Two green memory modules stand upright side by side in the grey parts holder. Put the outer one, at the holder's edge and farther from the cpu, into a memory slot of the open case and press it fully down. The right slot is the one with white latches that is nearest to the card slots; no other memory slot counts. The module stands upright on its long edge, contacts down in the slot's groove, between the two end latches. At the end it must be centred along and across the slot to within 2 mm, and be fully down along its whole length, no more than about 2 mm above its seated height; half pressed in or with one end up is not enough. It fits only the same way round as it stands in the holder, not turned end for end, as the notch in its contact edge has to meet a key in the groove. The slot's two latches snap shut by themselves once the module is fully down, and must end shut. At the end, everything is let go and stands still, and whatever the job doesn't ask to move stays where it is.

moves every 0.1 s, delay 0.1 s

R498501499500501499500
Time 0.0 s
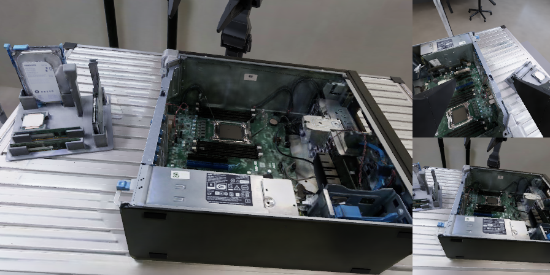C545 R502552368472568432408499538086

R490502495501505498500
R481504488503509496500
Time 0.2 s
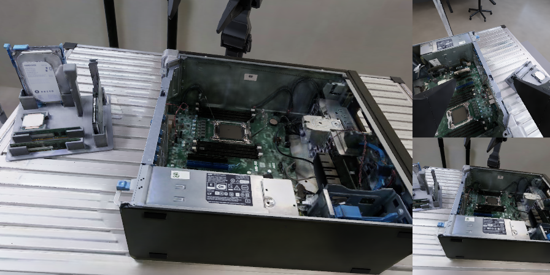C545 R501552367471568433408500539086

R471508484504513494500
R463513481505517493500
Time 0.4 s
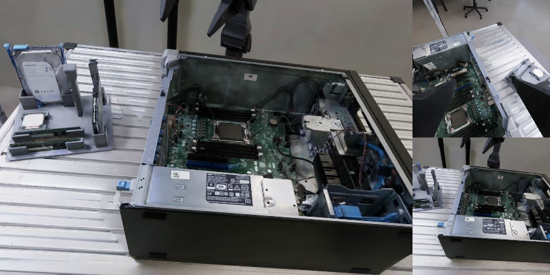C545 R497553365469571437411501546086

R456519478505520492500
R450523479506523492500
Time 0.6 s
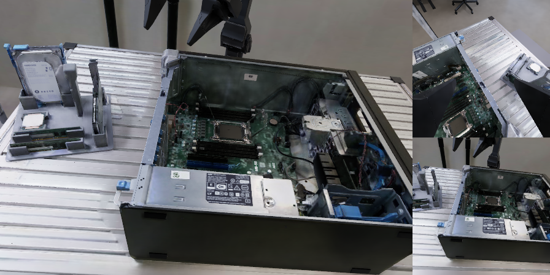C545 R489557361465575444418504556086

R446529480506524492500
R445534483506524493500
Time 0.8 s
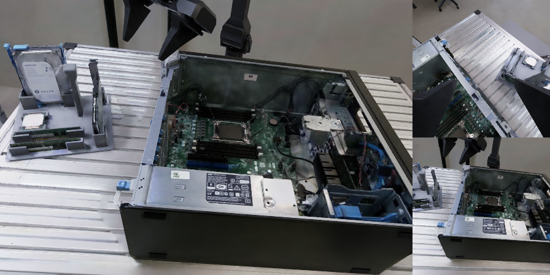C545 R479562357461579454428505569086

R445539488505524493500
R447542492505524494500
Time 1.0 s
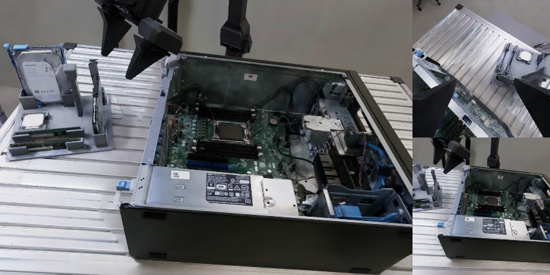C545 R468570354458583464441504581086

R451542496505522495500
R458539499504519496500
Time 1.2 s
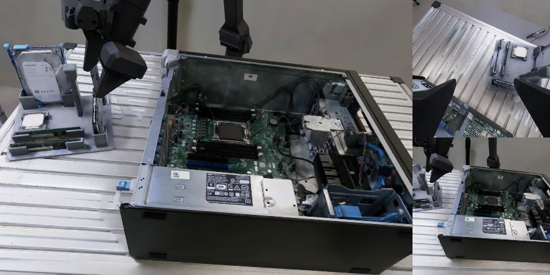C545 R457579353456586475456503590086

R466534501503516497500
R475526502502512498500
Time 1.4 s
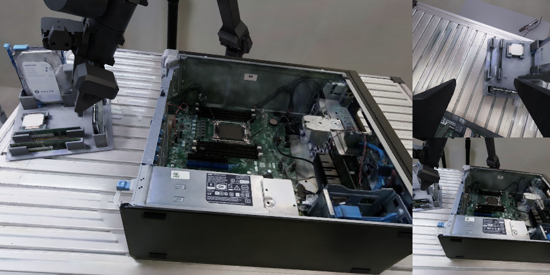C545 R449587353455588483467501594086

R485516502501507499500
R494505500500503500500
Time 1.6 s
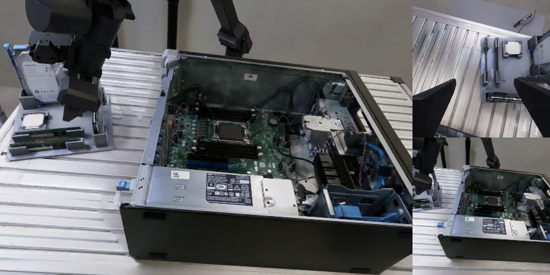C545 R445592354455589488475500597086

hold
hold
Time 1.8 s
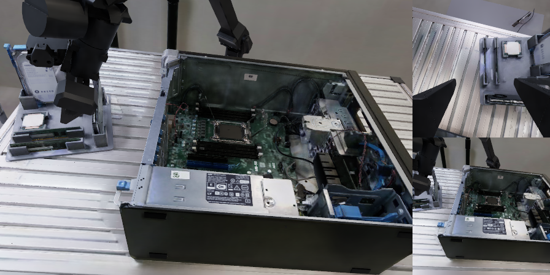C545 R444592354455589489476500597086

hold
hold
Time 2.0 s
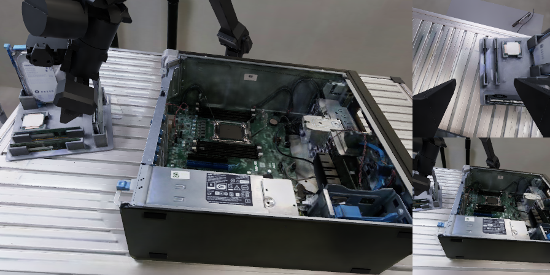C545 R444592354455589489476500597086

R500501500500500500460
R499500499500500500460
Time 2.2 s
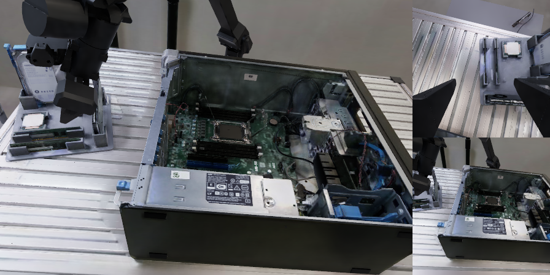C545 R444592354455589489476500597079

R499502500500500500460
R500501500500500500471
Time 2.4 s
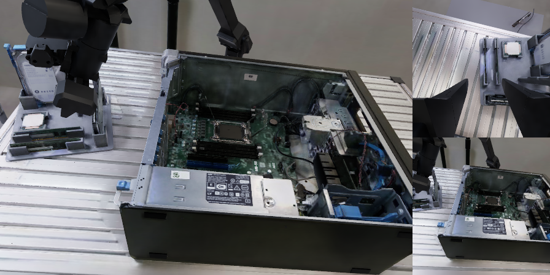C545 R444593354455589489476500597039

R500501500500500500493
hold
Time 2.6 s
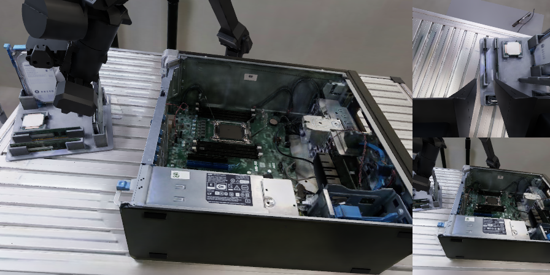C545 R444593354455589489476500597022

hold
hold
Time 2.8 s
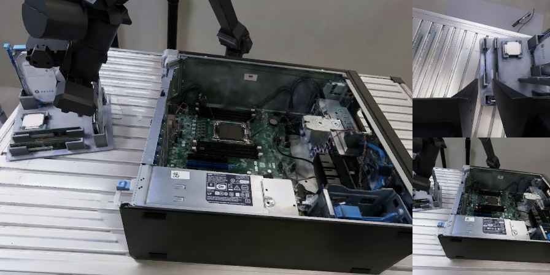C545 R444593354455589489476500597020

R489511497
R467535492499500502500
R449556491499500504500
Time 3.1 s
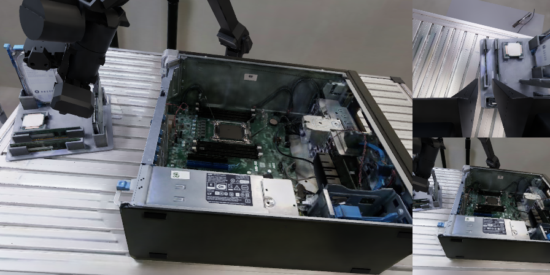C545 R441596353454588489476500597020

R457552495500500504500
R480524498
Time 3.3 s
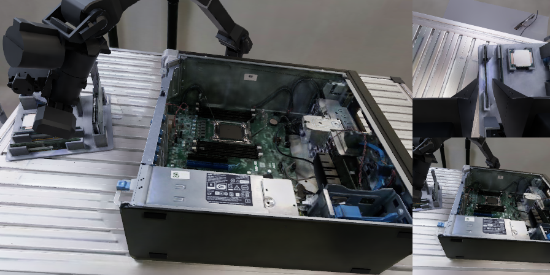C545 R431608352452587489476499597020

R496504498
R500498498
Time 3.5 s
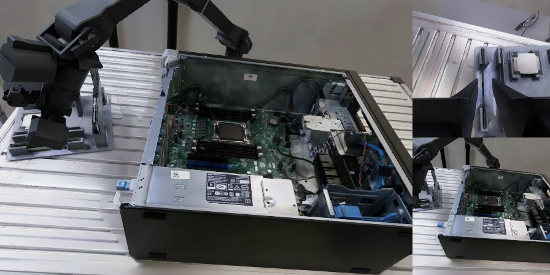C545 R428612352451587489476499597020

hold
hold
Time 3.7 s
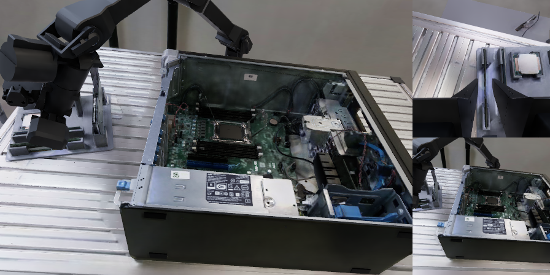C545 R428612351451587488476499597020

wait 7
R500503500
R500505500
R499507500499500499500
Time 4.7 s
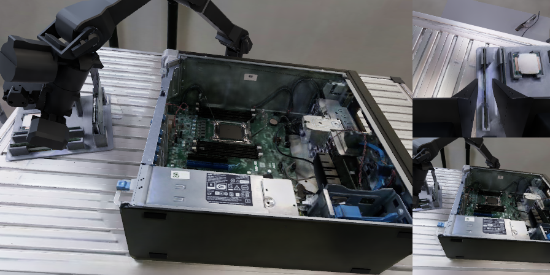C545 R428612352451587488476499597020

R499507500
R500505499
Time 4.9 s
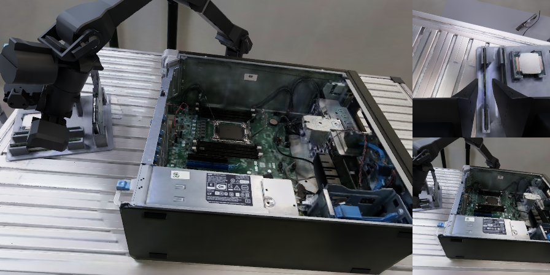C545 R428613352452587488476500597020

R500503500
R501504499
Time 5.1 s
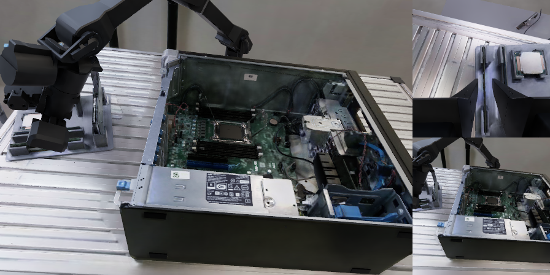C545 R428614352452587488476500597020

R500505500
R499505500
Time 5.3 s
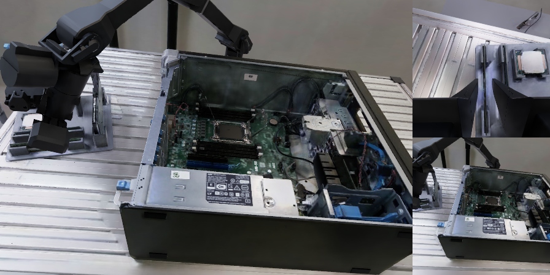C545 R428615352452587488476500597020

R500505500
R500505500
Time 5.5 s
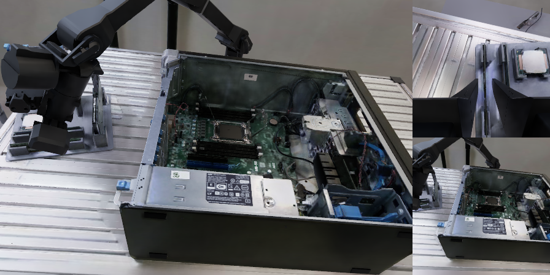C545 R428616352452587488476500597020

R500505499
R500504500
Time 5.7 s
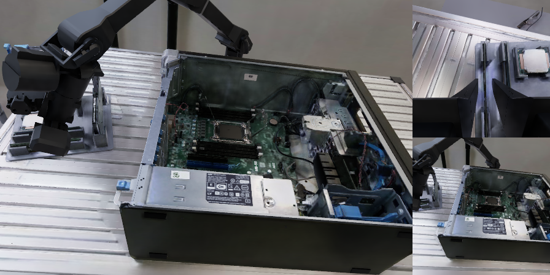C545 R428617352452587488476500597020

R500505500
R500506500
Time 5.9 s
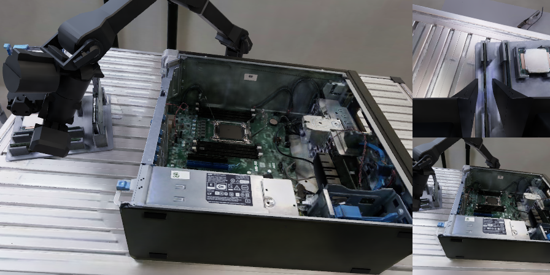C545 R428618352452587488476500597020

R499504500
R500504500
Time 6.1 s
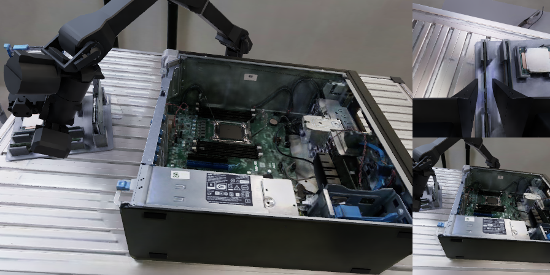C545 R428619352452587488476500597020

hold
hold
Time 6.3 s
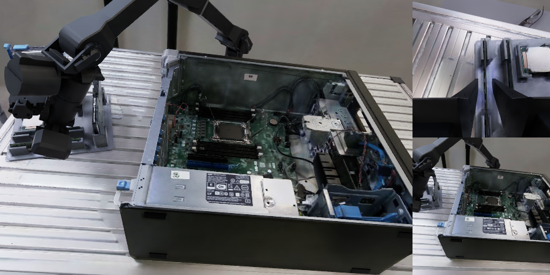C545 R428619352452587488476500597020

hold
hold
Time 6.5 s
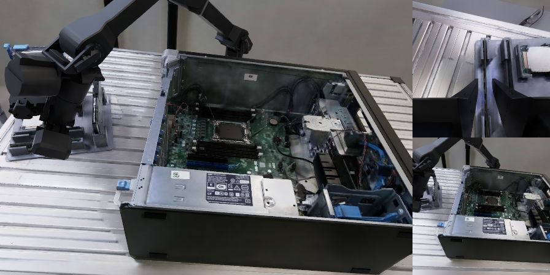C545 R428620352452587488476500597020

R500501499500500500479
R500500500500500500479
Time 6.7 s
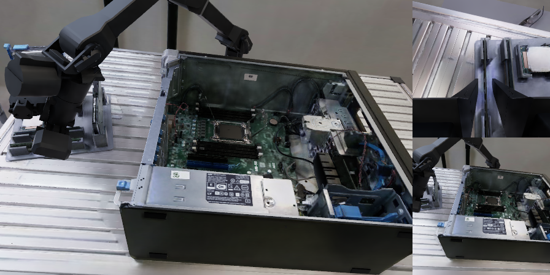C545 R428620352452587488476500597014

R499500500500500500492
hold
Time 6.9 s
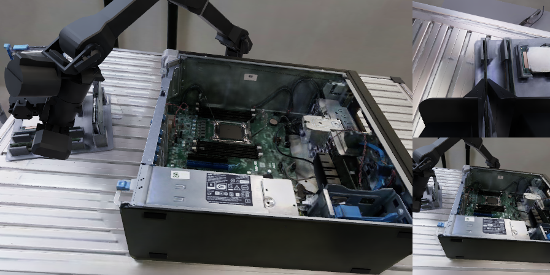C545 R428620352452587488476500597001

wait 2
R501496500
R501493501
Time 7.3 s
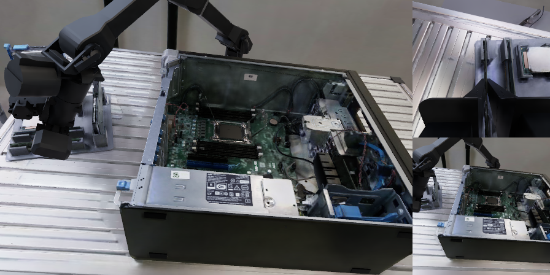C545 R428620352452587488476500597001

R500488501
R500484500
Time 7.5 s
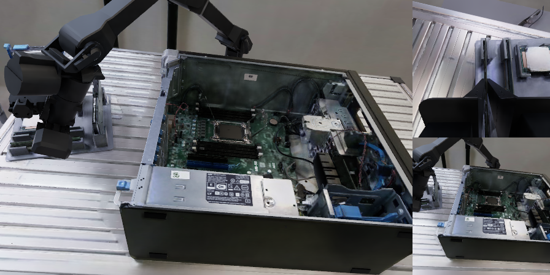C545 R428618352452587488476500597001

R500490500
R500490500
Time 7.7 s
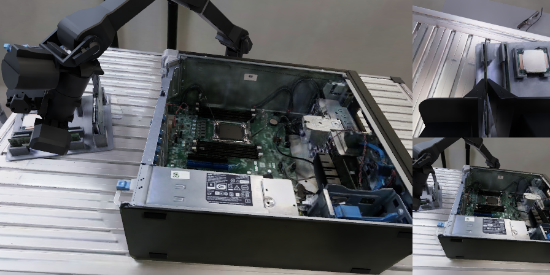C545 R428615352452587488476500597001

R501488500
R500486500
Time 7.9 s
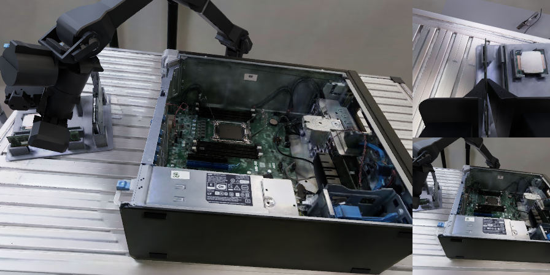C545 R428614352452587488476500597001

R500492500
R500497500
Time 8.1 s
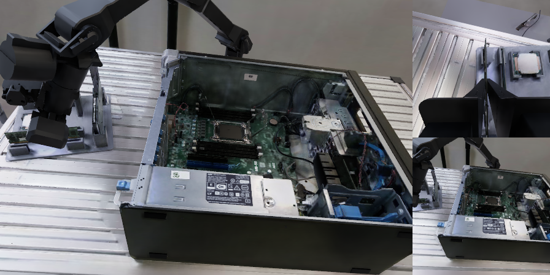C545 R428611352452587488476500597001

hold
hold
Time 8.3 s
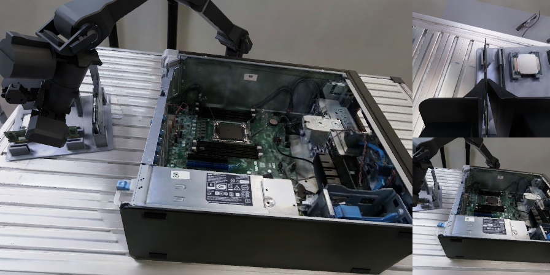C545 R428611352452587488476500597001

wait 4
R505495498499500499499
R519480493496502496499
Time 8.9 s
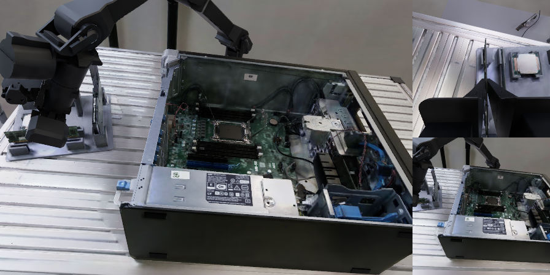C545 R428611352452587488476500597001

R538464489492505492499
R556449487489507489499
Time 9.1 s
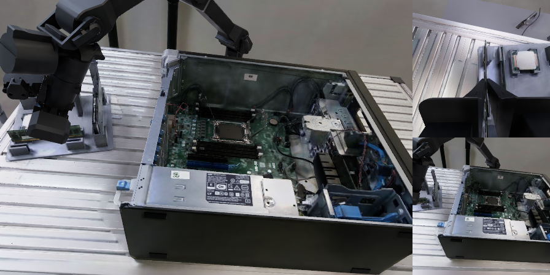C545 R433606350454588487478504598001

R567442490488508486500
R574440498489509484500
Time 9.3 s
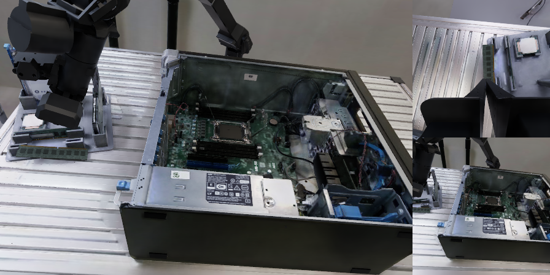C545 R444595347460590482485513598000

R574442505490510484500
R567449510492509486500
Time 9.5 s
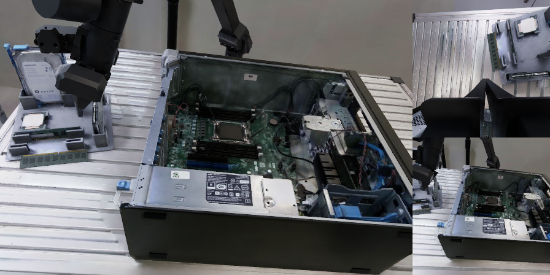C545 R459582347469592477493522597000

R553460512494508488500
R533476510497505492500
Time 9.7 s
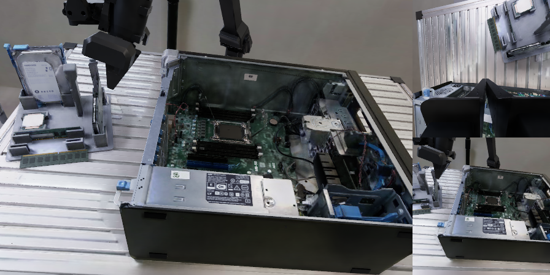C545 R472572348475593474502527596000

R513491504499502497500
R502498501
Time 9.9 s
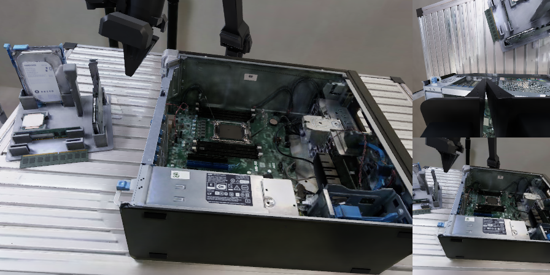C545 R477568350479594474506528596000

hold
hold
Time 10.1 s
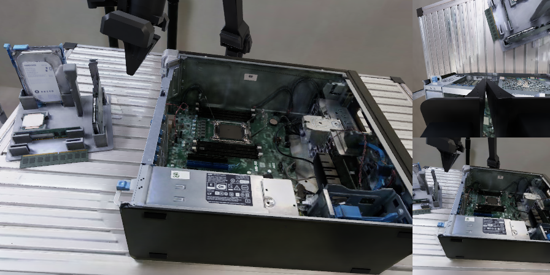C545 R478568350479594473506528596000

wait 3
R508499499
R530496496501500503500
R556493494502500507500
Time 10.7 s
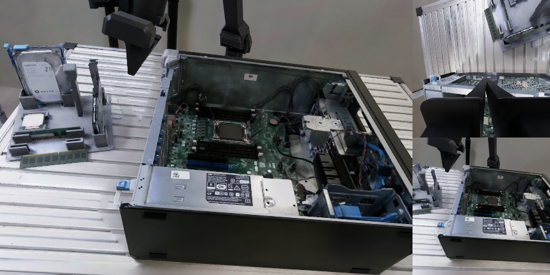C545 R480568350478594474506528596000

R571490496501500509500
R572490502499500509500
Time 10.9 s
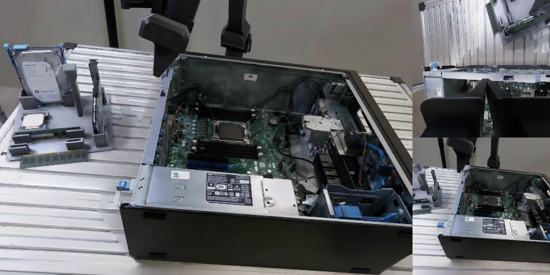C545 R493566348472593475504527596000

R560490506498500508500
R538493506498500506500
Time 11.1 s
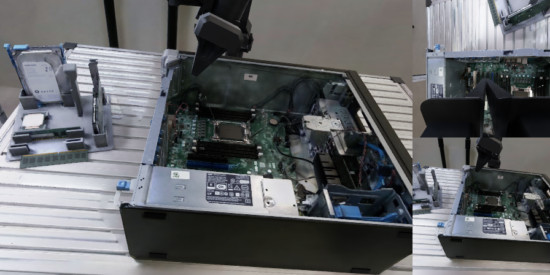C545 R507563349466591474501528596000

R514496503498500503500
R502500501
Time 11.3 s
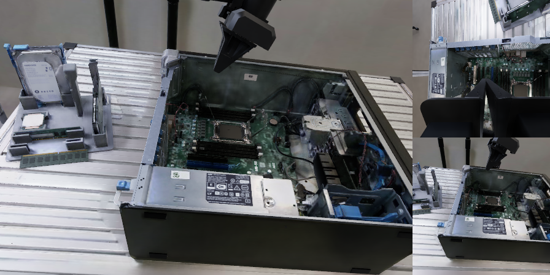C545 R514562350463589473500529596000

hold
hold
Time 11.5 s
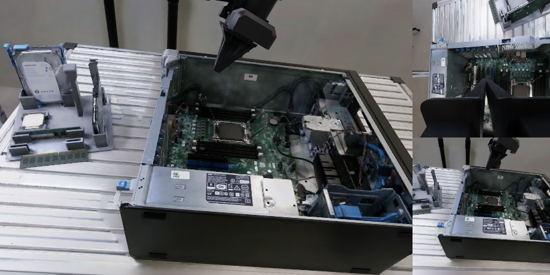C545 R513562350463589473500529596000

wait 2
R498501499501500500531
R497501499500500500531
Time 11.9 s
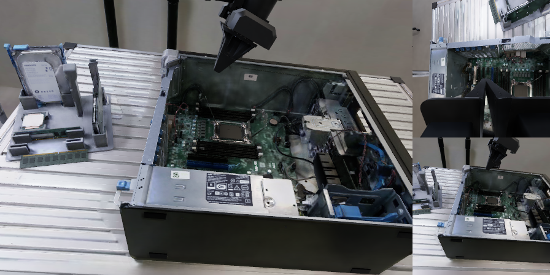C545 R513562350463589473500529596003

R497500499500500500524
R499501500
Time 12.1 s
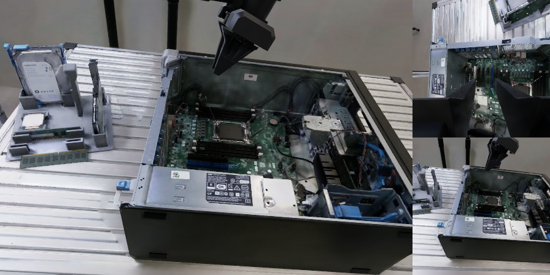C545 R513562350462589473500529596030

hold
hold
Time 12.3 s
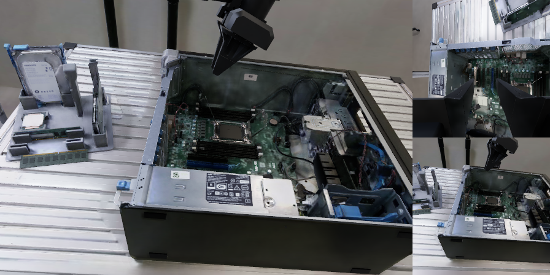C545 R513562350462589473500529596031

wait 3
R494503497501499500500
R477507493503497500500
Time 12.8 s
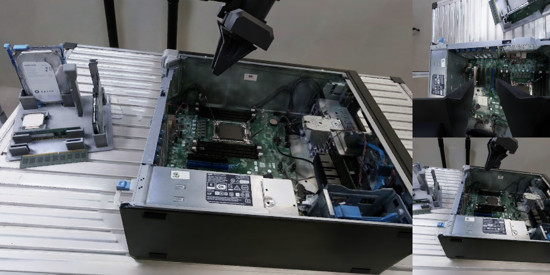C545 R512562349463589473500529596031

R455514488505495500500
R438518487506494499500
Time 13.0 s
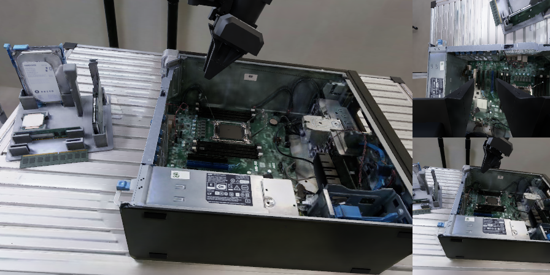C545 R507564348464590474498527596031

R433520490505493499500
R441518495504494499500
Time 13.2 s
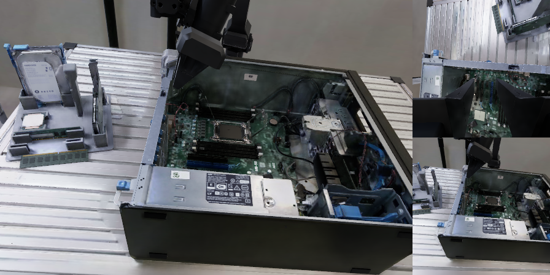C545 R494569345466591477494523597031

R461512498503495500500
R485505499
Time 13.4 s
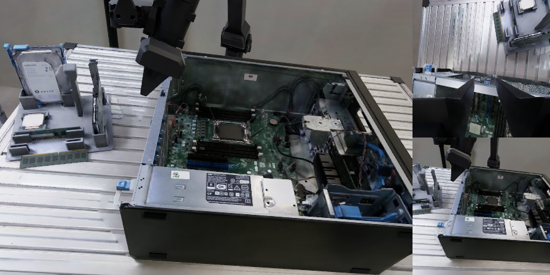C545 R482572345468592478490520597031

R497501500
hold
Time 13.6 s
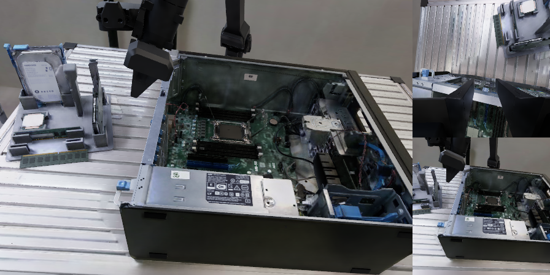C545 R480573345468592478489519597031

hold
hold
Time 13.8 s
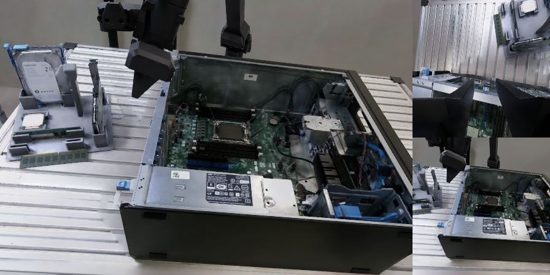C545 R480573345469592478488519597031

hold
R493505497500500502500
R474520490502498505500
R449540486506496509500
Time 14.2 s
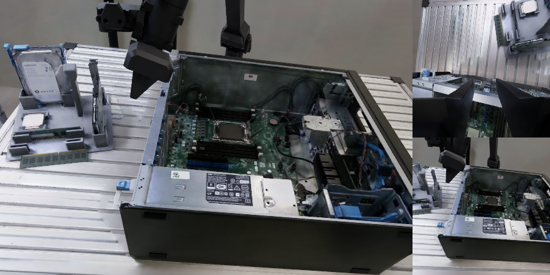C545 R478574344467592477488520597031

R428557486509494512500
R418568491511493514500
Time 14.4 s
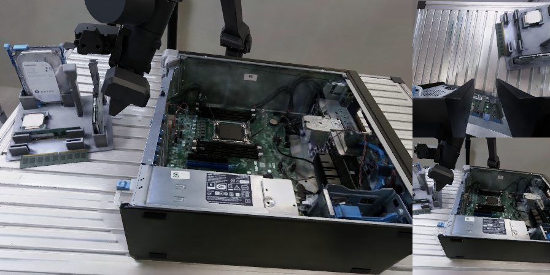C545 R467584341462591481483514598031

R416573500512494514500
R425570509513495512500
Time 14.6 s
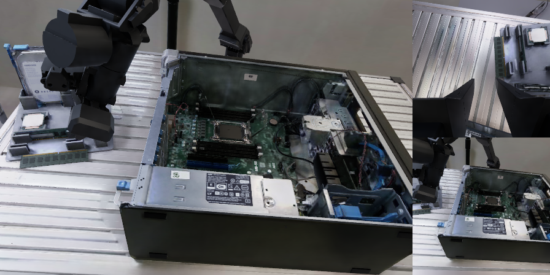C545 R450599340455588485477504597031

R441557514511496509500
R464535512507498506500
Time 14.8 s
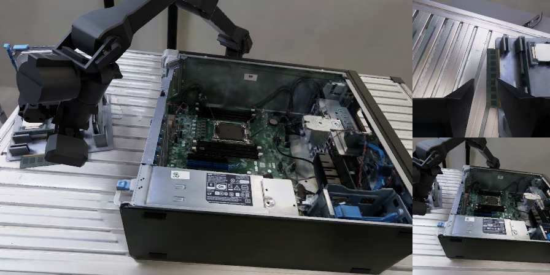C545 R436613343449586491473494596031

R486515504503499503500
R498501499
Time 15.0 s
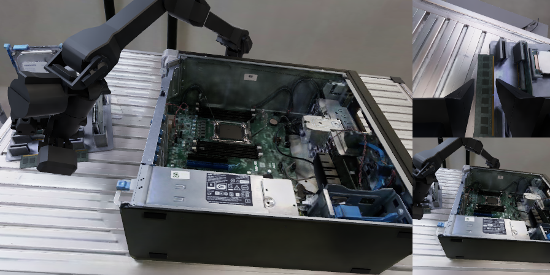C545 R431619345447584494472489595031

hold
hold
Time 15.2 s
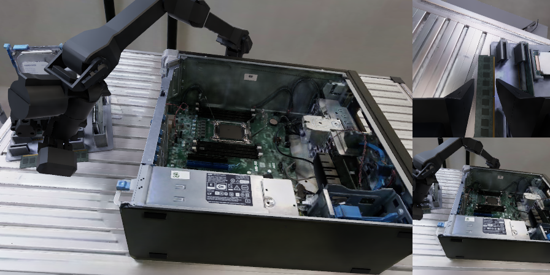C545 R431619345446584494472489595031

hold
hold
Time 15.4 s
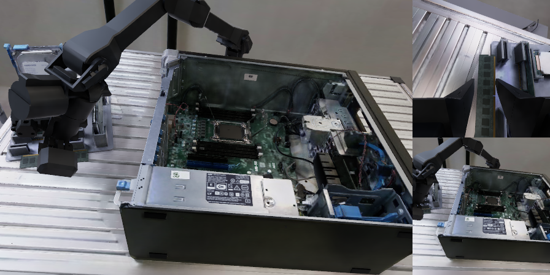C545 R431619345446584494472489595031

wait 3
R499502500
R500505500
R501505500
R500505499501500500500
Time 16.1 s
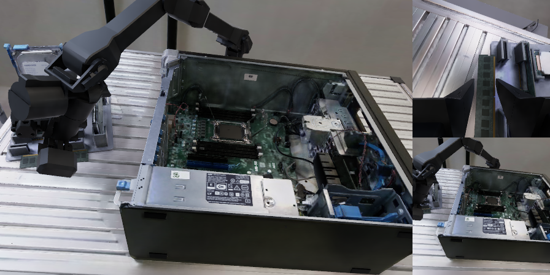C545 R430620345446584494472489595031

R500504499
R500502500
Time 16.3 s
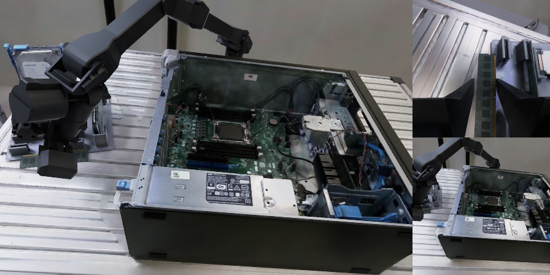C545 R430621345446584494472488595031

R501503500
R501505499
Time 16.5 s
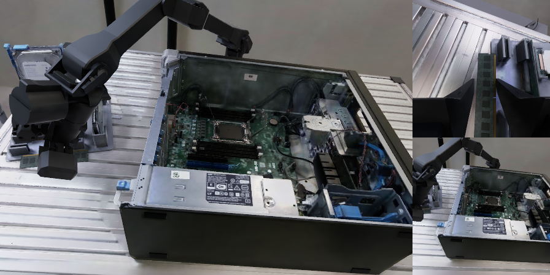C545 R430622345446584495472488595031

R501505499
R501505499
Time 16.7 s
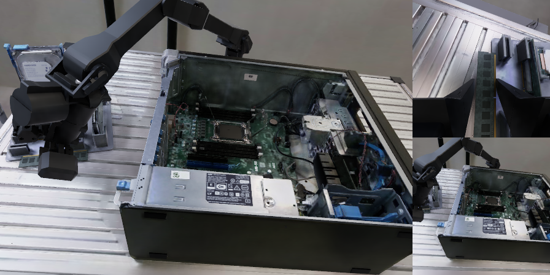C545 R430622345446584495472488595031

R500504500
R501503500
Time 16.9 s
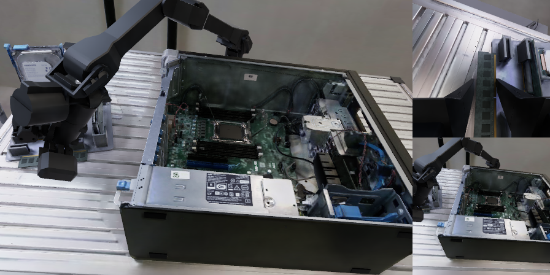C545 R430622345446584494472488595031

R501503501
R502503500
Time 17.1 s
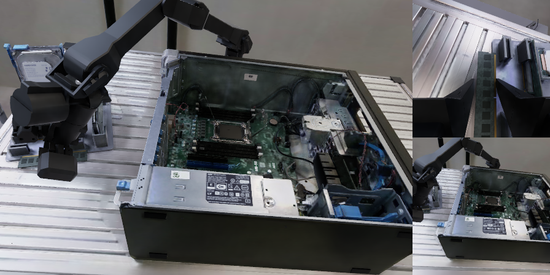C545 R430622345445584494472488595031

R502503500
R501502500
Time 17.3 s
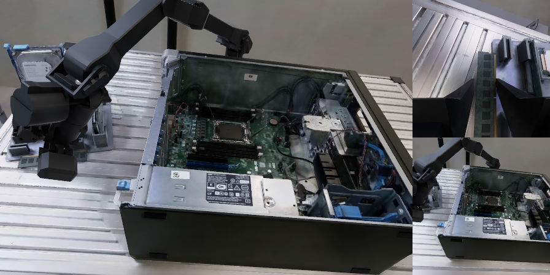C545 R430622345445584494472488595031

R500502500
hold
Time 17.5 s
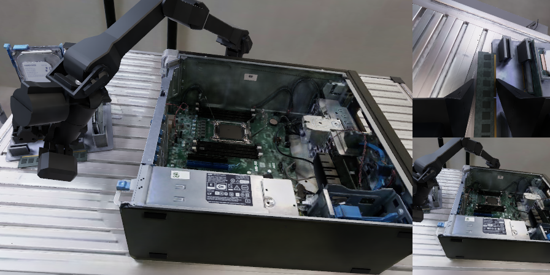C545 R430622345445584494472488595031

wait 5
R499500502
R498499505
R499501504
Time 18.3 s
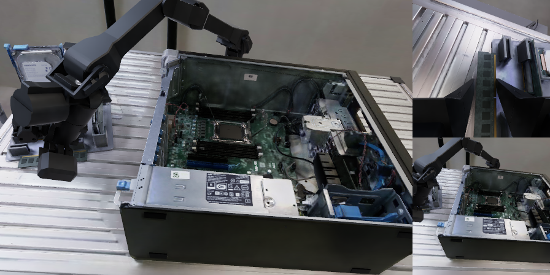C545 R430622345445583494472488595031

R499500504
R499500504
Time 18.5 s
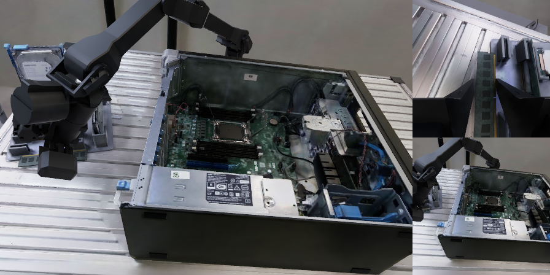C545 R430622345445584494472489595031

R498501505
R498498503
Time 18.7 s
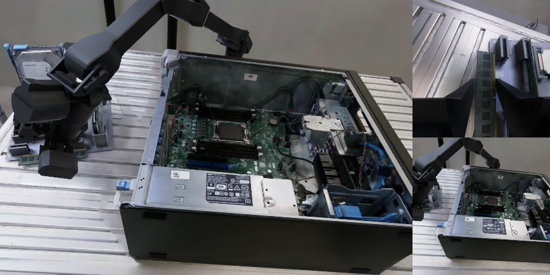C545 R430622346445584494472489595031

R499497501
R500495501
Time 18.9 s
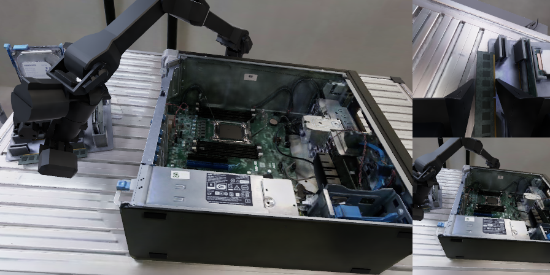C545 R430622347446584494472489595031

R500494501
R499492501
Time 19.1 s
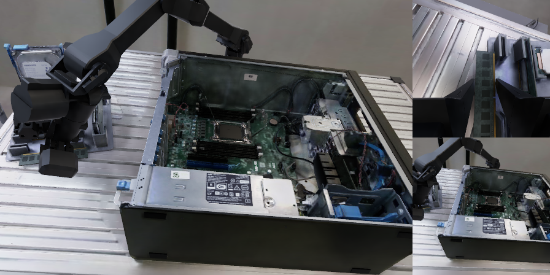C545 R430622347447584494472488595031

R499491500498500500500
R497490501498501500500
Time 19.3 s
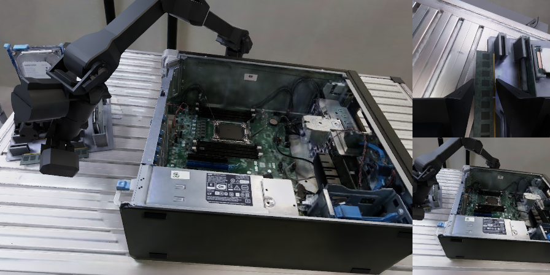C545 R430622347447585494472489595031

R498491502498501499500
R497493502
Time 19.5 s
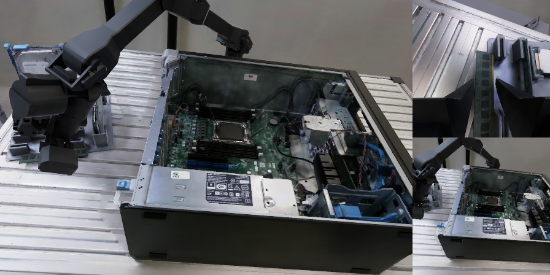C545 R430621347448585494472490595031

R499496500
R498496500
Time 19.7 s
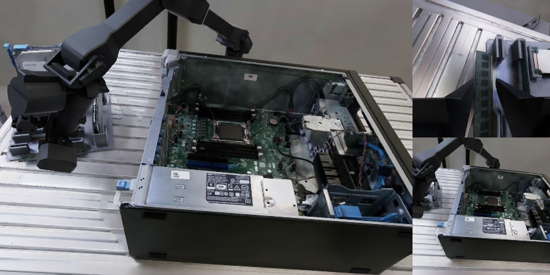C545 R430620347449585493472491596031

R498495500
R498495501
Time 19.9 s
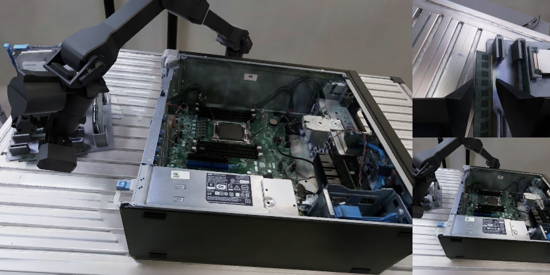C545 R430620347449586493472491596031

R498496501
R499497500
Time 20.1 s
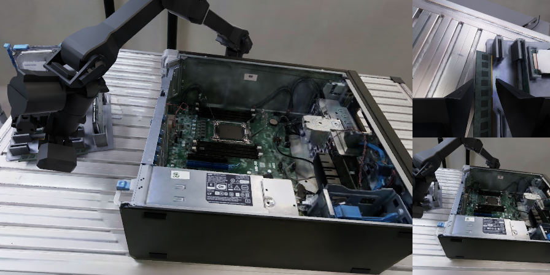C545 R430620347448585493472491596031

hold
hold
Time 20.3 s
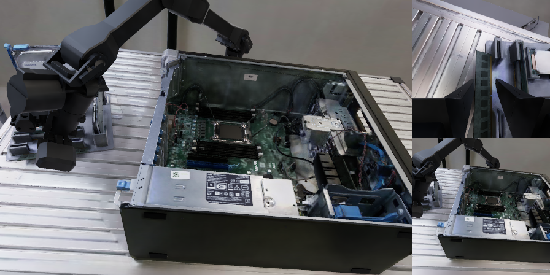C545 R430620348448585493472491596031

hold
R500498501
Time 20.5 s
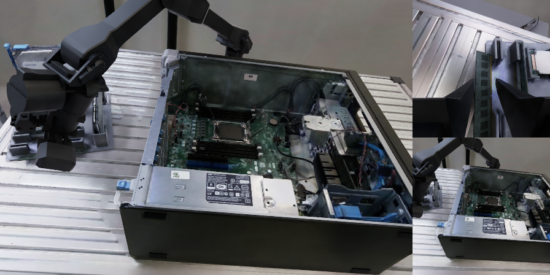C545 R430620348448585493472491596031

R499496503499501499500
R499496503
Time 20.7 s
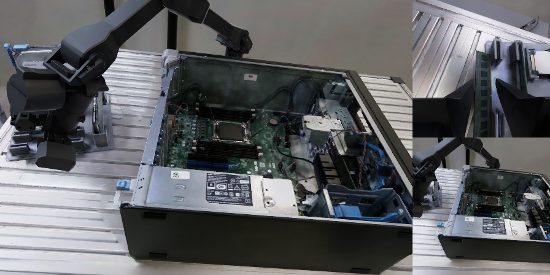C545 R429619348448585493472491596031

R499497504498501498500
R500497504498501498500
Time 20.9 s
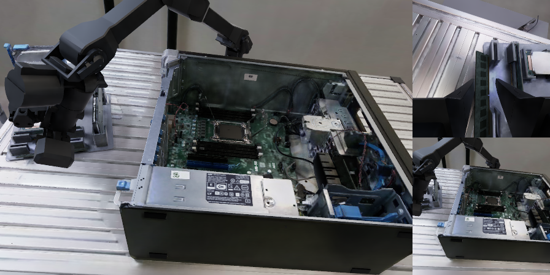C545 R429618348449585493473492596031

R500496505498501497500
R500498504498501497500
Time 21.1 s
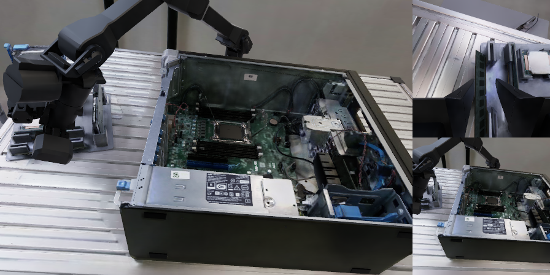C545 R429617350450586492474494596031

R501498502
R500498502498501499500
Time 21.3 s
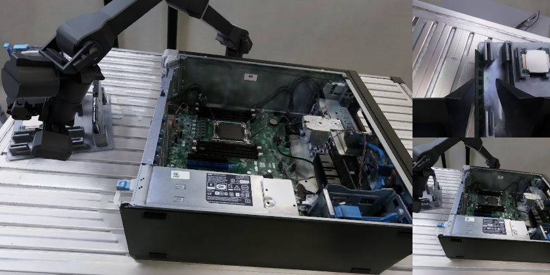C545 R429617351451587492475495597031

hold
hold
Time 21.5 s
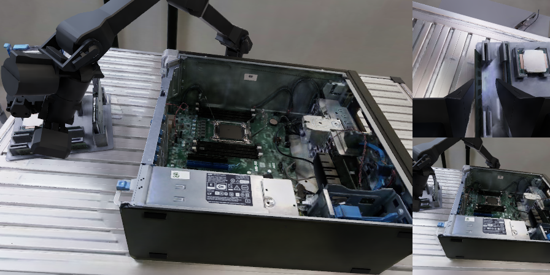C545 R428617352452587491476496597031

hold
hold
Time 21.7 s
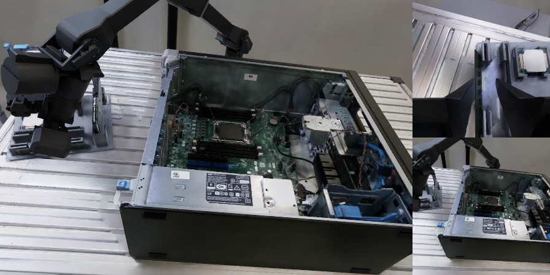C545 R428617352452587491476497597031

hold
R502501500500500499483
R502502500499500497483
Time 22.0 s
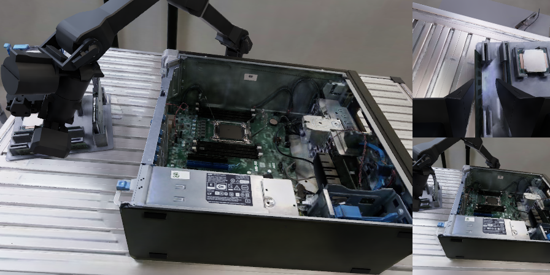C545 R428617351452587491476497597025

R503503500499500496500
R504503499499500497505
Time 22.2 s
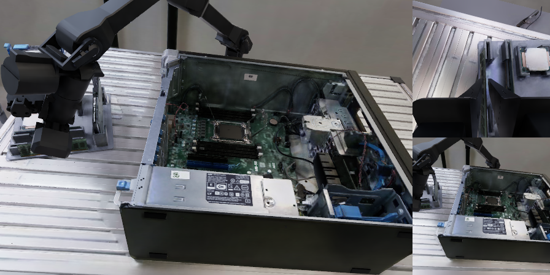C545 R429617351454588490476498597012

R504504500499500497500
R503503500
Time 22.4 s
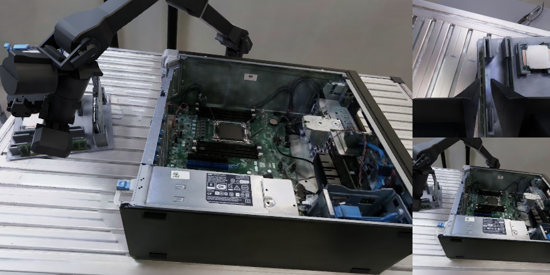C545 R430618351456589490476499597015

R502502499500499497500
R503504499500500497500
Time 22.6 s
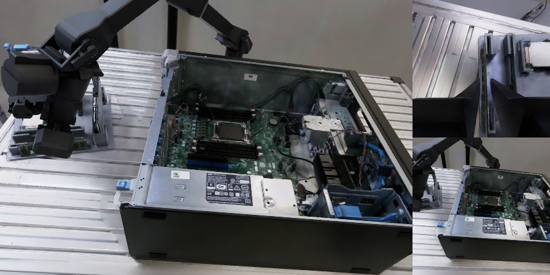C545 R430618351457590489476500597015

R503505499501500497500
R503505499501500497500
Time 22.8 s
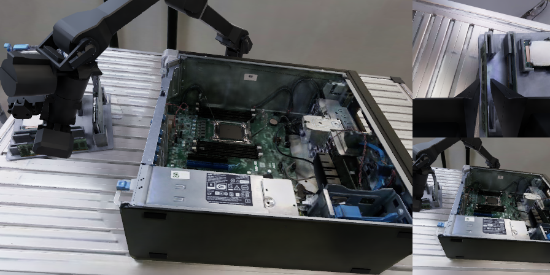C545 R431619351459591490476500597015

R502503499
hold
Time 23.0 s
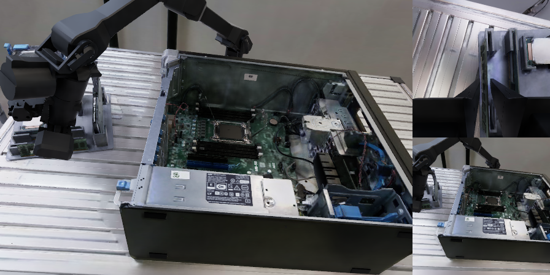C545 R431619351460591490476500597015

hold
hold
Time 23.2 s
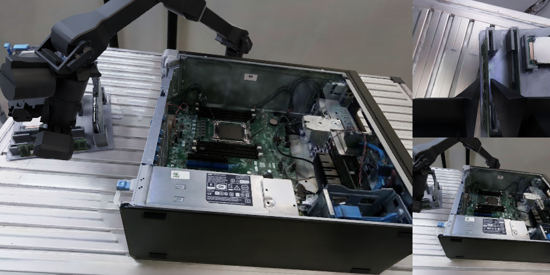C545 R431620351461591490476500597015

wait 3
R501501500500500500485
R500501501500500500485
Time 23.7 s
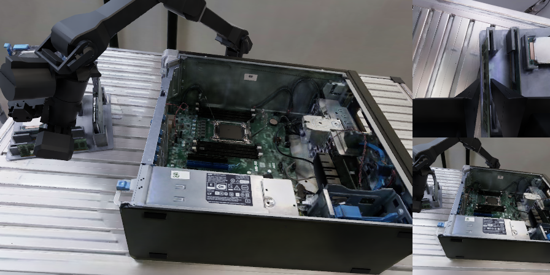C545 R431620351461591490476500597008

hold
hold
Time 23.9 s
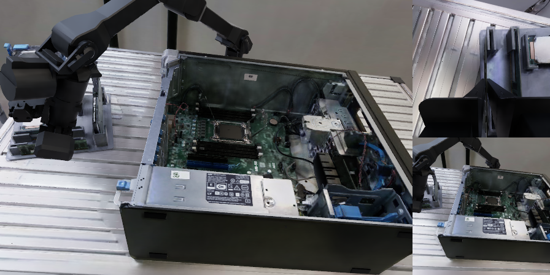C545 R432620351461591490476500597001

hold
R500496500
R500492500500500501499
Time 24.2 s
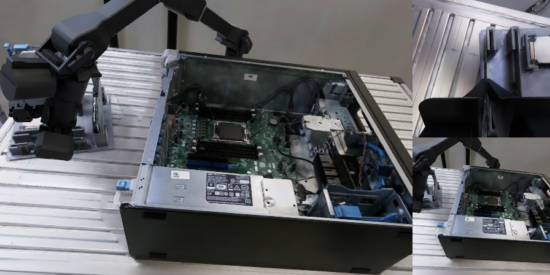C545 R432620351461591490476500597001

R501487499500500502499
R500484499499500503499
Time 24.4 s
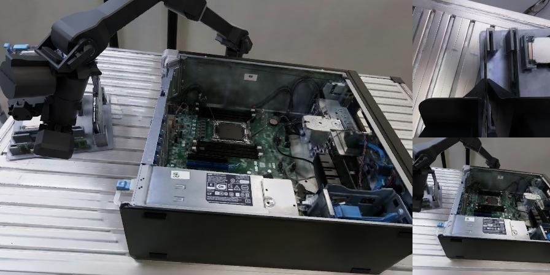C545 R432618351460591490476500597001

R500489499
R500490500499500503499
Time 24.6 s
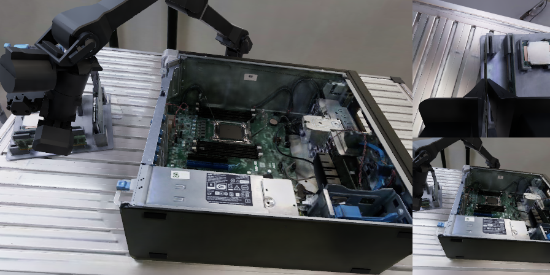C545 R432615350459590490476500597001

R501489500499500503499
R500487500499500503499
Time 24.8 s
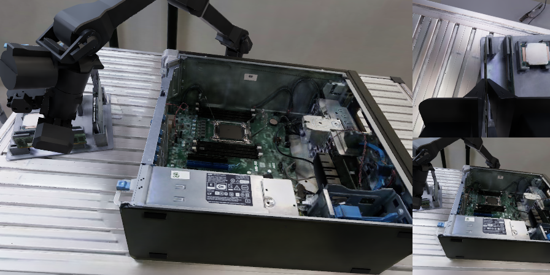C545 R432614351457590489476500597001

R499490499
R499497500
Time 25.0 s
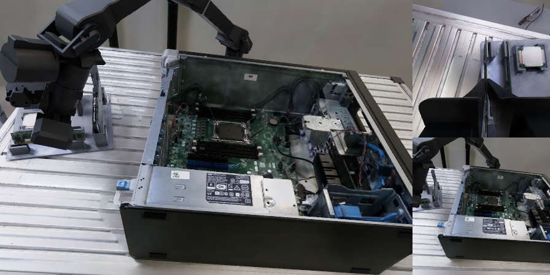C545 R432611350456589488476501597001

R499499500
hold
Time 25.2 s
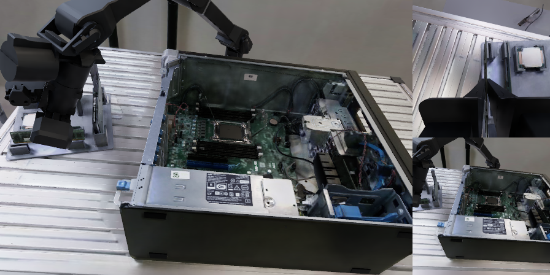C545 R432611350455589488476501597001

hold
hold
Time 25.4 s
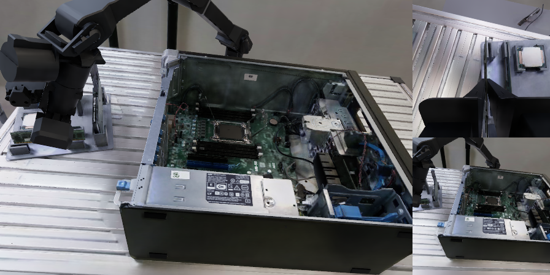C545 R432611350456589488476501597001

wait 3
R507488498498501499499
R527460494492504494499
R551429493485507489499
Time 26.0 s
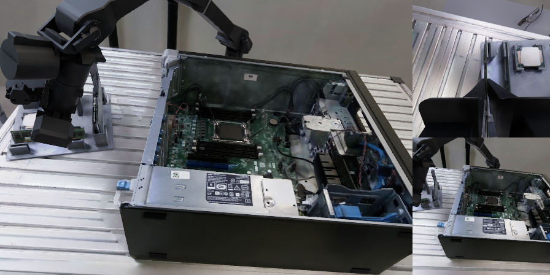C545 R434608350456589488477502597001

R567412497481509485499
R566419505483509485499
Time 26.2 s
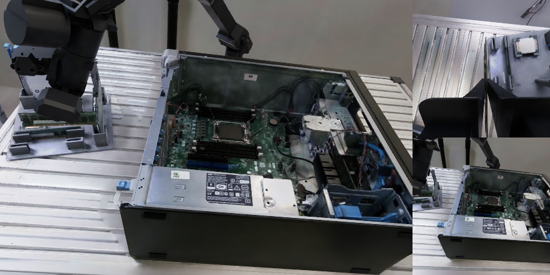C545 R445591348463591480484515598001

R548447508489506489499
R521479505496502495499
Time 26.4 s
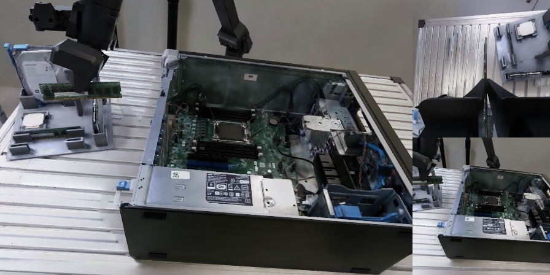C545 R457576349469591472492527596001

R505498501
hold
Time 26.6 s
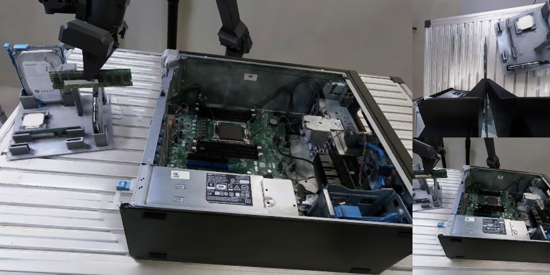C545 R460573349471591470494529595001

hold
hold
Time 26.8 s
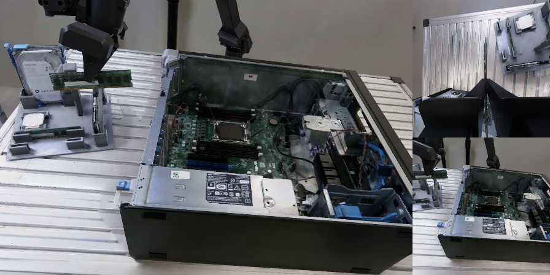C545 R460573350471591471494529596001

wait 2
R509499499
R533495498502501499499
R562490499504501499499
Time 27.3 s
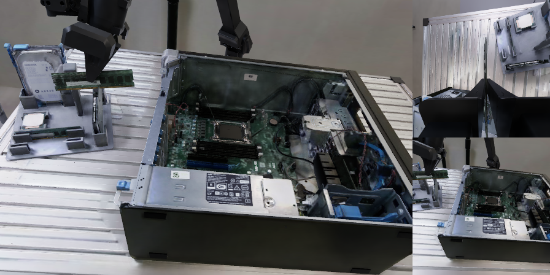C545 R462573350472591471494528596001

R583485505506502500499
R589484516506502501499
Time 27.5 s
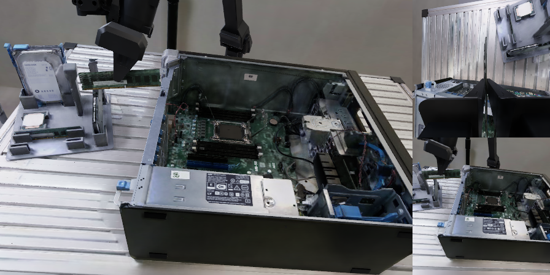C545 R477570349472592474494525597001

R586485525505502502499
R573487530504501504499
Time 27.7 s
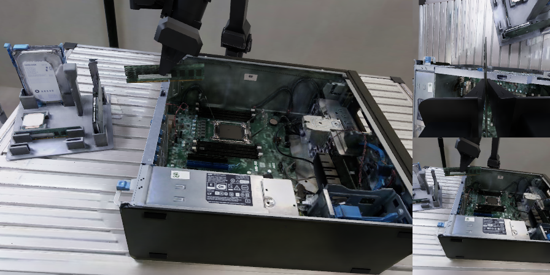C545 R495566352470593479495521598001

R554490529503501504499
R531493520501500503499
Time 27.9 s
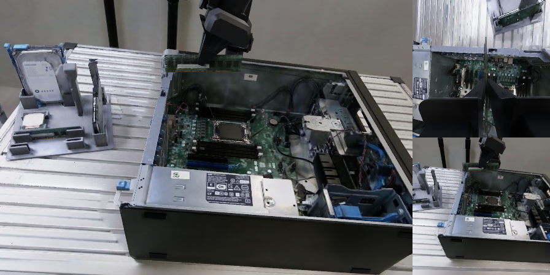C545 R509563358467592481495518598001

R512497509
R501500502
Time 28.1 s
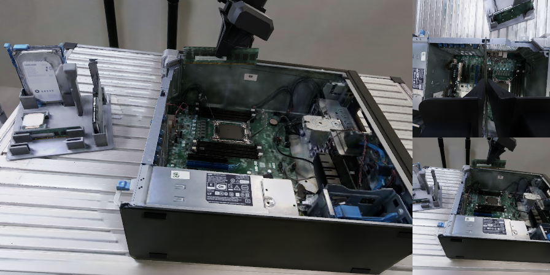C545 R514562362465592482495518598001

hold
hold
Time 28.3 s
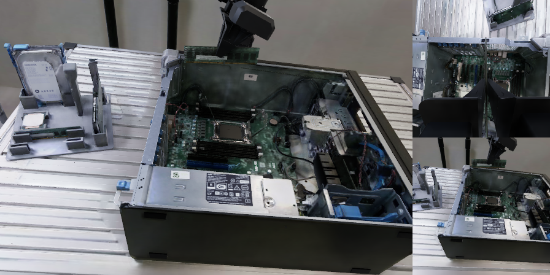C545 R514562362465592482494518598001

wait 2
R503513493501501500499
R511547478505503500499
R521588468510505500499
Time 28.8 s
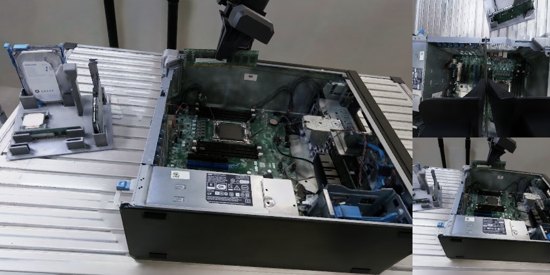C545 R515566360465592483495516599001

R528613474513507501499
R527608488512506503499
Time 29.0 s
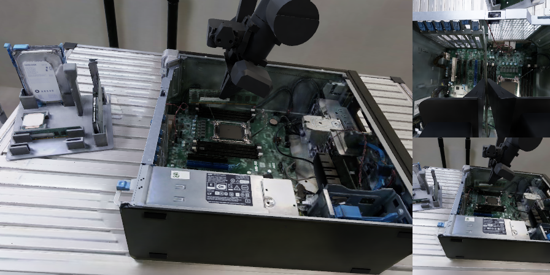C545 R520586354464593492499508600001

R519573498507504503499
R508531500503502501499
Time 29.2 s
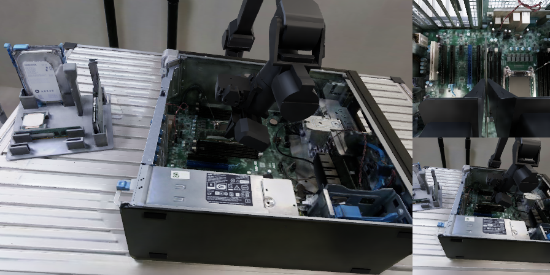C545 R525606353461592500503501600001

R501505500
hold
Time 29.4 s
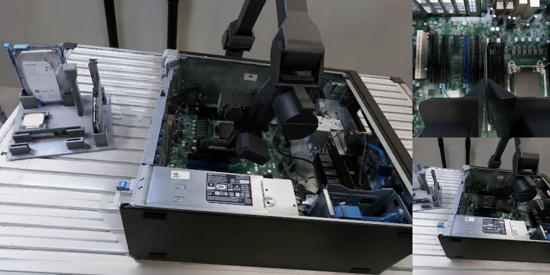C545 R526610353461592502504499600001

hold
hold
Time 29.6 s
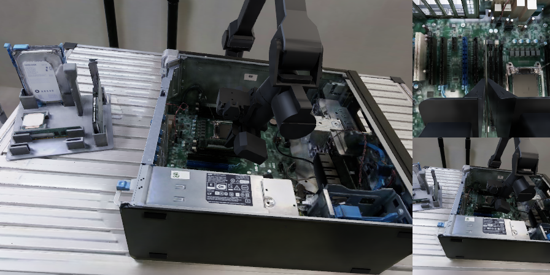C545 R526610353461592503504499600001

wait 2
R501501500
R502503501
R501504502499500500499
R501504502
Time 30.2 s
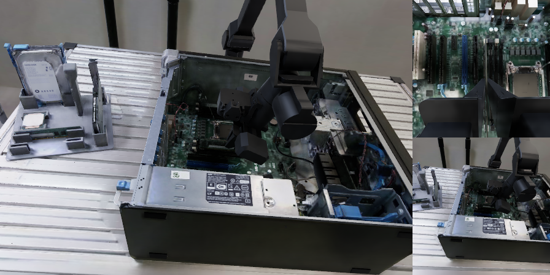C545 R526611354461592502504499600001

R500504500
R500504499
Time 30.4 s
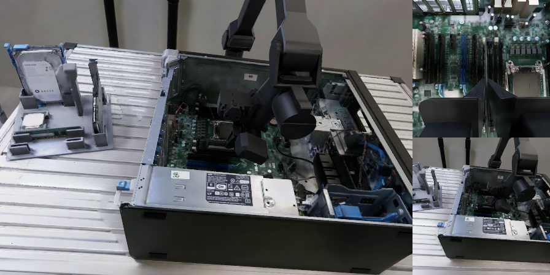C545 R526612354461592502504500600001

R500504500
R500505500
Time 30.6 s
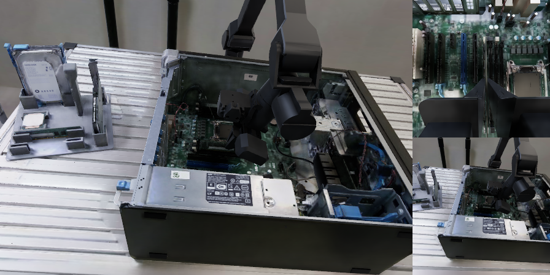C545 R526612354461592501504500600001

R500504500
R500503500
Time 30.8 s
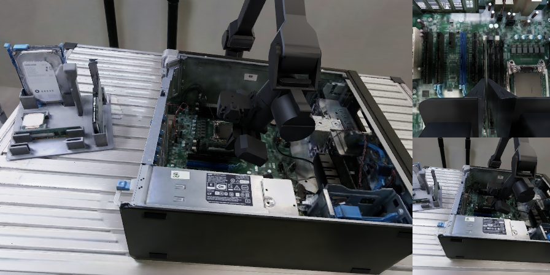C545 R526613354461592502504500600001

hold
hold
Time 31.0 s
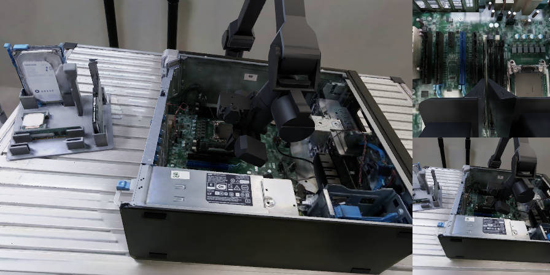C545 R526613354461592502504500600001

hold
R499502500
R499504500
R499505500
R501505500
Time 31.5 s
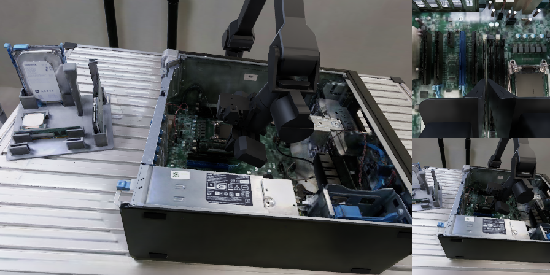C545 R526614354461592501504500600001

R500505500
R500504500
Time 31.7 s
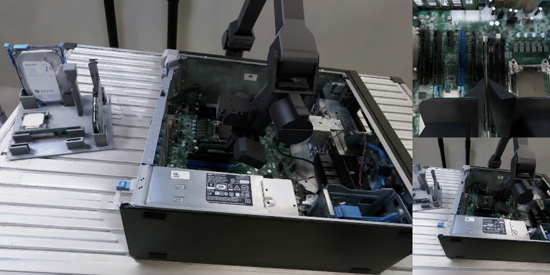C545 R526615354461592502504500600001

R500502500
R500502501
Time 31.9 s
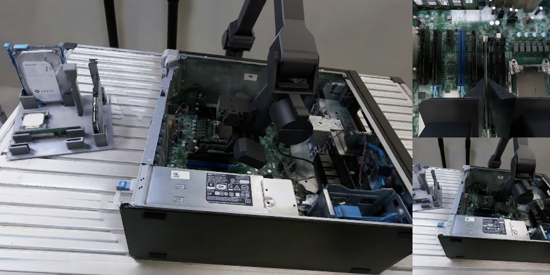C545 R526615354461592501504500600001

hold
R500502500
R500502500
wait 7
R500501500500500500514
R500500500500500500509
R500501500500500500507
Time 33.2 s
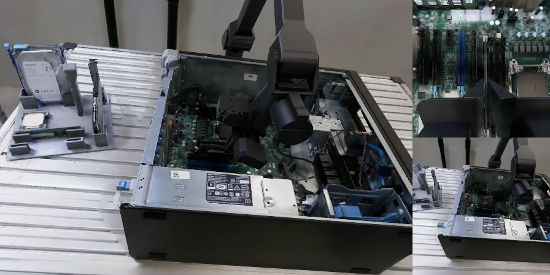C545 R526615354461592501504500600009

R500499500500500500495
R500493500
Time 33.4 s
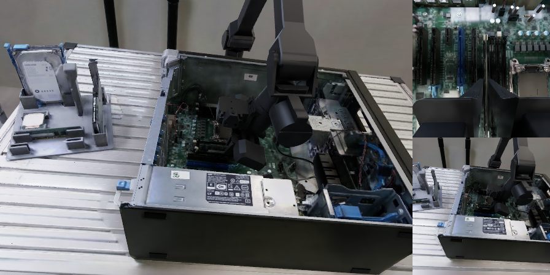C545 R526616354461592502504500600008

R500486500
R500484500
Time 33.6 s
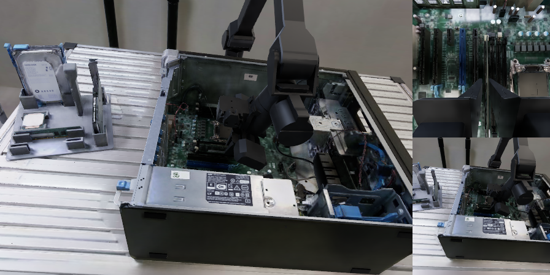C545 R526614353461592501504500600009

R500484500
R500489501
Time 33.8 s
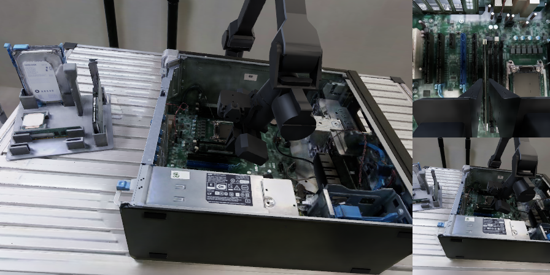C545 R526611354461592502504500600009

R500490500
R500488500
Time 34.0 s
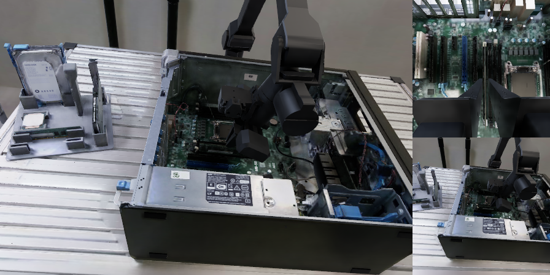C545 R526609354461592502504500600009

R500485500
R500484501
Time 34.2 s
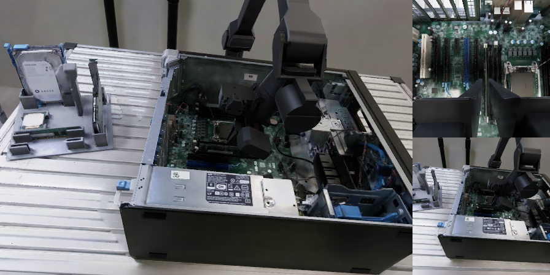C545 R526607354461592502504500600009

R499484501
R500484501
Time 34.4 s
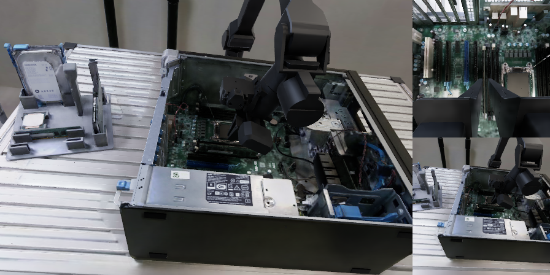C545 R526603354461592502504500600009

R500485500
R500488500
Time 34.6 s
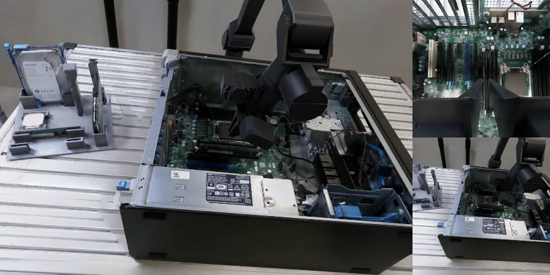C545 R526601354461592502504500600009

R500494501
hold
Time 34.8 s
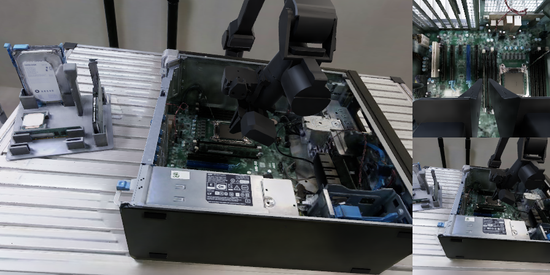C545 R526598354461592502504500600009

hold
hold
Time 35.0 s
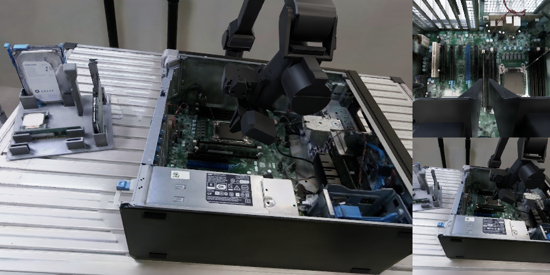C545 R526598354461592502504500600009

hold
hold
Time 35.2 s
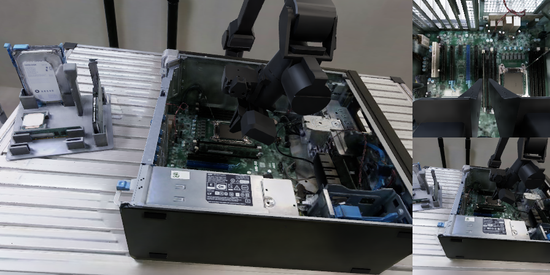C545 R526598354461592502504500600009

hold
hold
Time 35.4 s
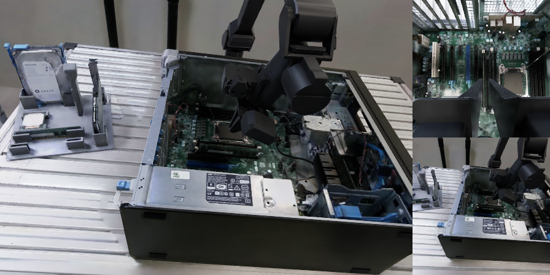C545 R526598354461592502504500600009

hold
hold
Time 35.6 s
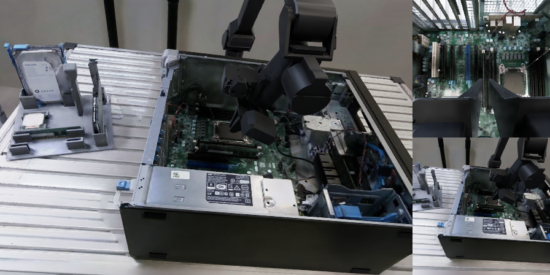C545 R526598354461592502504500600009

hold
hold
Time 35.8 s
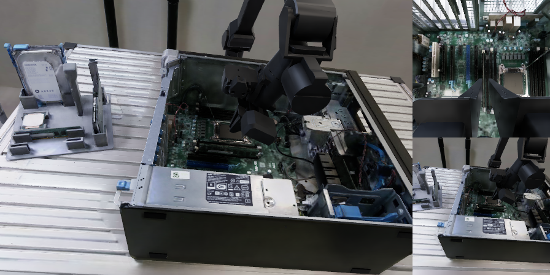C545 R526598354461592502504500600009

hold
hold
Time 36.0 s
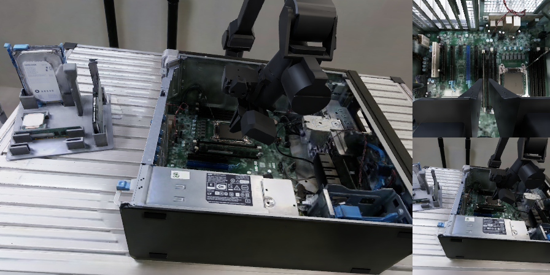C545 R526598354461592502504500600009

hold
hold
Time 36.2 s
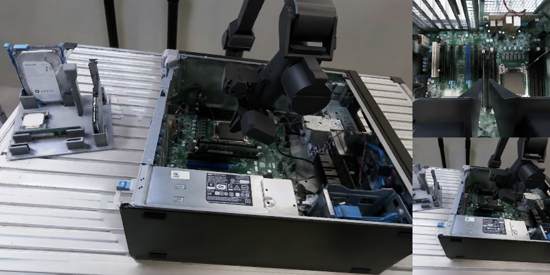C545 R526598354461592502504500600009

done
